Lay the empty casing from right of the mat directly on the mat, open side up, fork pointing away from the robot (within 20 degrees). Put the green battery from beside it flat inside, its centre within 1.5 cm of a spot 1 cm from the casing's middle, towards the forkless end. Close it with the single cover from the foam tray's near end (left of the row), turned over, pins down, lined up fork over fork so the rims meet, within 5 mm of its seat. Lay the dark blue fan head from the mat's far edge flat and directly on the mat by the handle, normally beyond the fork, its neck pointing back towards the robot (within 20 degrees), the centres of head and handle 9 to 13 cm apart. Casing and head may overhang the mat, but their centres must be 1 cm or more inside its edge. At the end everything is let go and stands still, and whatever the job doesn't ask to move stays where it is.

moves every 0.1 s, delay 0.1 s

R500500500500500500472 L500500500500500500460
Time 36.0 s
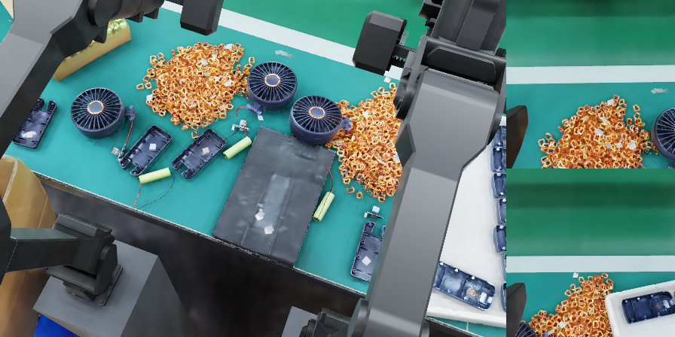C564 R556633359529560574593500464086 L472642388523565572594503467087

R500500500500500500472 L500500500500500500460
R500500500500500500486 L500500500500500500460
R500500500500500500507 L500500500500500500476
hold
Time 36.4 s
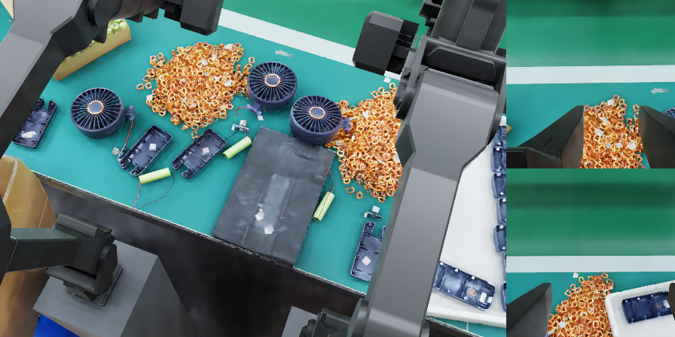C564 R556633359529560574593500464059 L472642388523565572594503467028

hold
hold
hold
R500510497497500501500
R498537487488500503500
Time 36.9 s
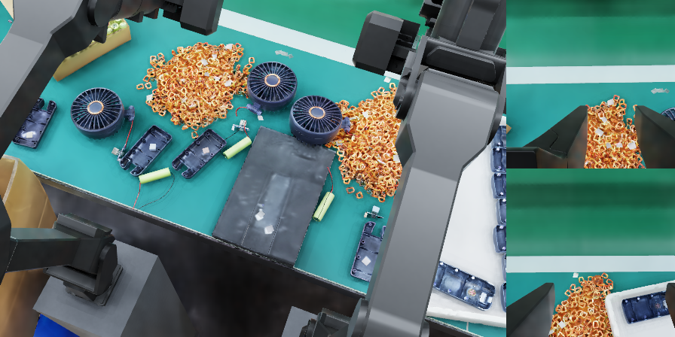C564 R556634359529561574593500464057 L472642388523565572594503467024

R494570472477499507500
R488594455469499510500
R482601439465498512500
R477595428464497513500
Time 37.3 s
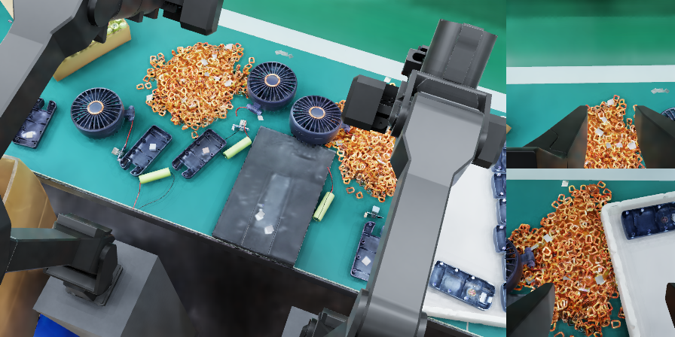C564 R553662345521584550593497464057 L472642388523565572594503467024

R475578426467498513500
R476557436473498511500
R483532459484498507500
R493512483494499503500
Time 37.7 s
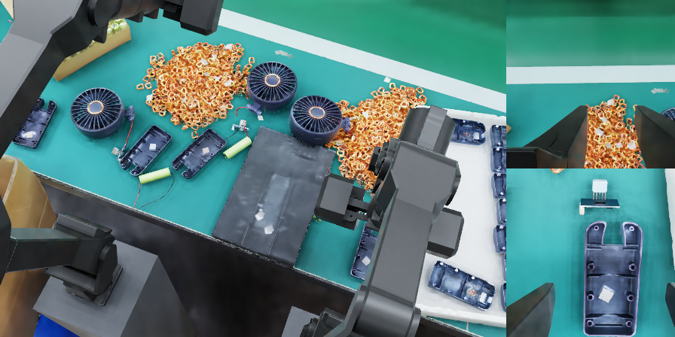C564 R545690320506599511595498468057 L472642388523565572594503467024

R499502497
hold
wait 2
R502514498497501501500
R503539492493503502500
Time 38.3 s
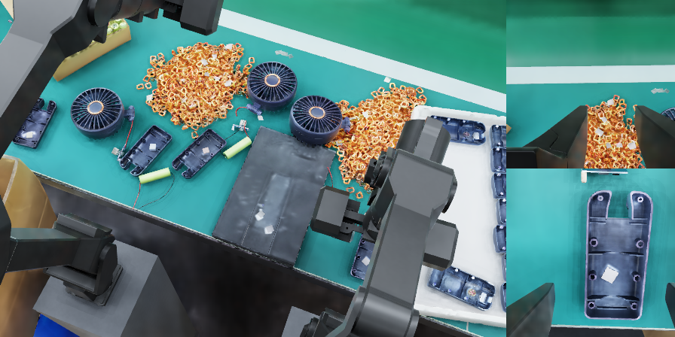C564 R544693317504600508595499468057 L472642388523565572594503467024

R502546487492503503500
R501526491495502502500
R500506498
hold
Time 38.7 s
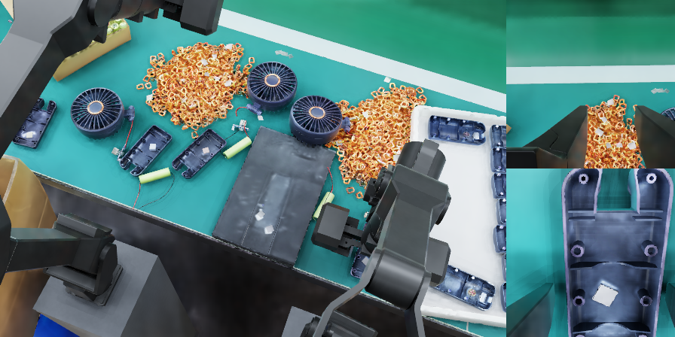C564 R545705314501600500594499466057 L472642388523565572594503467024

hold
hold
hold
R500500500500500500479
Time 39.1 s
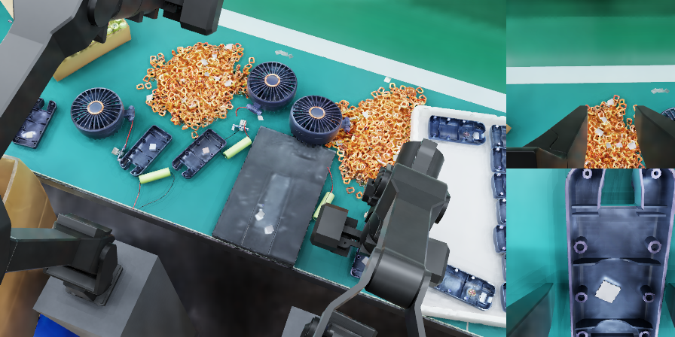C564 R544705314501600500594499466057 L472642388523565572594503467024

R500500500500500500479
R500500500500500500490
R500500500500500500495
R500494500500500500495
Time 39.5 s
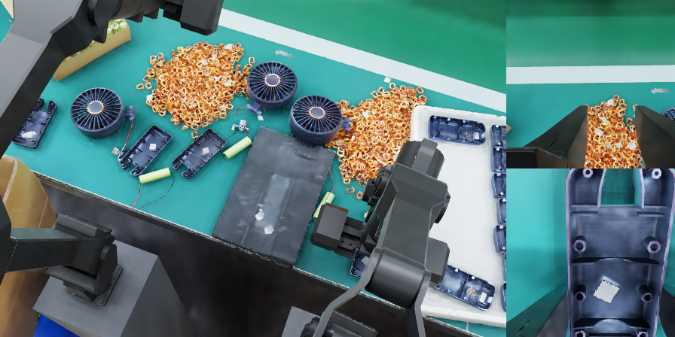C564 R544705314501600500594499466041 L472642388523565572594503467024

R500488500500500500495
R500484500500500500505
R500484500
R500485500
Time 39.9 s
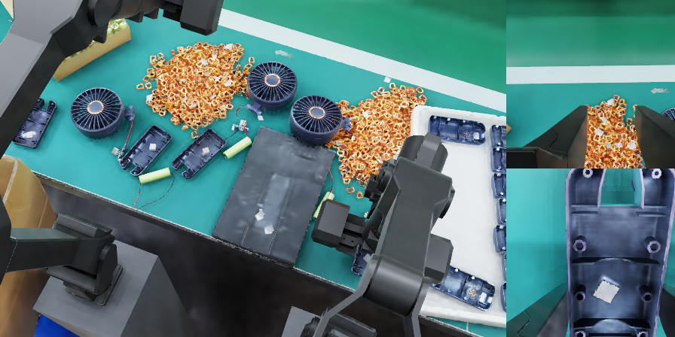C564 R544701314501600499594499466041 L472642388523565572594503467024

R500489500
R500495500
hold
hold
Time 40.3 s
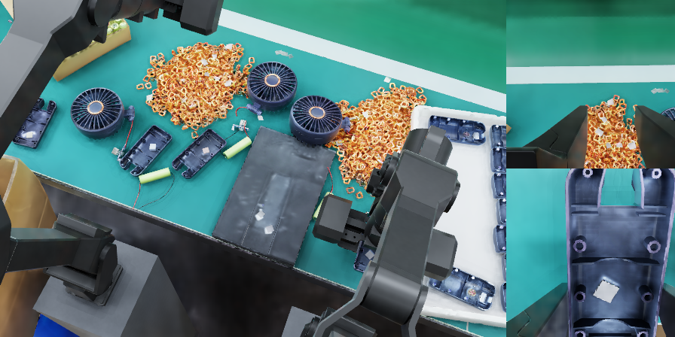C564 R544697314501600500594499466041 L472642388523565572594503467024

hold
R499500501
R494500505
R487500509
R479501513500501500500
R473501515
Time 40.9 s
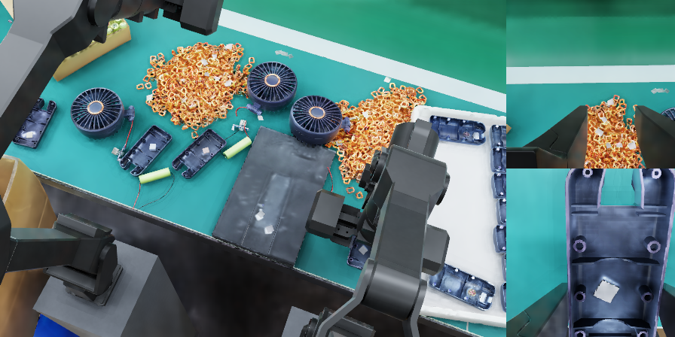C564 R541697316501600500594499466041 L472642388523565572594503467024

R467501516500502500500
R462502514499503499500
R458502511
R457502508500502499500
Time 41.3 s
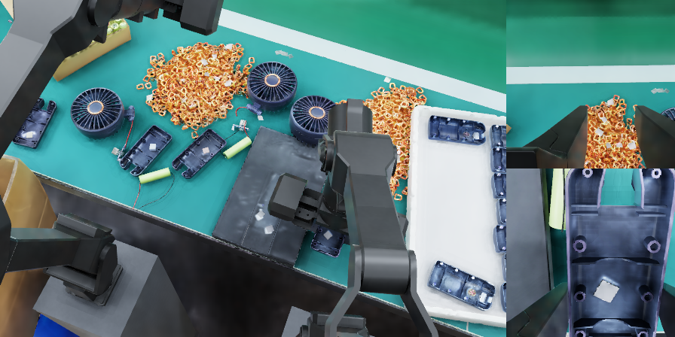C564 R527698322502600499593498463041 L472642388523565572594503467024

R457502504500502500500
R459502500
R462502497500502500500
R468502495
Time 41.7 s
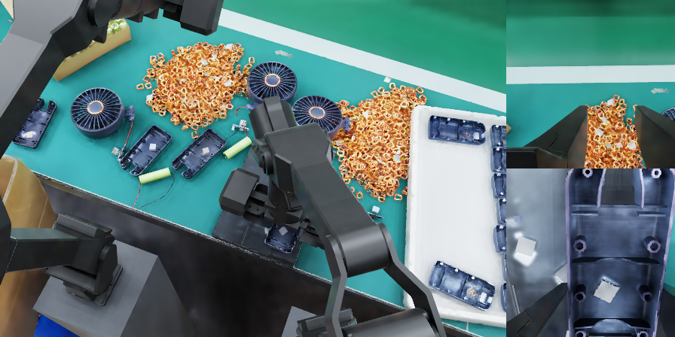C564 R512699323502600499592497461041 L472642388523565572594503467024

R476502495500502499500
R487502496
R494500499
hold
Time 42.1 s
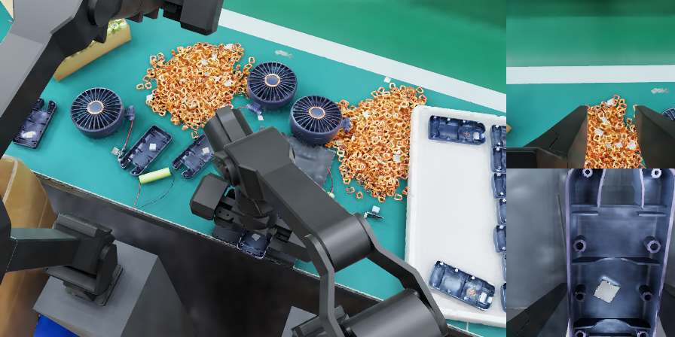C564 R502699321503600499591497459041 L472642388523565572594503467024

hold
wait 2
R500503500
R500509500
R500512499
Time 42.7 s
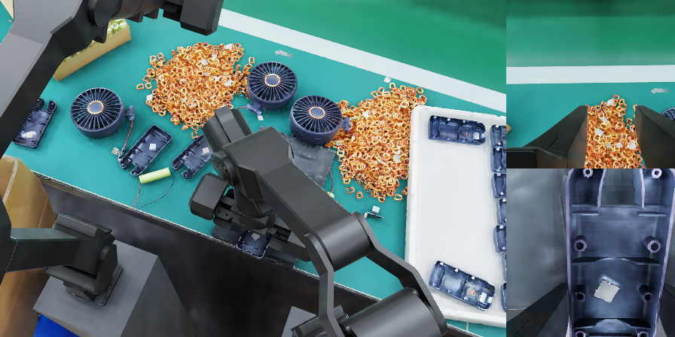C564 R502700321503600499591497459041 L472642388523565572594503467024

R500507499
R500502499
hold
hold
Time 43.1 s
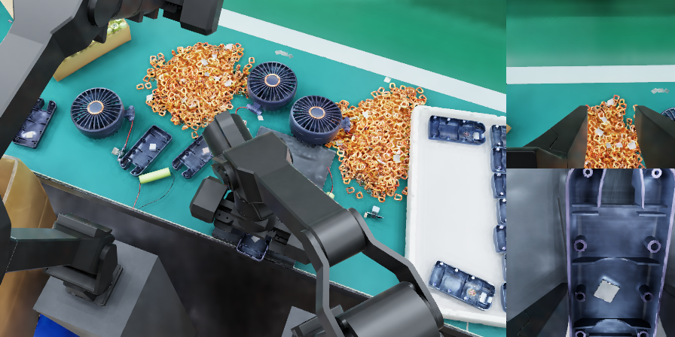C564 R502702321503600499591497459041 L472642388523565572594503467024

hold
R500500500499500500515
R500500500499500500515
R500494500500500500510
R500488500
R500485500
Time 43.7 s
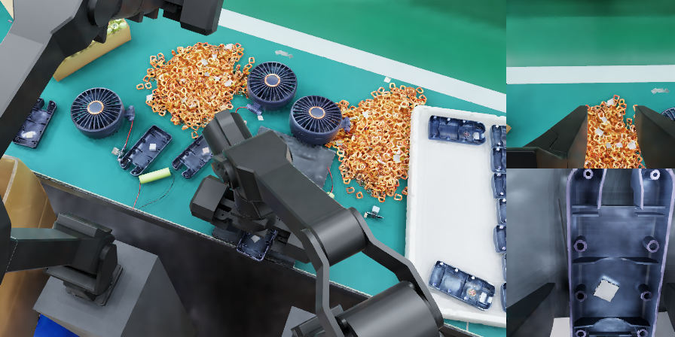C564 R502701322503600499591497459055 L472642388523565572594503467024

R500487500
R500493500
R500498500
hold
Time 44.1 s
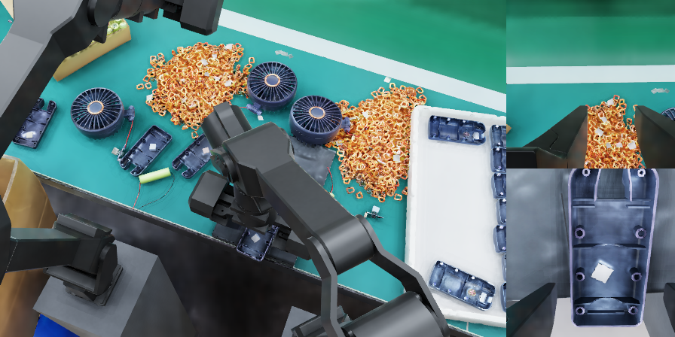C564 R502697321503600499591496459055 L472642388523565572594503467024

hold
R502499501500502500500
R509499505501506499500
R519499508502511498500
R529498511503517497500
R538498512504522496500
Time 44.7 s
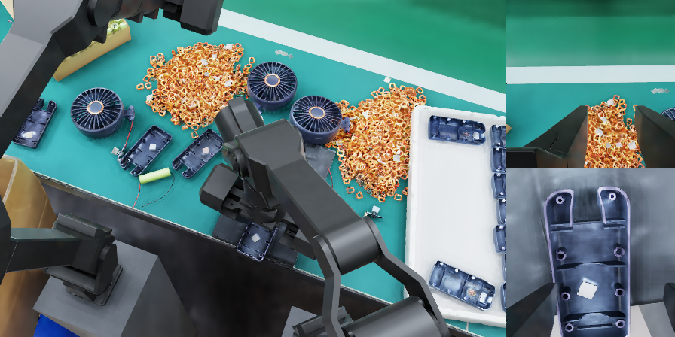C564 R507697324505600500586496450055 L472642388523565572594503467024

R546497510504526495500
R553497506504529494500
R558496501505532493500
R561495494505534493500
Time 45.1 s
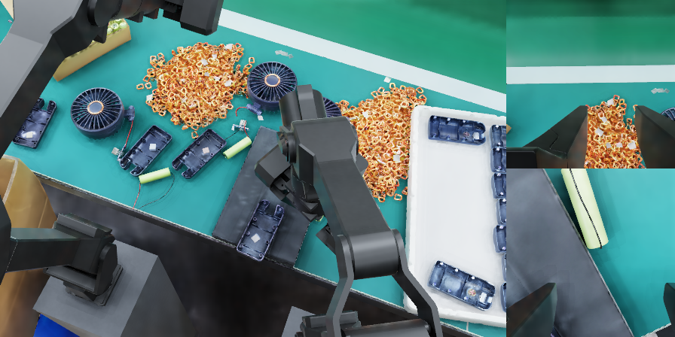C564 R526696327513599503562494422055 L472642388523565572594503467024

R561495487504536492500
R560495480503536492500
R556494474502535492500
R551494469502533492500
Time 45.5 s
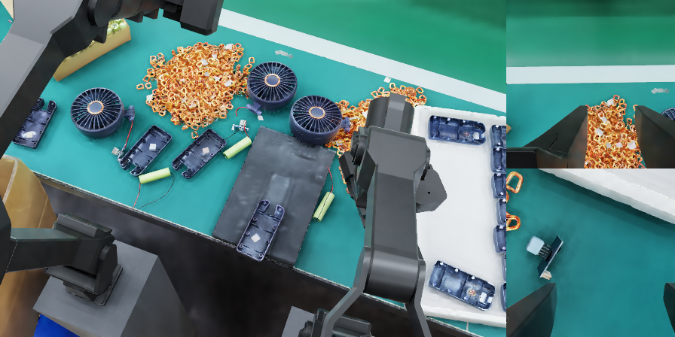C564 R551693322524597499516495401055 L472642388523565572594503467024

R544494466501531492500
R537495464501529493500
R530495467501525493500
R522497471500520495500
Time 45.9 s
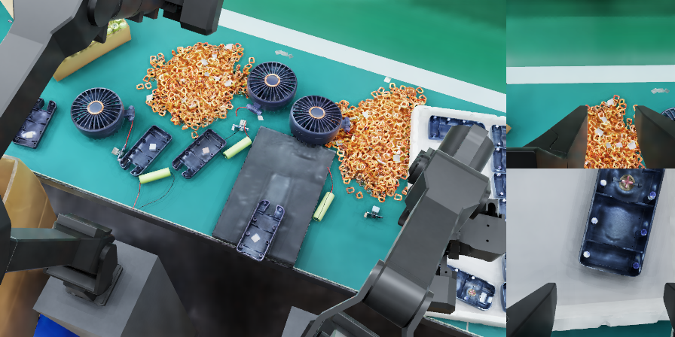C564 R568691308532594489474497404055 L472642388523565572594503467024

R515497478500515496500
R508498487500509498500
R503499495500503499500
hold
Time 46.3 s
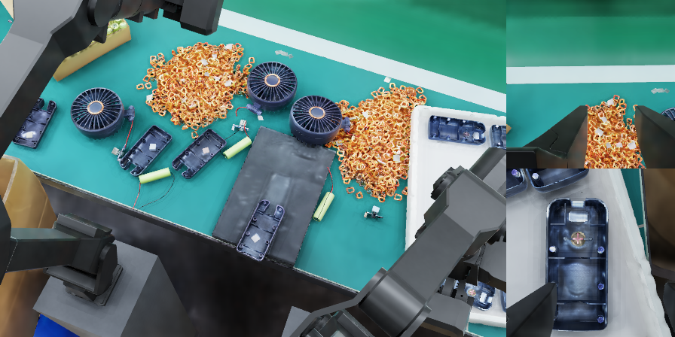C564 R573690301534593483457499410055 L472642388523565572594503467024

hold
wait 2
L504503500498501500500
L517511498494502499500
L533521494489504498500
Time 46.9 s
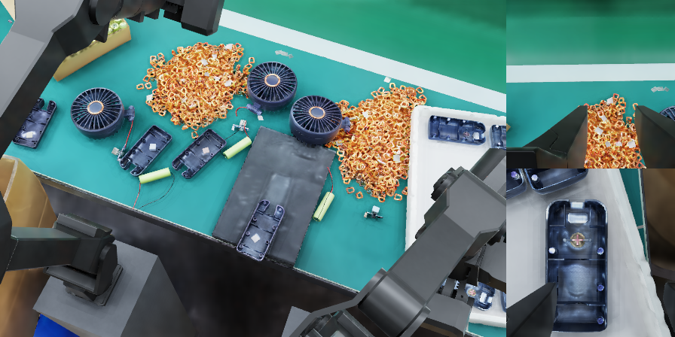C564 R573690301534593483456499410055 L473643388523567570594502466024

L548532488483506498500
L559541479479507499500
L566548469476508502500
L568553457475508505500
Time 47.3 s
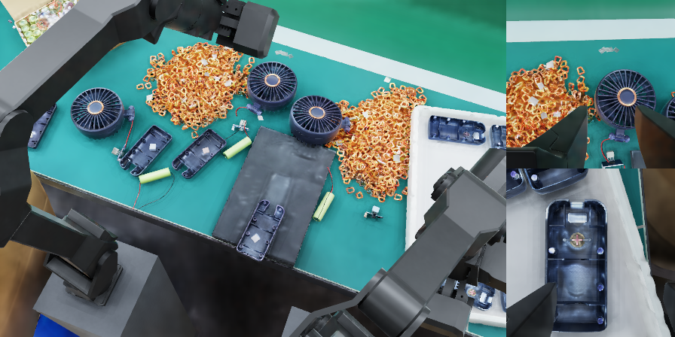C564 R573690301534593483456499410055 L493657381529582550591492460024

L564555446475507509500
L557556437477505512500
L548552433480505515500
L536549432483504516500
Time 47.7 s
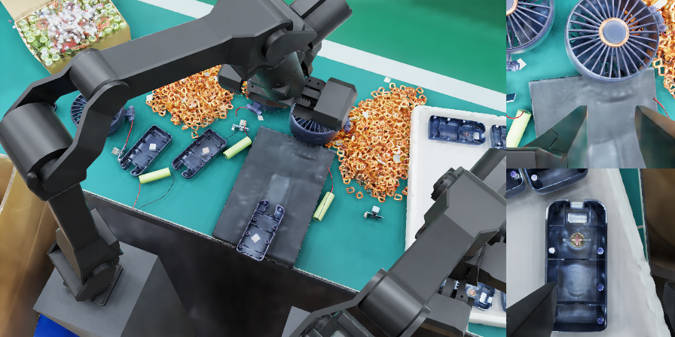C564 R573690301534593483456499410055 L515677362521595521589490455024

L526542436488503516500
L516535445492503514500
L509526458495502511500
L504515477497501507500
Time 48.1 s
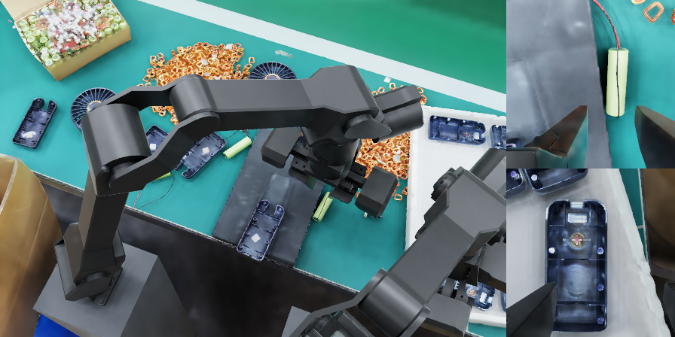C564 R573690301534593483456499410055 L526695334498600502587502451024

L502505491499500503500
hold
hold
hold
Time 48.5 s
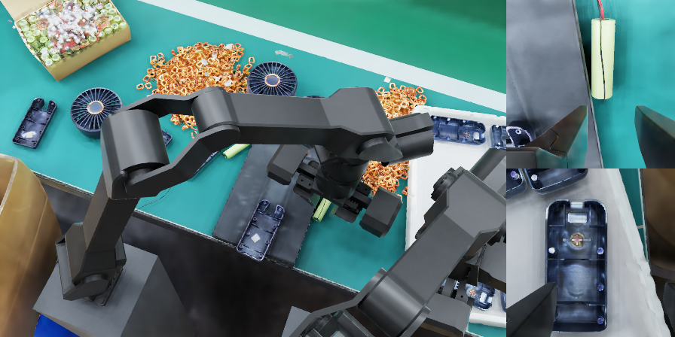C564 R573690301534593483456499410055 L526698330494600500587506451024

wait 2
L505506507501499502500
L514519520504497507500
L516524524505497509500
L508515513503498506500
L502504503
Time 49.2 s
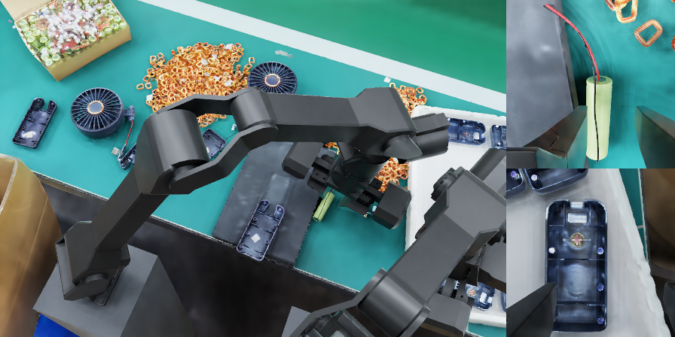C564 R573690301534593483456499410055 L531704336486599505587515454024

hold
hold
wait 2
L499503501
L498511501
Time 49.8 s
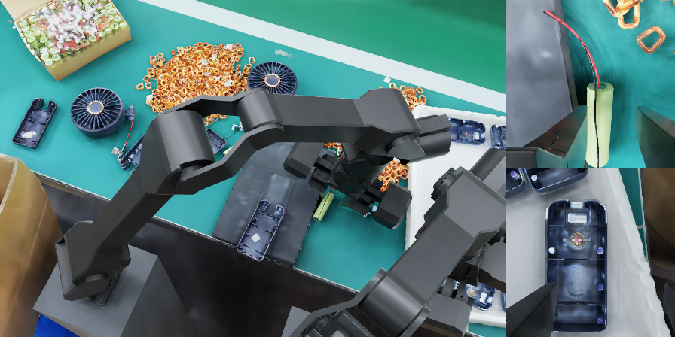C564 R573690301534593483456499410055 L531705337484599505587516454024

L498513501
L499508500
L500502499
hold
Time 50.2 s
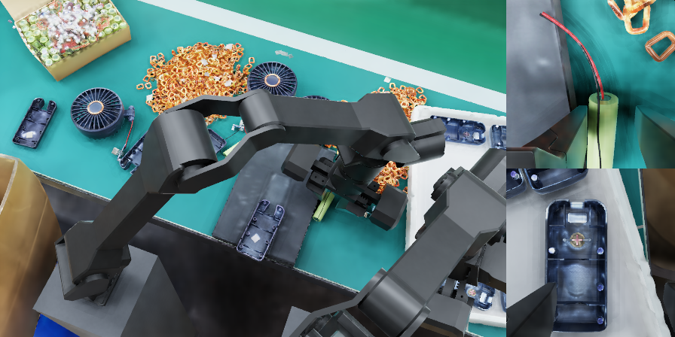C564 R573690301534593483456499410055 L530708337484599505588516454025

hold
hold
L499501500500500500483
L500500499500501500483
L500499500500500500495
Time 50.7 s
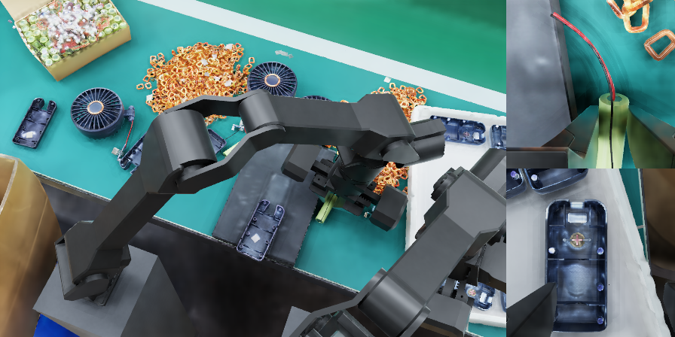C564 R573690301534593483456499410055 L530708337485599505588516454013

hold
L500494500
L500488500
L501484500
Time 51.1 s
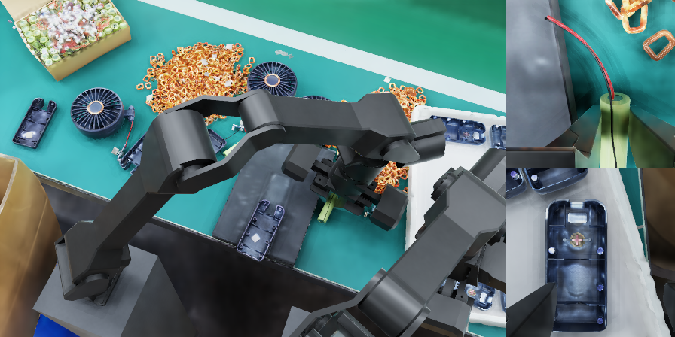C564 R573690301534593483456499410055 L530707337485599505587516454011

L501484500
L500485500
L500491501
L500496501
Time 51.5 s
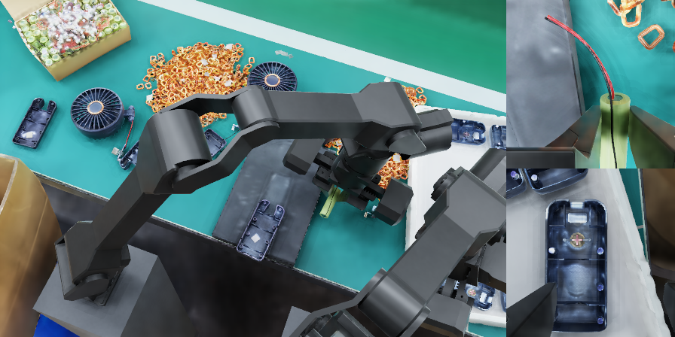C564 R573690301534593483456499410055 L530701337484599505587516454011

hold
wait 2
L499498499
L494495496501500499500
L486491491502500497500
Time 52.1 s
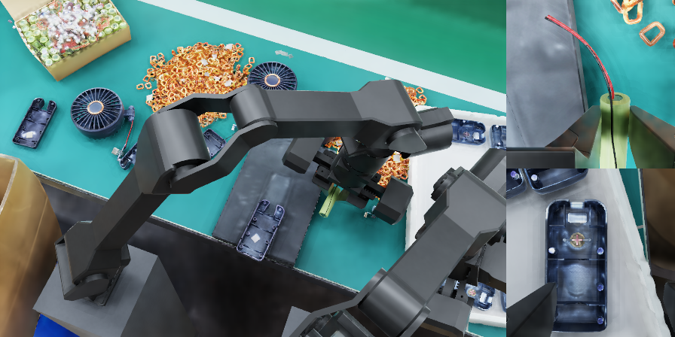C564 R573690301534593483456499410055 L530700336485599505587516454011

L478489487502499496500
L473488485503498495500
L469489484503498495500
L465493483503499495500
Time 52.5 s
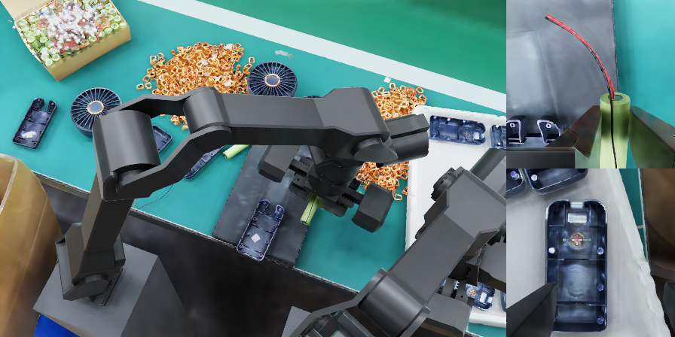C564 R573690301534593483456499410055 L521696331490599508589512456011

L464496484503499495500
L466500486503499495500
L471502488502499495500
L477504491501499496500
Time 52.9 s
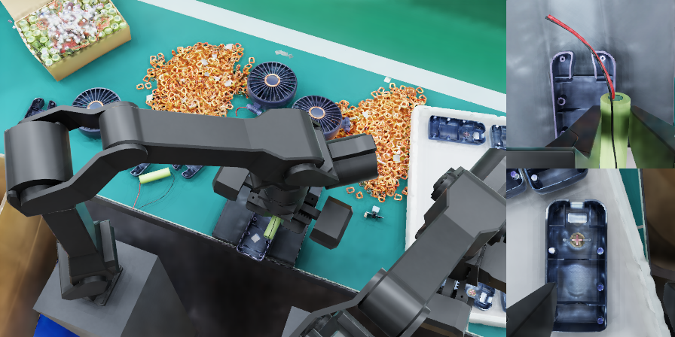C564 R573690301534593483456499410055 L509694325496599512590508457011

L486503495
L494501498
hold
hold
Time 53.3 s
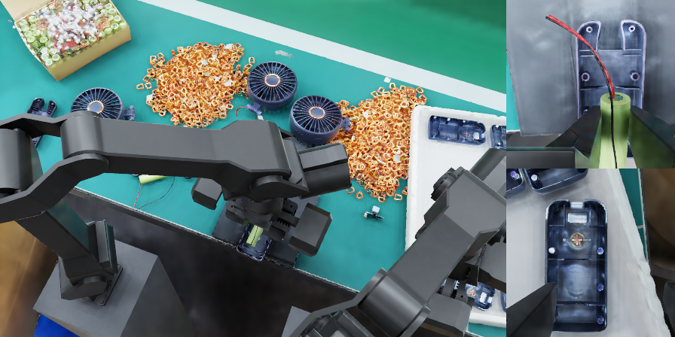C564 R573690301534593483456499410055 L503695323500599513591505458011

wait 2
L501510500497500502500
L502530501490499505500
L501535501487498506500
L500520500492499503500
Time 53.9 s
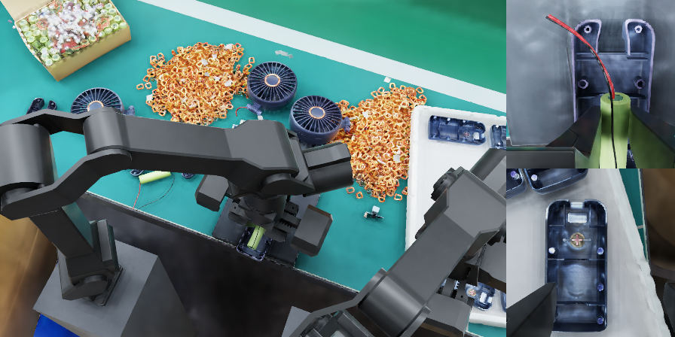C564 R573690301534593483456499410055 L503702323496600505591506459011

L501505500
hold
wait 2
L499500500500500500510
L499500500500500500510
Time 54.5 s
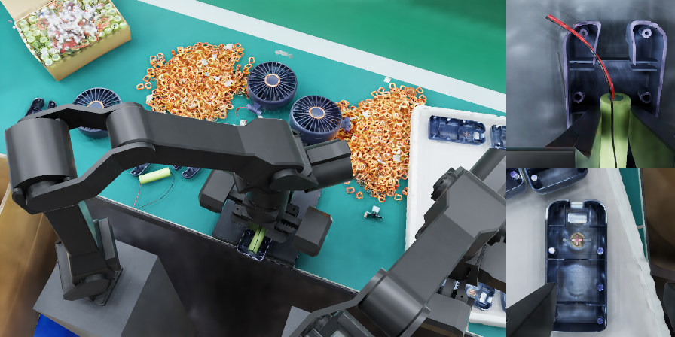C564 R573690301534593483456499410055 L503705323495600500591505459012

L500494500500500500508
L500488500
L501484500
L500485500
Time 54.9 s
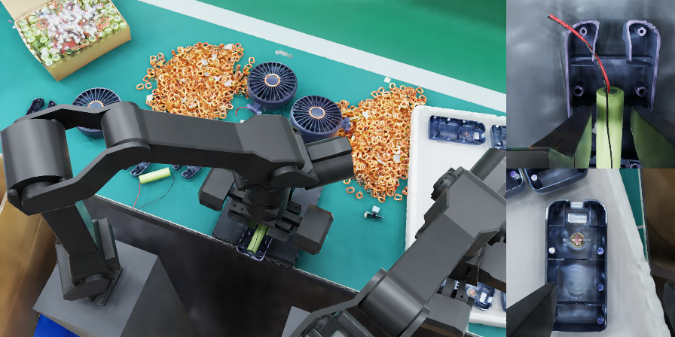C564 R573690301534593483456499410055 L503702323495600500591505459020

L501490501
L500496501
hold
hold
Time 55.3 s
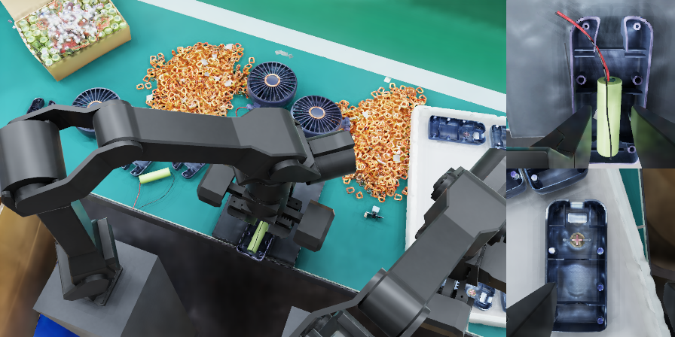C564 R573690301534593483456499410055 L503699323494600500591505459020

R501506505
R503518516500501500500
R503521519
R501512511
R500502503
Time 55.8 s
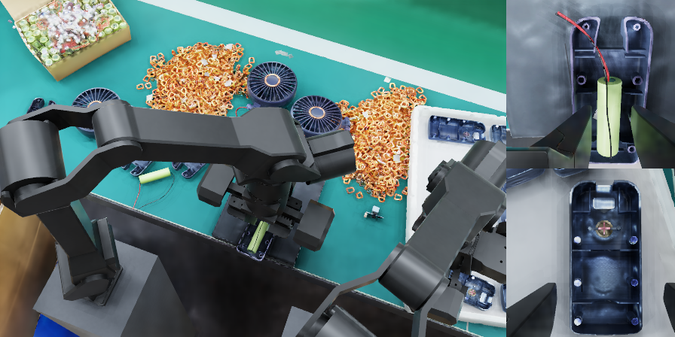C564 R574696306534593483456500410055 L503699323495600500591505459020

hold
hold
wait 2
R500507500
R500518500
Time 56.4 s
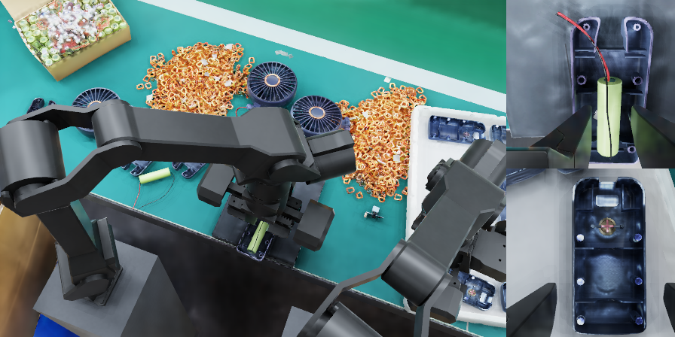C564 R574696306534593483456499410055 L503699323495600500591505459020

R500521499
R500512499
R500503500
hold
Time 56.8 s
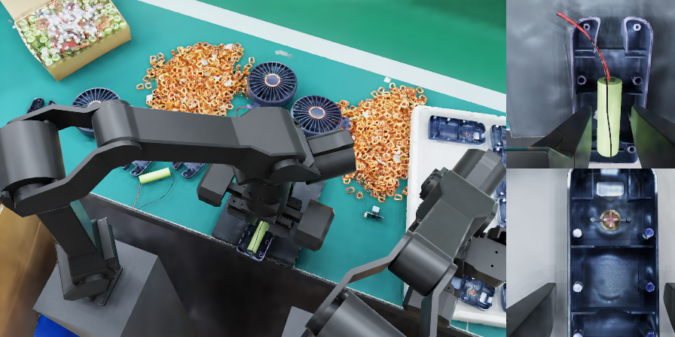C564 R574702306534593483456500410055 L503699323495600500591505459020

hold
hold
R500500500500500500481 L501498500503500493540
R500500500500500500481 L502496500505501485540
R500500500500500500492 L502495500506500481531
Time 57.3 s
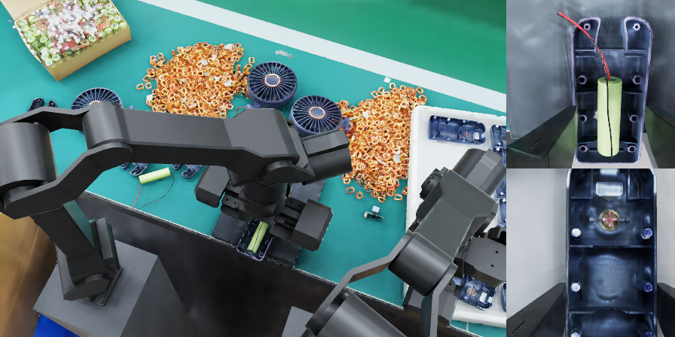C564 R574702306534593483456500410042 L503698323501600502591500459046

R500500500500500500495 L502494500506500480509
R500495500500500500495 L502494501506500480500
R500491500500500500495 L502493501506500481500
R500489500500500500505 L501493500506500481500
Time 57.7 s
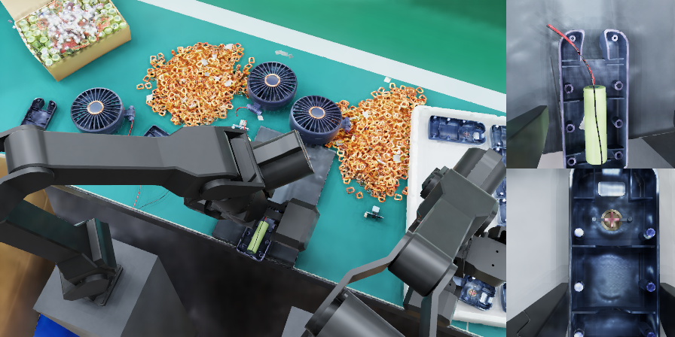C564 R574701306533593483456499410041 L504696323528595511588479458065

R500489500 L501493500506500481500
R500489500 L501494500506500480500
R500488500 L502494501506500480500
R500493500 L501497500504500488500
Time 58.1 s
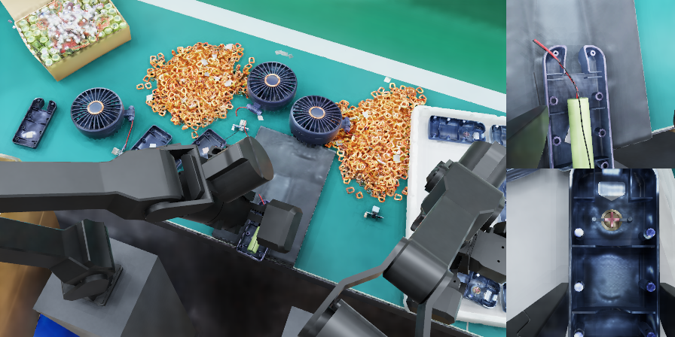C564 R574697306533593482456499410041 L505694324549585518581462456065

R501497500 L500499500501500497500
hold
hold
hold
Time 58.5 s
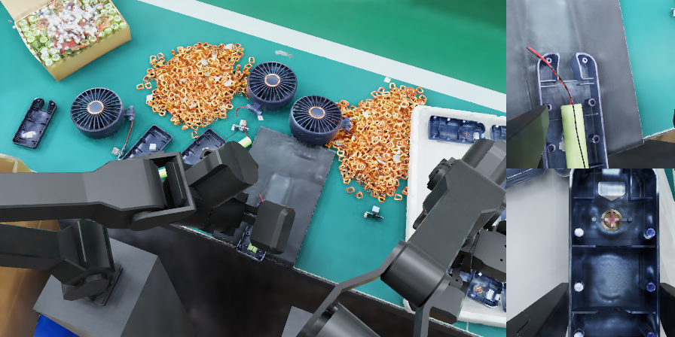C564 R574695306533593482456499410041 L506693324557579521577456455065

hold
R500498504501499500500
R499492514503495500500
R497482529506488500500
R493471543509482500500
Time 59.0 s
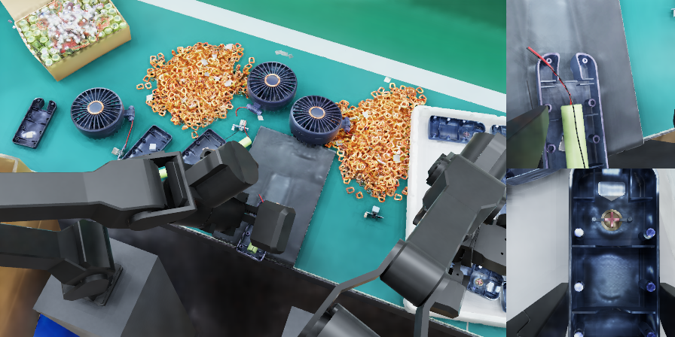C564 R574693310534593487460502408041 L506693324557579521577456455065

R487460553511477501500
R477450559513472501500
R465440561515467501500
R453431559517463500500
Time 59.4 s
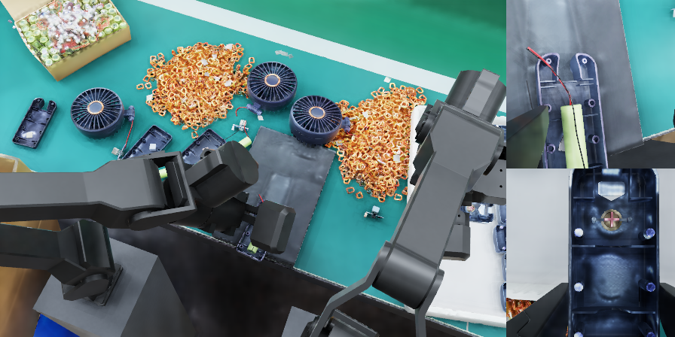C564 R567676331533593513493517402041 L506693324557579521577456455065

R441424552519460500500
R430418540520458500500
R421415525520456500500
R417413508521456500500
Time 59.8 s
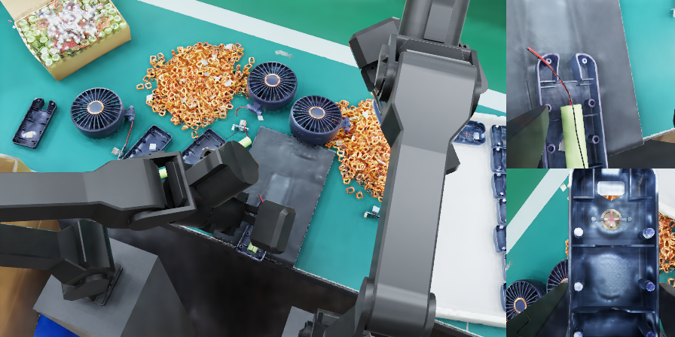C564 R546650348518586547538538416041 L506693324557579521577456455065

R418415491521456500500
R423419474521458500500
R432425461521460500500
R442433453521463501500
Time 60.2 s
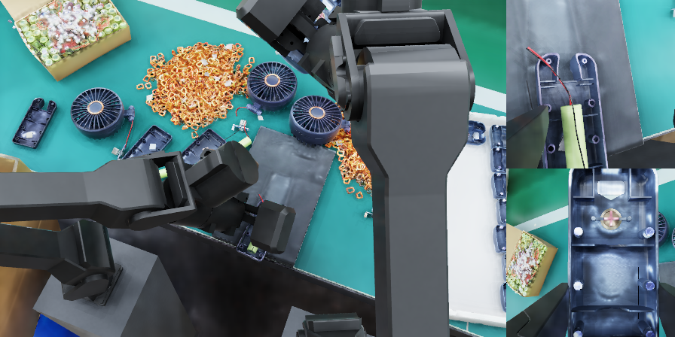C564 R513616346480569570576556466041 L506693324557579521577456455065

R454443449519468501500
R465453450517472501500
R476464455514478501500
R485475466510484501500
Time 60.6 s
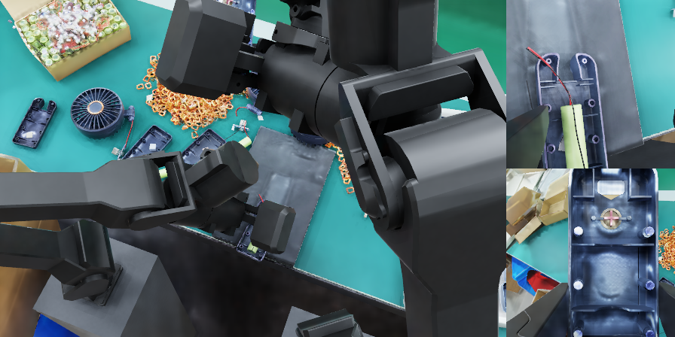C564 R493590324444547568577559523041 L506693324557579521577456455065

R492485479506490501500
R498494492502496500500
R499499498
hold
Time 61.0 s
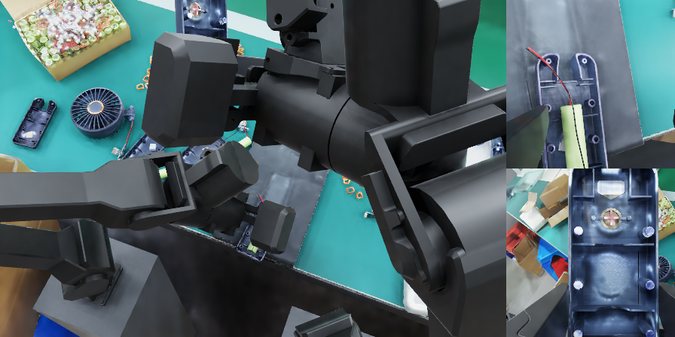C564 R490585316435542564573557537041 L506693324557579521577456455065

hold
hold
L501499501500499498500
L505494503499498495500
L509488507499495491500
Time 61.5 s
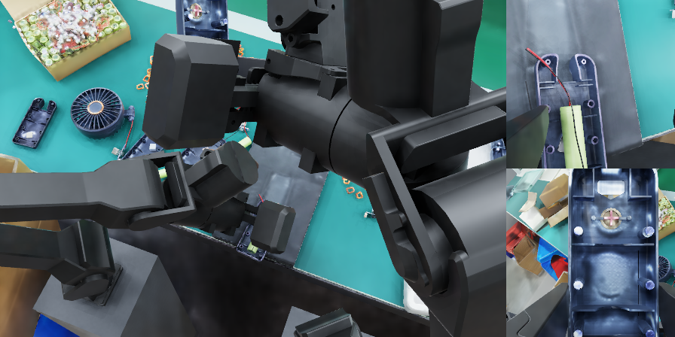C564 R491585315435542564573557537041 L506693324559578521577455455065

L513480510498493486500
L517472512497492482500
L517465517496490478500
L517457518496490474500
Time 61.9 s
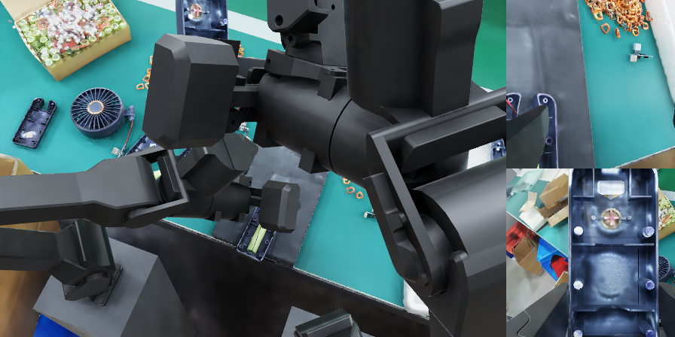C564 R491585315435542564573557537041 L512684329571566526570438464065

L514450520496490471500
L510444520496491470500
L504439520497492468500
L498434518498493466500
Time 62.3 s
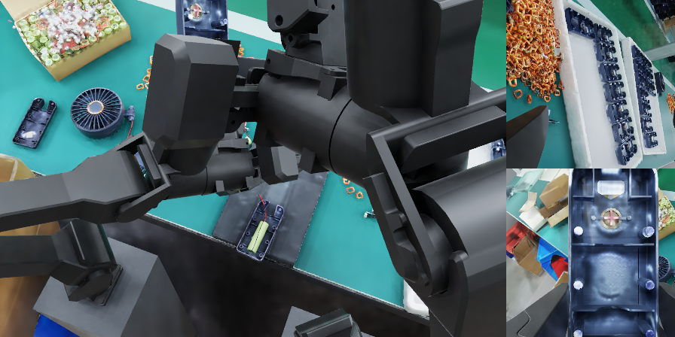C564 R491585315435542564573557537041 L518667336586539534548416476065

L491431515499495466500
L484430510500498466500
L477431505502500467500
L471434499504501468500
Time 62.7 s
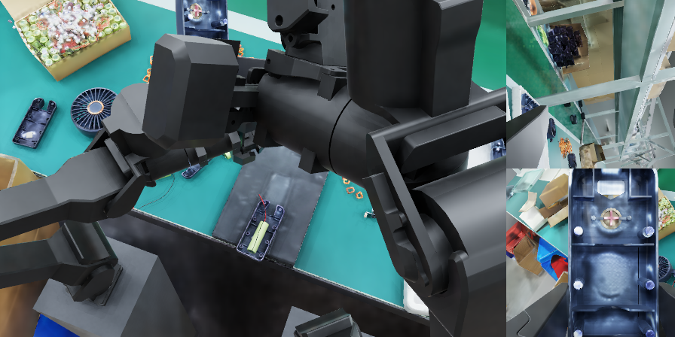C564 R491585315435542564573557537041 L515635343591491540500402479065

L467438493506502470500
L465444488507504472500
L464451484508505475500
L464457480509505478500
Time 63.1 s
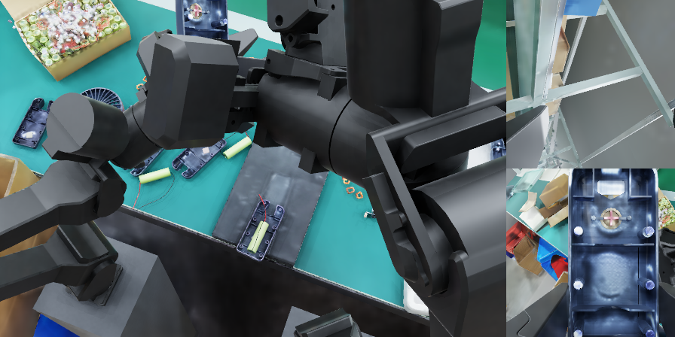C564 R491585315435542564573557537041 L505612341582456537464411473065

L467465478510505482500
L470472477510505484500
L474479479509504487500
L479485482507503490500
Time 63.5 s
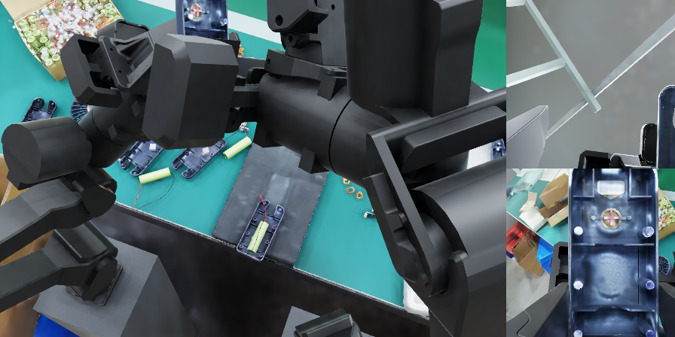C564 R491585315435542564573557537041 L491596333568431524439428466065

L485490486506502494500
L492495491504502497500
L497497497
L500499499
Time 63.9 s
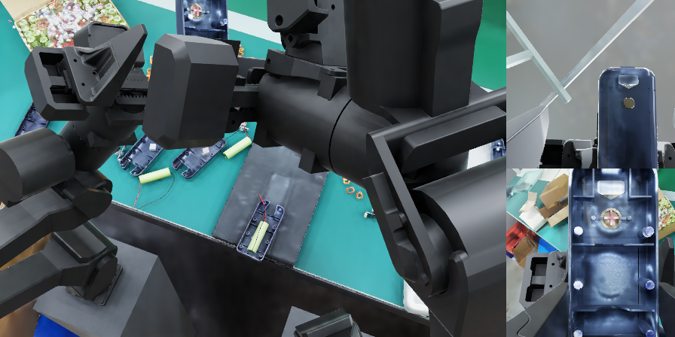C564 R491585315435542564573557537041 L485591327561422515431438462065

hold
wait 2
R496506505499499500500
R488519512497497500500
R481530517494496499500
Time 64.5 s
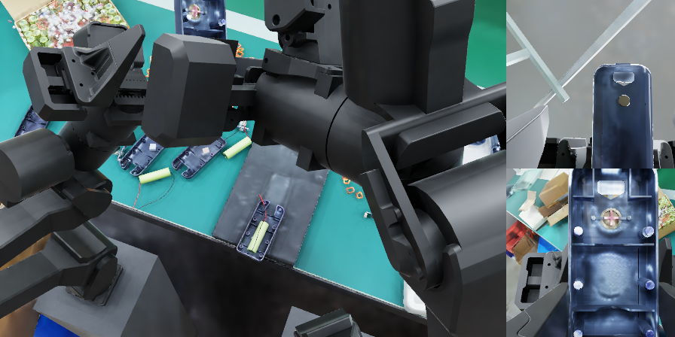C564 R489587317435543562573557537041 L485591327561422514431439462065

R483527514495496499500
R492513505
R499502501
hold
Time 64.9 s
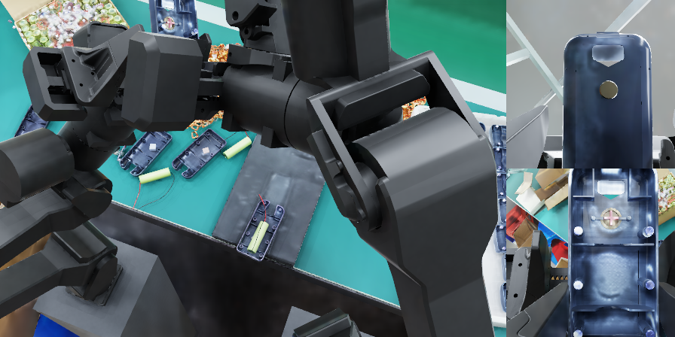C564 R484595322433547557572559537041 L485591327561422514431439462065

hold
hold
hold
L500500500499500500470
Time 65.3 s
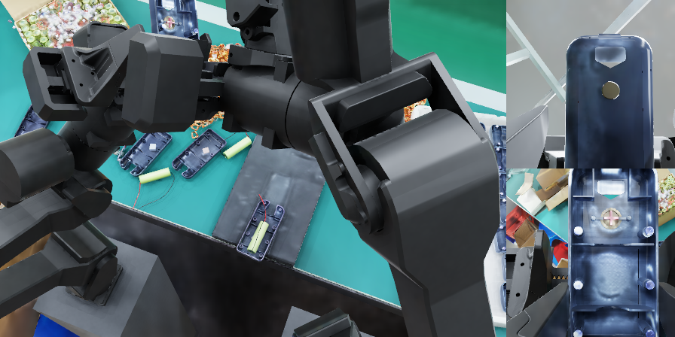C564 R484595322433547557572559537041 L485591327561422514431439462065

L500500500499500500470
L500500501500500500484
hold
L499500499500500500495
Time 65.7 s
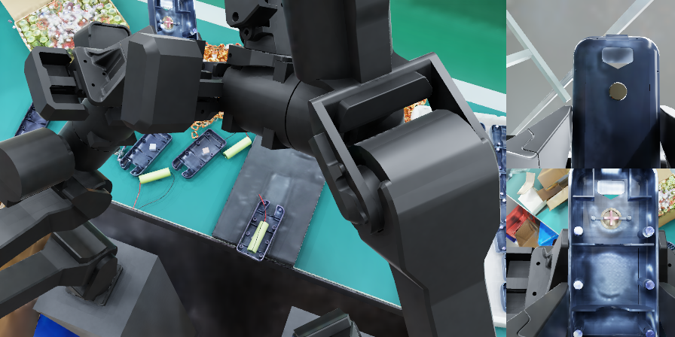C564 R484595322432546557572559537041 L485591327561422515431438462041

L500500500499500500495
L500500501500500500505
hold
R500500500500500500518
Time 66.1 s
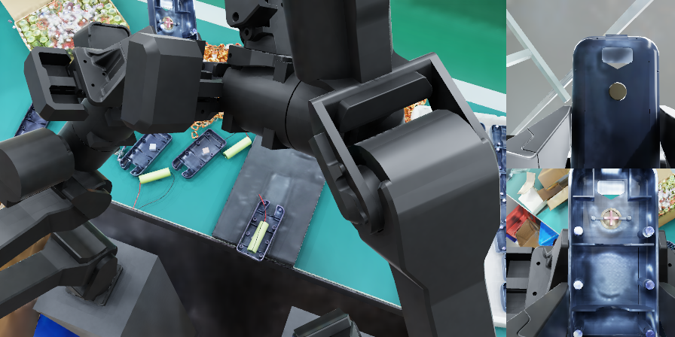C564 R484595321432546557571559537041 L485591327561422515431438462041

R500500499500500500518
R503496498501501500511
R506490496
R508487494502502501500
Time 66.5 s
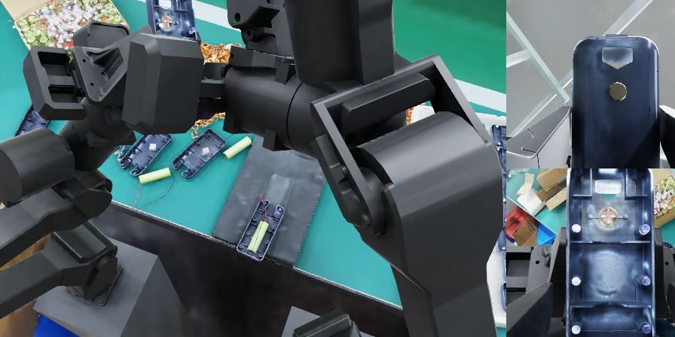C564 R485594321433546558572559537057 L485591327561422515431438462041

R507488495502502500500
R504493497
R505493497502501500500
R506491495502501501500
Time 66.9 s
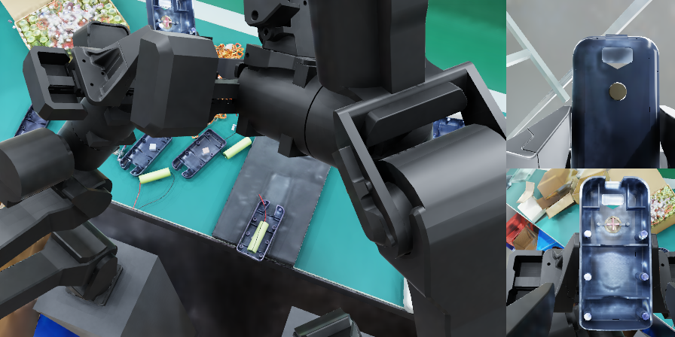C564 R487590319434545560573558537057 L484591327561422515431438462041

R507488493502502501500
R506490494502502500500
R503495497
R501498499
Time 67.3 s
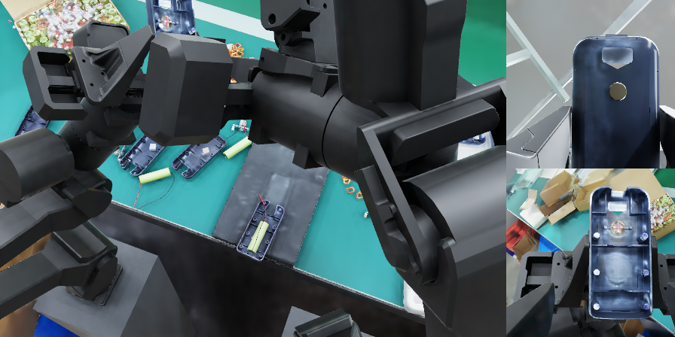C564 R490586316434542563573558537057 L484591327561422514431439462041

hold
hold
L501501500499500500500
L504502504498500501500
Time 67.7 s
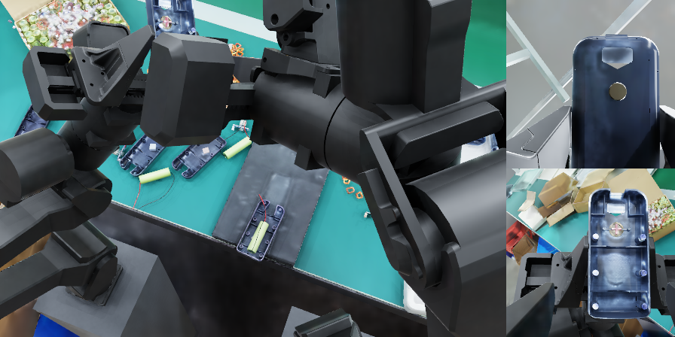C564 R490586316435542563573557537057 L484591327561422514431439462041

L508504509495499503500
L512506513493499505500
L517509517492499506500
L521512520491498508500
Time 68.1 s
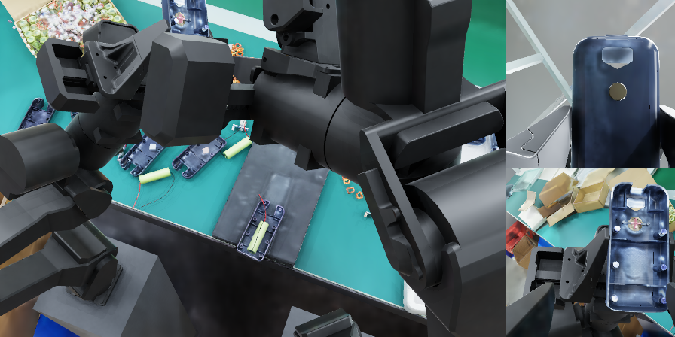C564 R490586316435542563573557537057 L488593330564426520434433466041

L525516521489497510500
L528521523488497513500
L531526522487497515500
L533531521487497517500
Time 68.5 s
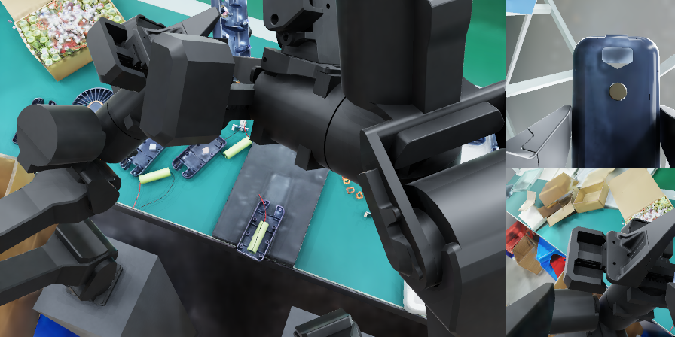C564 R490586316435542563573557537057 L498600339574441532446419476041

L535538519487497520500
L534542515489497522500
L533547510490498524500
L531552506490498526500
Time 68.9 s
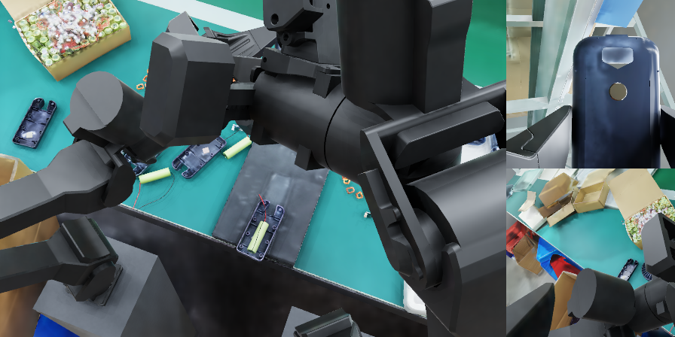C564 R490586316435542563573557537057 L512617346586471543473404490041

L528555502492499528500
L524559497494500530500
L518561492495501532500
L512561487497502533500
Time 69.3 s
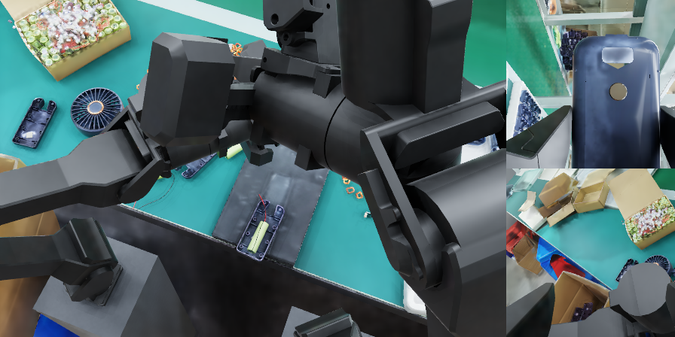C564 R490586316435542563573557537057 L522640345589511544512401500041

L506559485499503533500
L499556482500505533500
L493553480501506533500
L487550480503507533500
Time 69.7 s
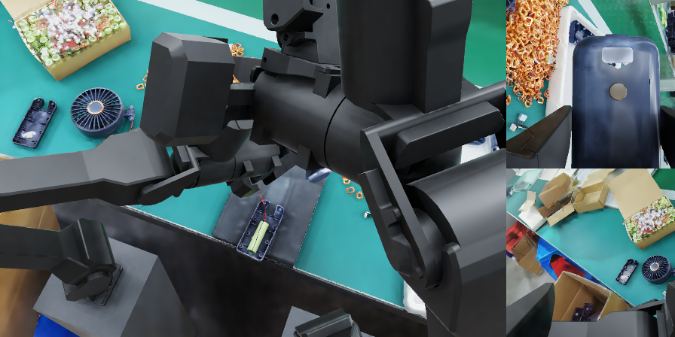C564 R490586316435542563573557537057 L523664338577551539555417500041

L482544481504508532500
L479539482505509531500
L476534483505510530500
L474528485506511528500
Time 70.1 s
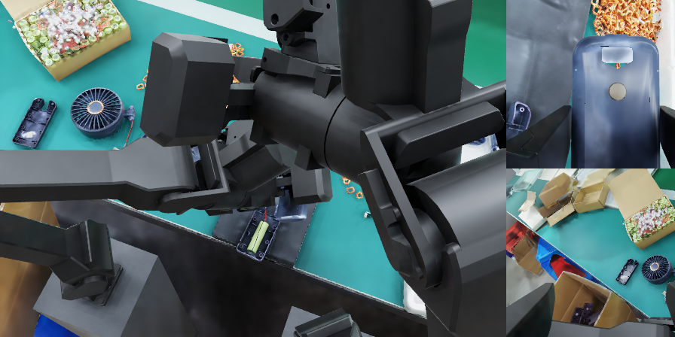C564 R490586316435542563573557537057 L515681331553578534585448488041

L474522487505511526500
L475517489505510524500
L476512491505509521500
L478509493505509518500
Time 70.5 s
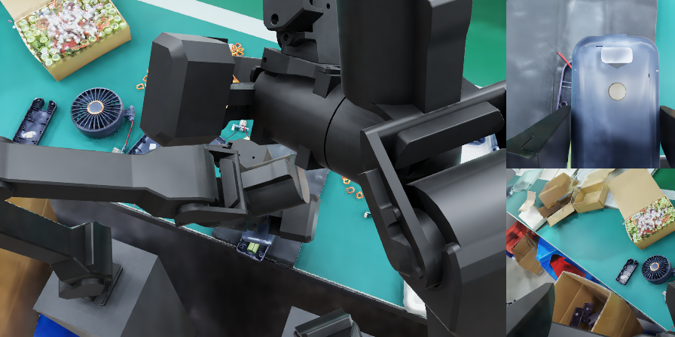C564 R490586316435542563573557537057 L504689325528590533594481472041

L482507494504508516500
L486504496503506513500
L489502498503505509500
L493501499502503505500
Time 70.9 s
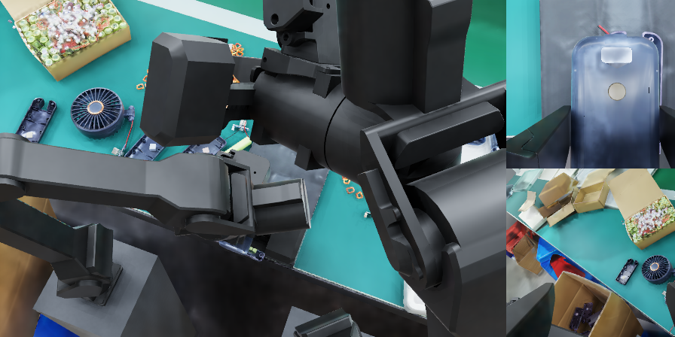C564 R490586316435542563573557537057 L497691323514593535593500463041

L497501500
hold
hold
hold
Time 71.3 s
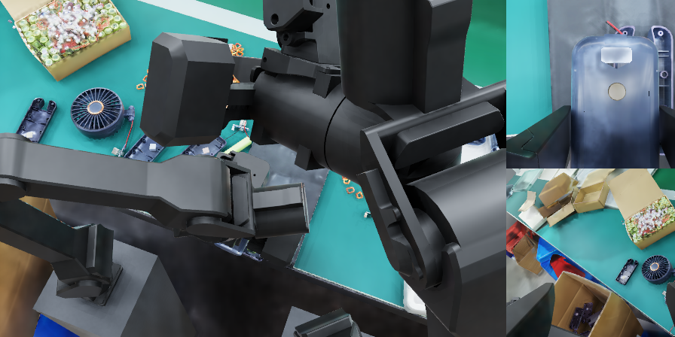C564 R490586316435542563573557537057 L496692323511593536592504461041

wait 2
L505505501
L517517504
L526526507
L522524506
L510512502
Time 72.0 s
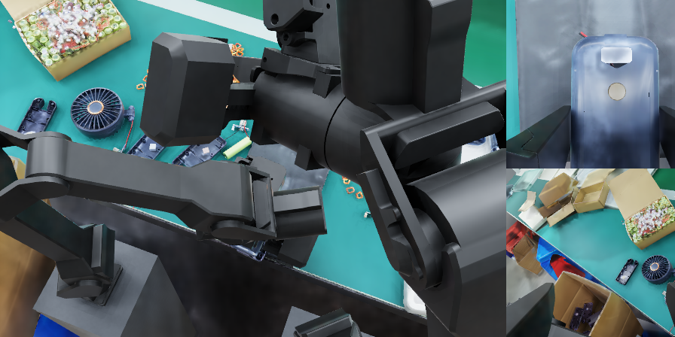C564 R490586316435542563573557537057 L502699325511592537592505461041

L502503500
hold
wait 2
L500502500
L500506500
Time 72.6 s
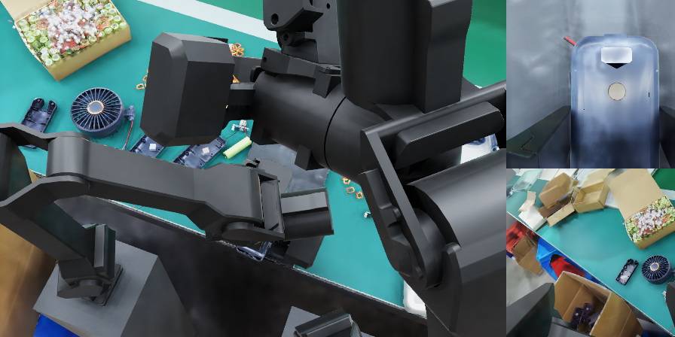C564 R490586316435542563573557537057 L504701325511592536592505461041

L500508500
L500505500
hold
hold
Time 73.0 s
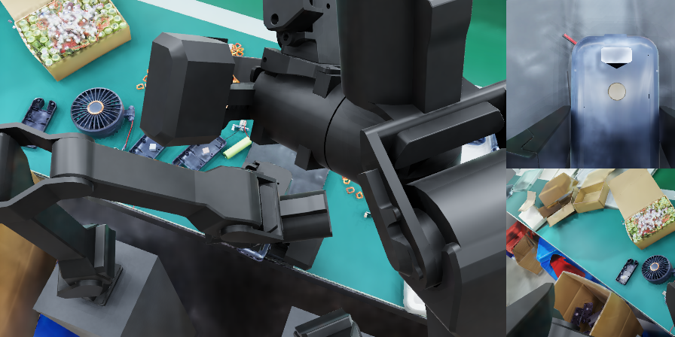C564 R490586316435542563573557537057 L504702325511592537592504461041

hold
hold
L500501500500500500516
L500501500500500500516
L499496500500500501510
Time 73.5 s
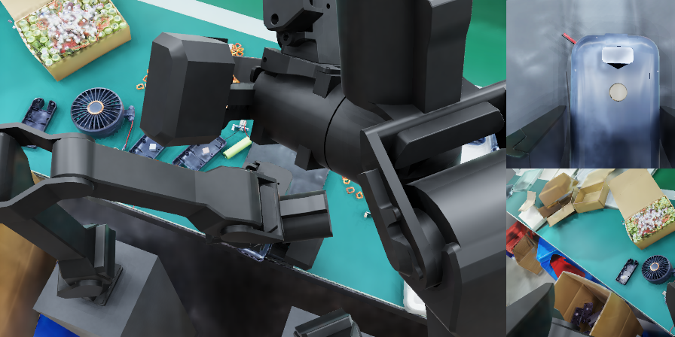C564 R490586316435542563573557537057 L504703325511592536592504461053

L500490500
L501488500
L501489500
L501488500
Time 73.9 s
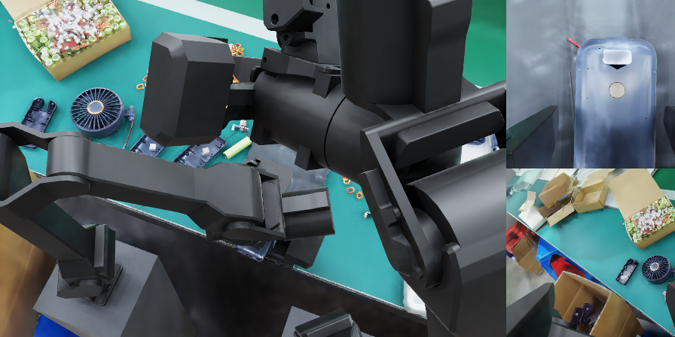C564 R490586316435542563573557537057 L504700325510593536592505461055

L501488500
L501492500
L501497500
hold
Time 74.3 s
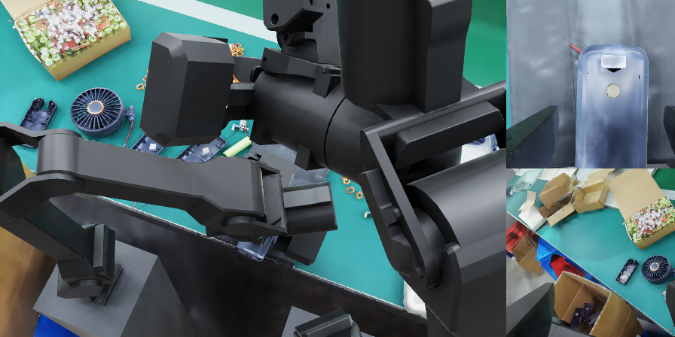C564 R490586316435542563573557537057 L504696325510593536592505461055

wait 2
L498496501
L489490502500499499500
L479482503
L468476503499498499500
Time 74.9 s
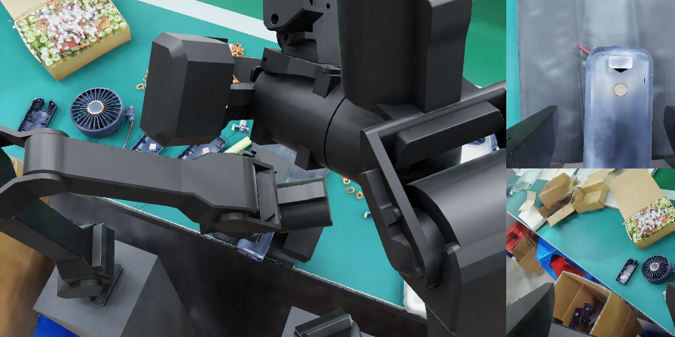C564 R490586316435542563573557537057 L501693326511592537592504462055

L459474503499498498500
L453475501499498498500
L450478499499498498500
L450483497499498498500
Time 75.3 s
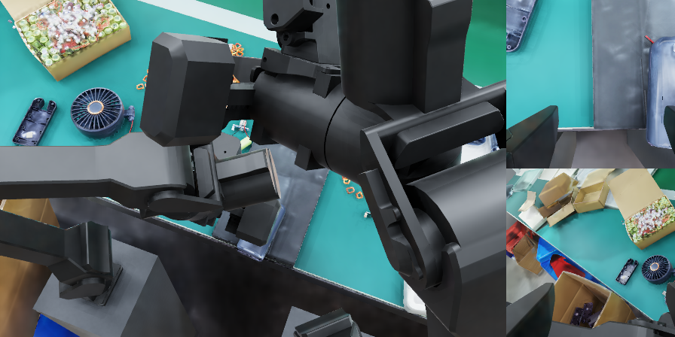C564 R490586316435542563573557537057 L485683327513592536594501465055

L452489495500498499500
L459493494500498499500
L468496494
L481499497
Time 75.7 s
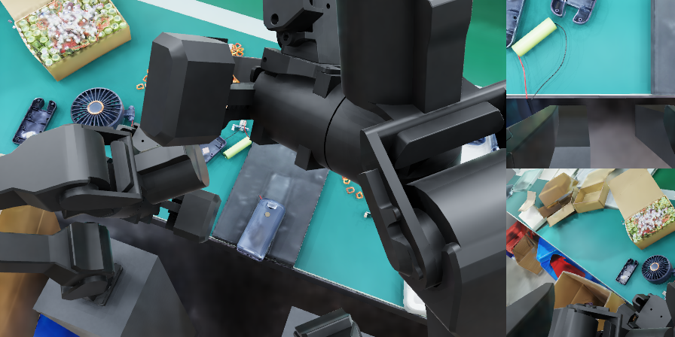C564 R490586316435542563573557537057 L468678325514592536594499467055

L492501498
L499501500
L500500500
hold
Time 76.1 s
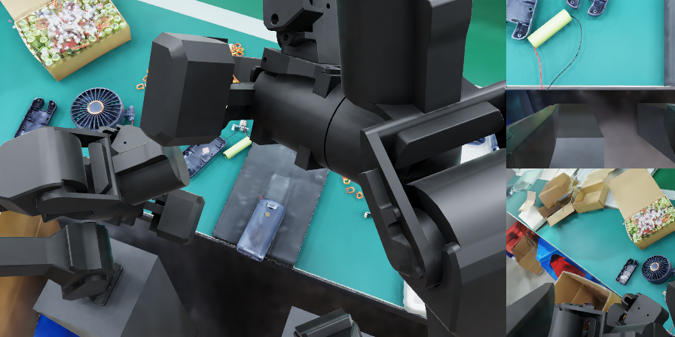C564 R490586316435542563573557537057 L465678324514592536594498467055

hold
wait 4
R500501501
R499503505500500498500
R500507511500500495500
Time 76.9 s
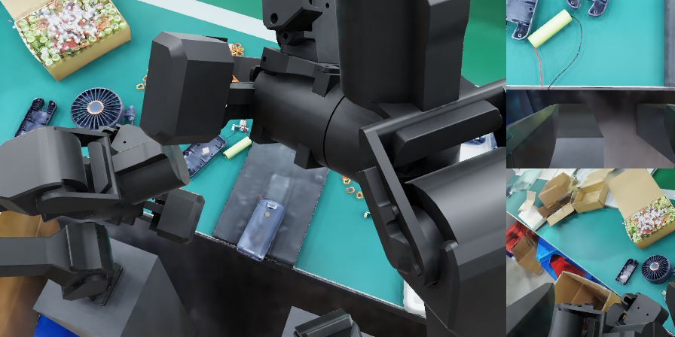C564 R490586317435542563573557537057 L465678324514592536595498467055

R501510516501499493500
R501513521501499490500
R501517526501498488500
R503520530502498487500
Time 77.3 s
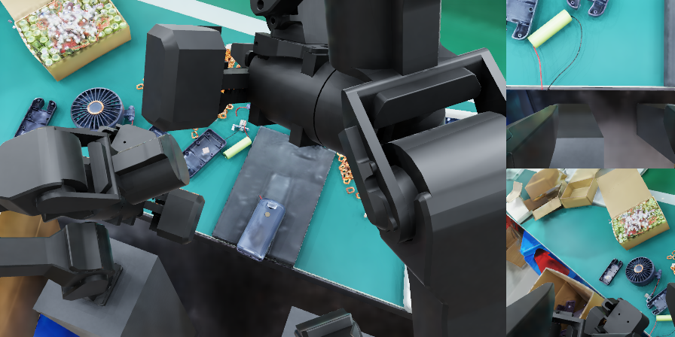C564 R490589323439547564578548539057 L465678324514592536595498467055

R505524533501497485500
R505528535500496484500
R509530536500495483500
R511534538500494482500
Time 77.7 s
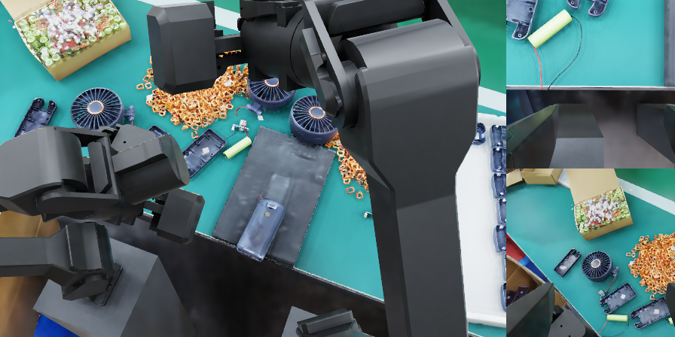C564 R491600337448560561585530543057 L465678324514592536595498467055

R514536538499493481500
R517539537498492481500
R520542535497490481500
R522545533496489482500
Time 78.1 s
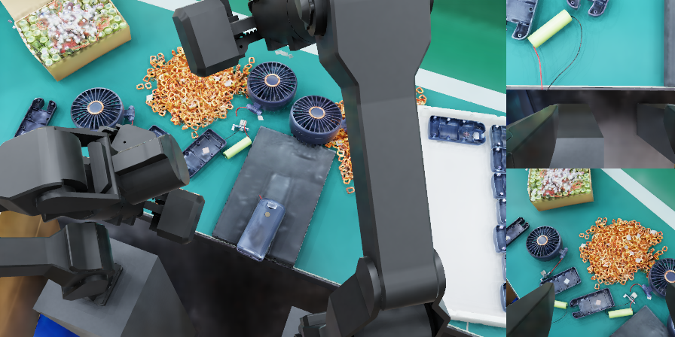C564 R497615353459573555585509552057 L465678324514592536595498467055

R524547531495488483500
R526548529494487484500
R528549525494486485500
R529550521493485486500
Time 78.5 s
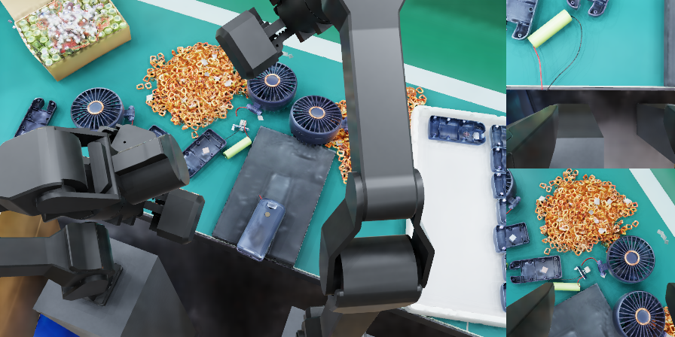C564 R506634365469585543575494566057 L465678324514592536595498467055

R529550517492485487500
R530548513492485489500
R529547509492484491500
R528546506492484493500
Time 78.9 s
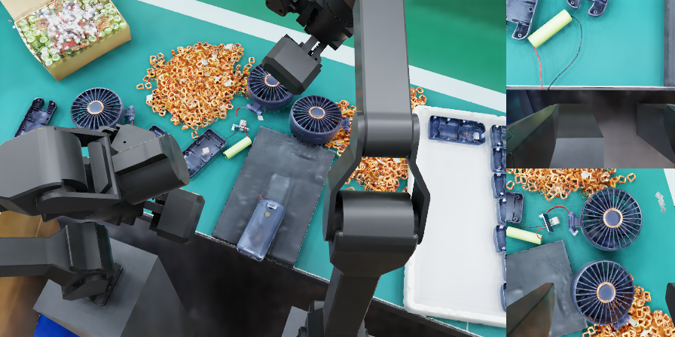C564 R518654372476593528558491581057 L465678324514592536595498467055

R527544503492485494500
R526541500492486495500
R524538498493486497500
R521535496493487498500
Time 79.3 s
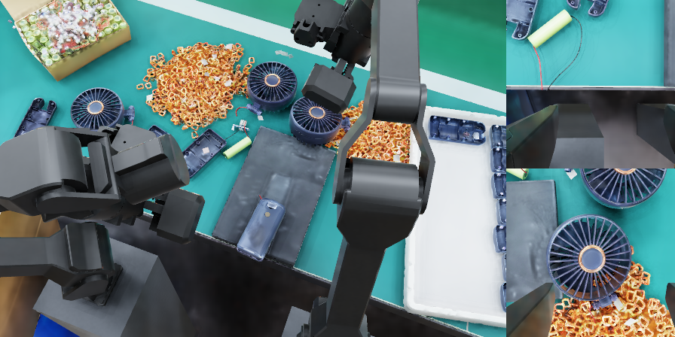C564 R529671373479597513539497592057 L465678324514592536595498467055

R518531495494488499500
R516526495495490499500
R513522495495491500500
R510517496496493500500
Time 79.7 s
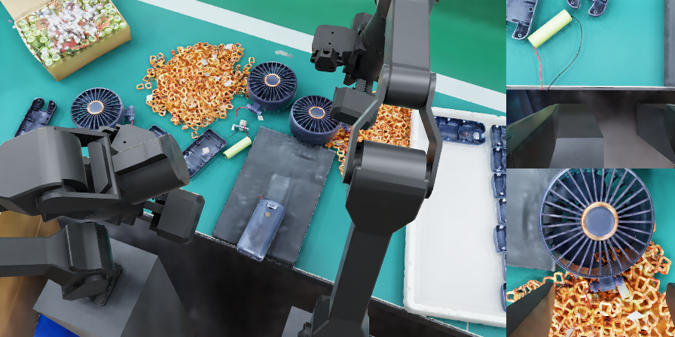C564 R536683371479598502524504597057 L465678324514592536595498467055

R508513496498495500500
R504507497499497500500
R502503499
R501500500
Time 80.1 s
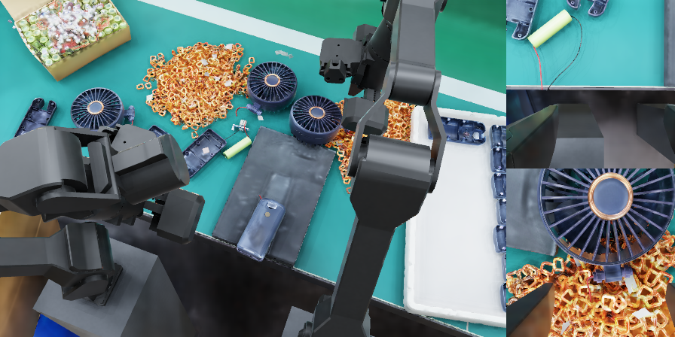C564 R538687370479598498518506598057 L465678324514592536595498467055

hold
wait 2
R500514501499496501500
R501540501496488502500
R501548500496486502500
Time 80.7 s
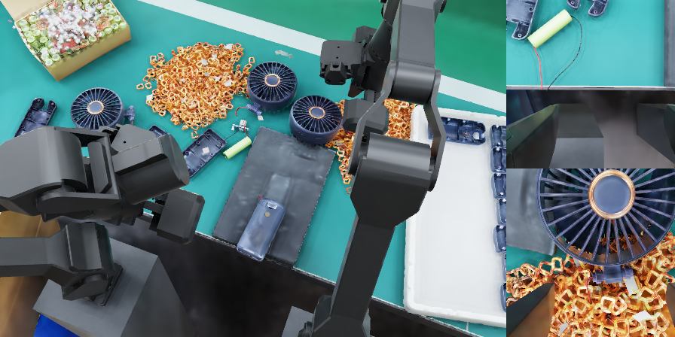C564 R539691370479598495514508599057 L465678324514592536595498467055

R500528500498492502500
R501506501
R500499501
hold
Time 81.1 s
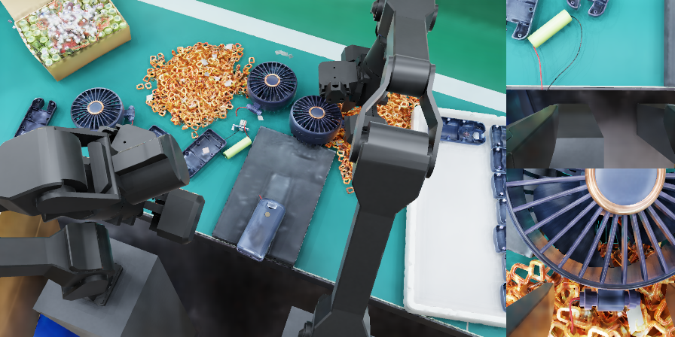C564 R539701371477597491504510599057 L465678324514592536595498467055

hold
hold
hold
R500500500500500500460
R500500500500500500460
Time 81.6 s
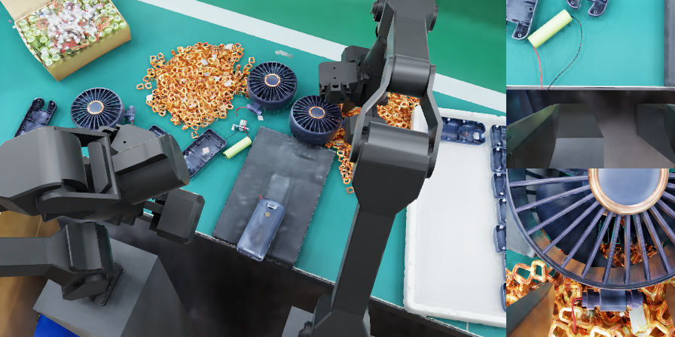C564 R539701371477597491504510599050 L465678324514592536595498467055

R500500500500500500460
R500500500500500500479
R500500500500500500491
R500500500500500500491
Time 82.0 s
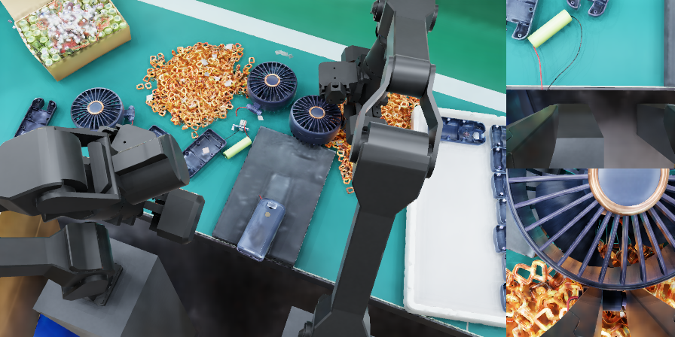C564 R539701371477597491504510599010 L465678324514592536595498467055

R500494500500500500491
R500488500
R500484500
R500484500
R500485501
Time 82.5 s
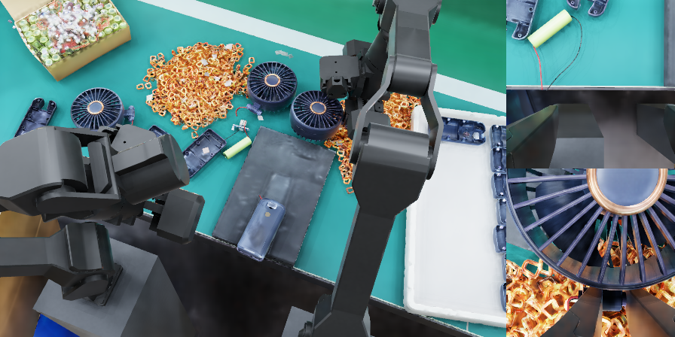C564 R539697371477597491504510599010 L465678324514592536595498467055

R500486500
R501485500
R501484501
R500484501
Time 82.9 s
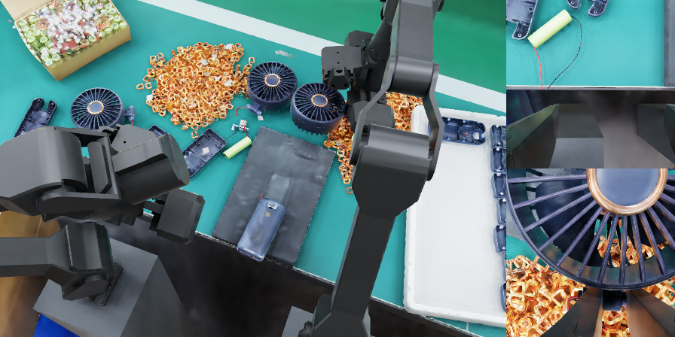C564 R539691371477597491504510599010 L465678324514592536595498467055

R500485500
R501492500
R501497500
hold
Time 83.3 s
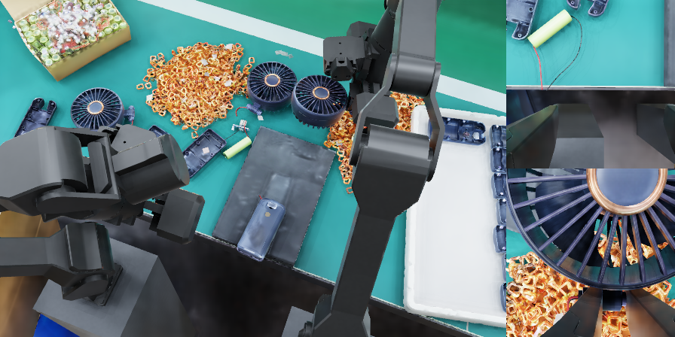C564 R539687371477597491504510599010 L465678324514592536595498467055

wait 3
R500499500
R499499500500501499491
R497499499499503499491
R495499498499506498491
R494499497498508498491
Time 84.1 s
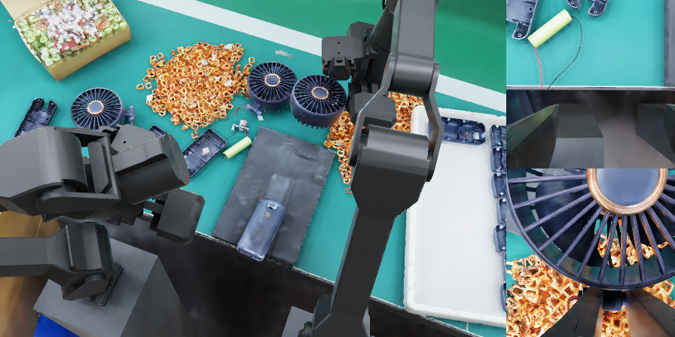C564 R538686370478597490507511599010 L465678324514592536595498467055

R493498497498509497491
R492498496498510497491
R492498495498511496491
R491498495498513496491
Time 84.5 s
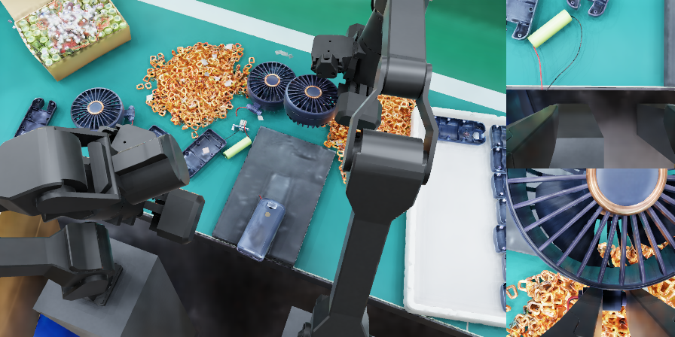C564 R535686369481598491520513597010 L465678324514592536595498467055

R490498494498515496491
R489497493498516496491
R488497492498517496491
R488498492499518495491
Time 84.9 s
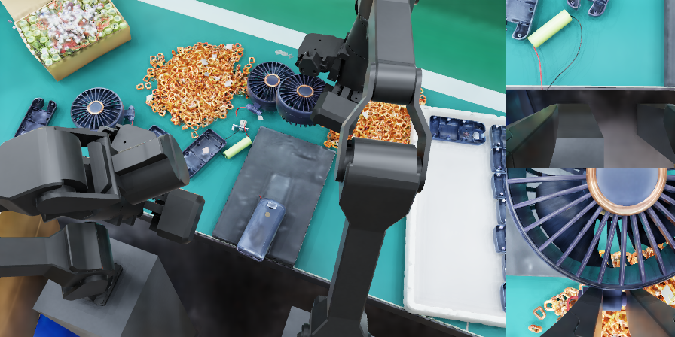C564 R531685366484598492541514590010 L465678324514592536595498467055

R488499491499519495491
R488498491499519495491
R487498490499520496491
R488499489499521496491
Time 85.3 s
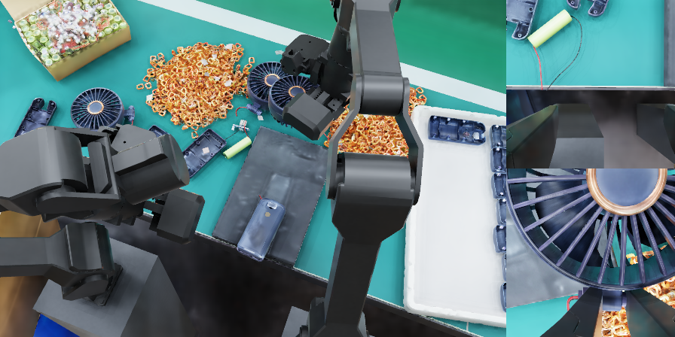C564 R527684363489599493561512578010 L465678324514592536595498467055

R488499489500521495491
R488499488500521495491
R488499488501522496491
R489500488501522496491
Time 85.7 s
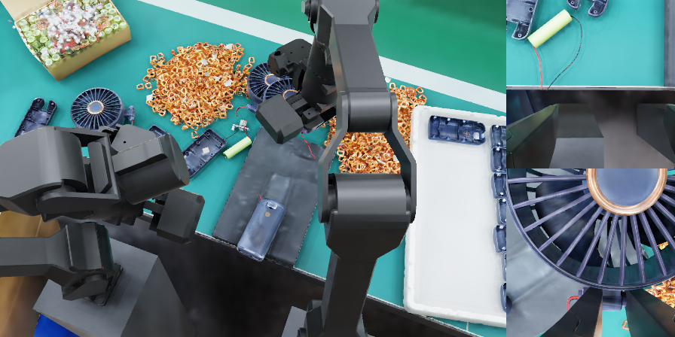C564 R522683359494600496582507557010 L465678324514592536595498467055

R490501488501522496491
R490501487502521497491
R490501487502521497491
R491501488502521497491
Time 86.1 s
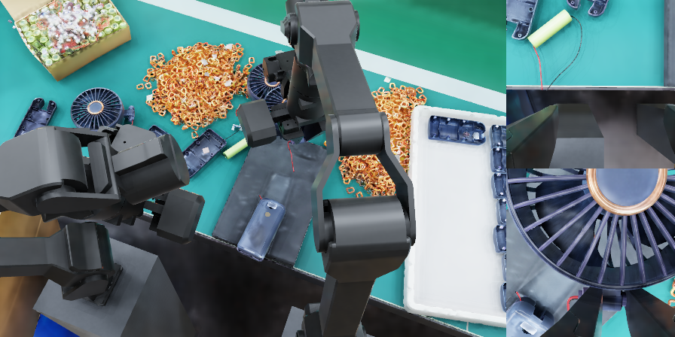C564 R517684354499600499596502527010 L465678324514592536595498467055

R491502488502521498491
R493501488503520498491
R493501488503519498491
R494502489503518499491
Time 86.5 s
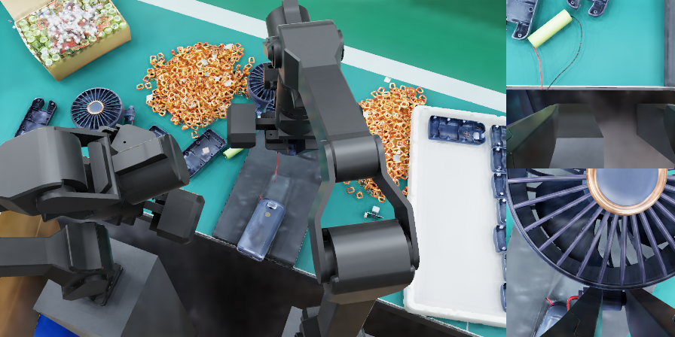C564 R514684349502600503600498498010 L465678324514592536595498467055

R495502490503517499491
R495502491503516499491
R495502491502515499491
R496502491502513500491
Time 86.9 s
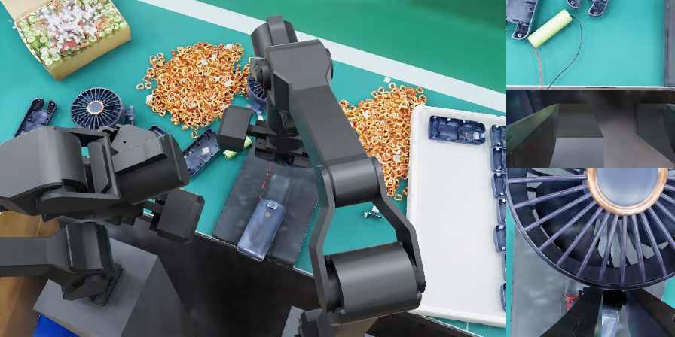C564 R511685345504600506597497475010 L465678324514592536595498467055

R497502493502512500491
R498502494502510500491
R498502495502509500491
R498501496502507500491
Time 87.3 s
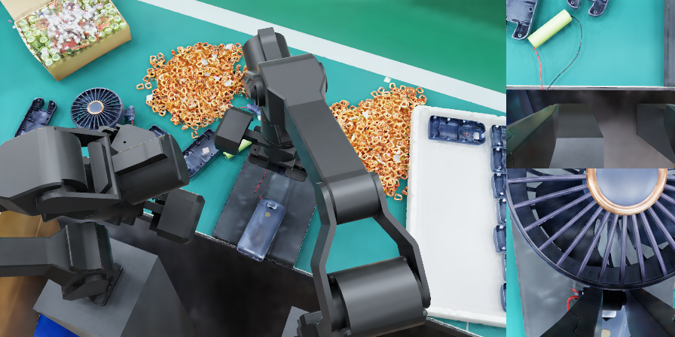C564 R510686342505600507592498460010 L465678324514592536595498467055

R499500497501505500491
hold
hold
hold
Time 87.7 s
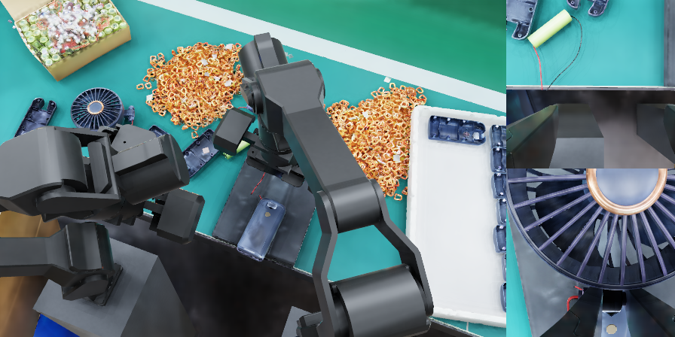C564 R510686341506599508589499454010 L465678324514592536595498467055

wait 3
R499513501
R499535501
R499541500
R500523500
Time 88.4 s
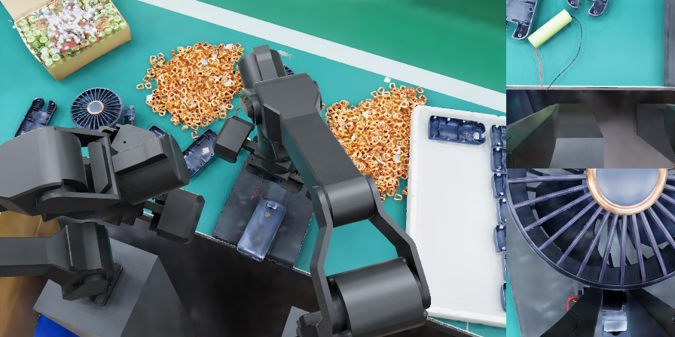C564 R510694341506599509589499455010 L465678324514592536595498467055

R499505500
hold
hold
hold
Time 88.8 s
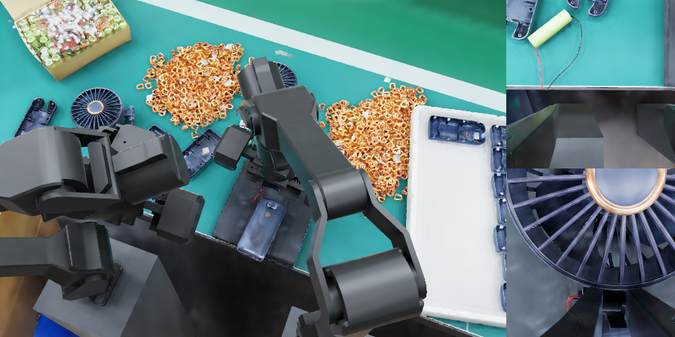C564 R510697341506599508589499455009 L465678324514592536595498467055

R500500500500500500537
R500499500500500500537
R500500500500500500532
R500500500500500500510
R500494500
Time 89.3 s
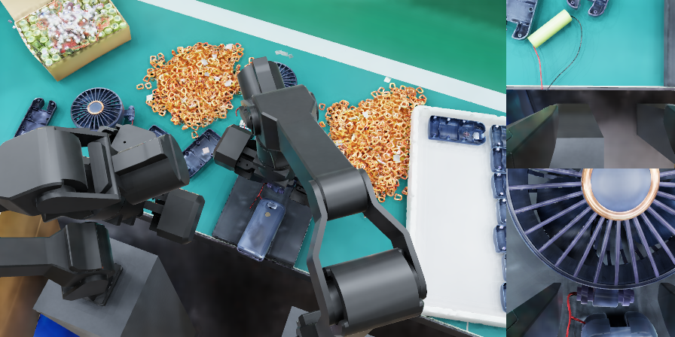C564 R510697341506599508589499455049 L465678324514592536595498467055

R500488499
R499485499
R499485498
R499485498
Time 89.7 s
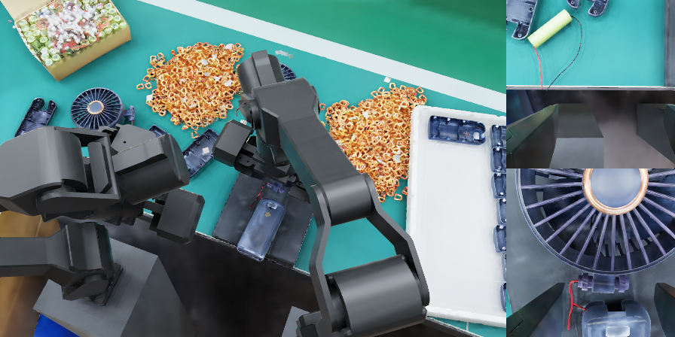C564 R510694341506599508589499455045 L465678324514592536595498467055

R500485499
R500485499
R499486498
R499492499
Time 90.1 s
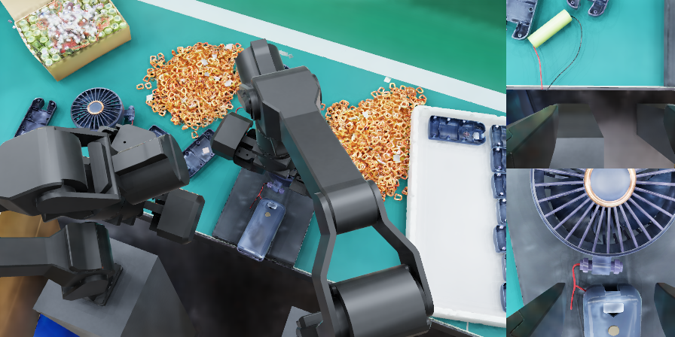C564 R509688340506599509589499455045 L465678324514592536595498467055

R500497500
hold
hold
hold
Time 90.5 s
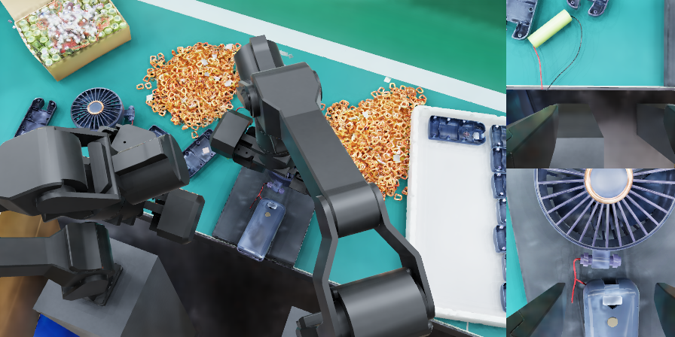C564 R509686340506599508589499455045 L465678324514592536595498467055

hold
hold
hold
hold
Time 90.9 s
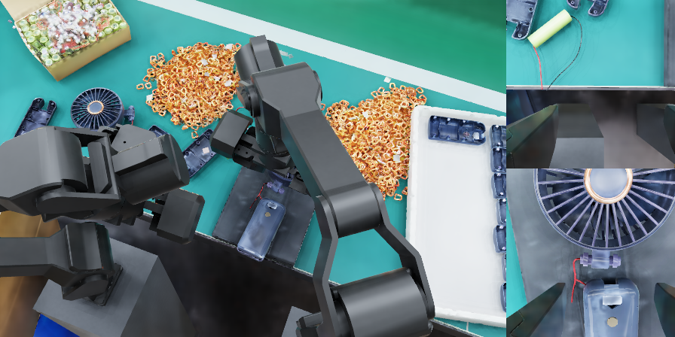C564 R509686340506599508589499455045 L465678324514592536595498467055

hold
hold
hold
hold
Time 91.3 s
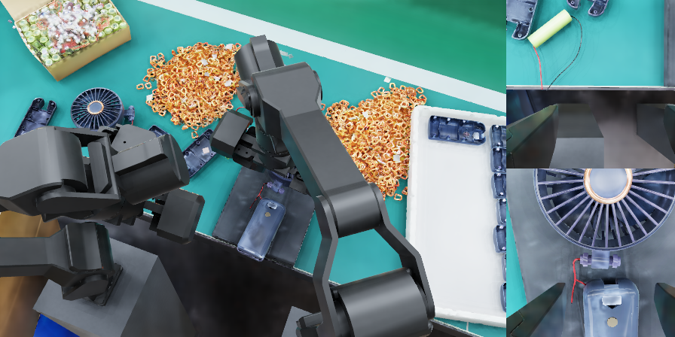C564 R509685340506599508589499455045 L465678324514592536595498467055

hold
hold
hold
hold
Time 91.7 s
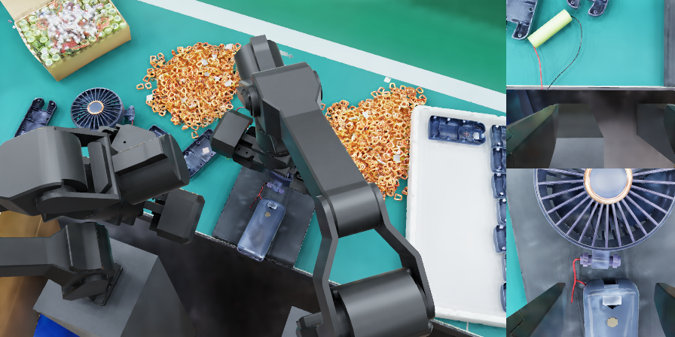C564 R509685340506599508589499455045 L465678324514592536595498467055

done
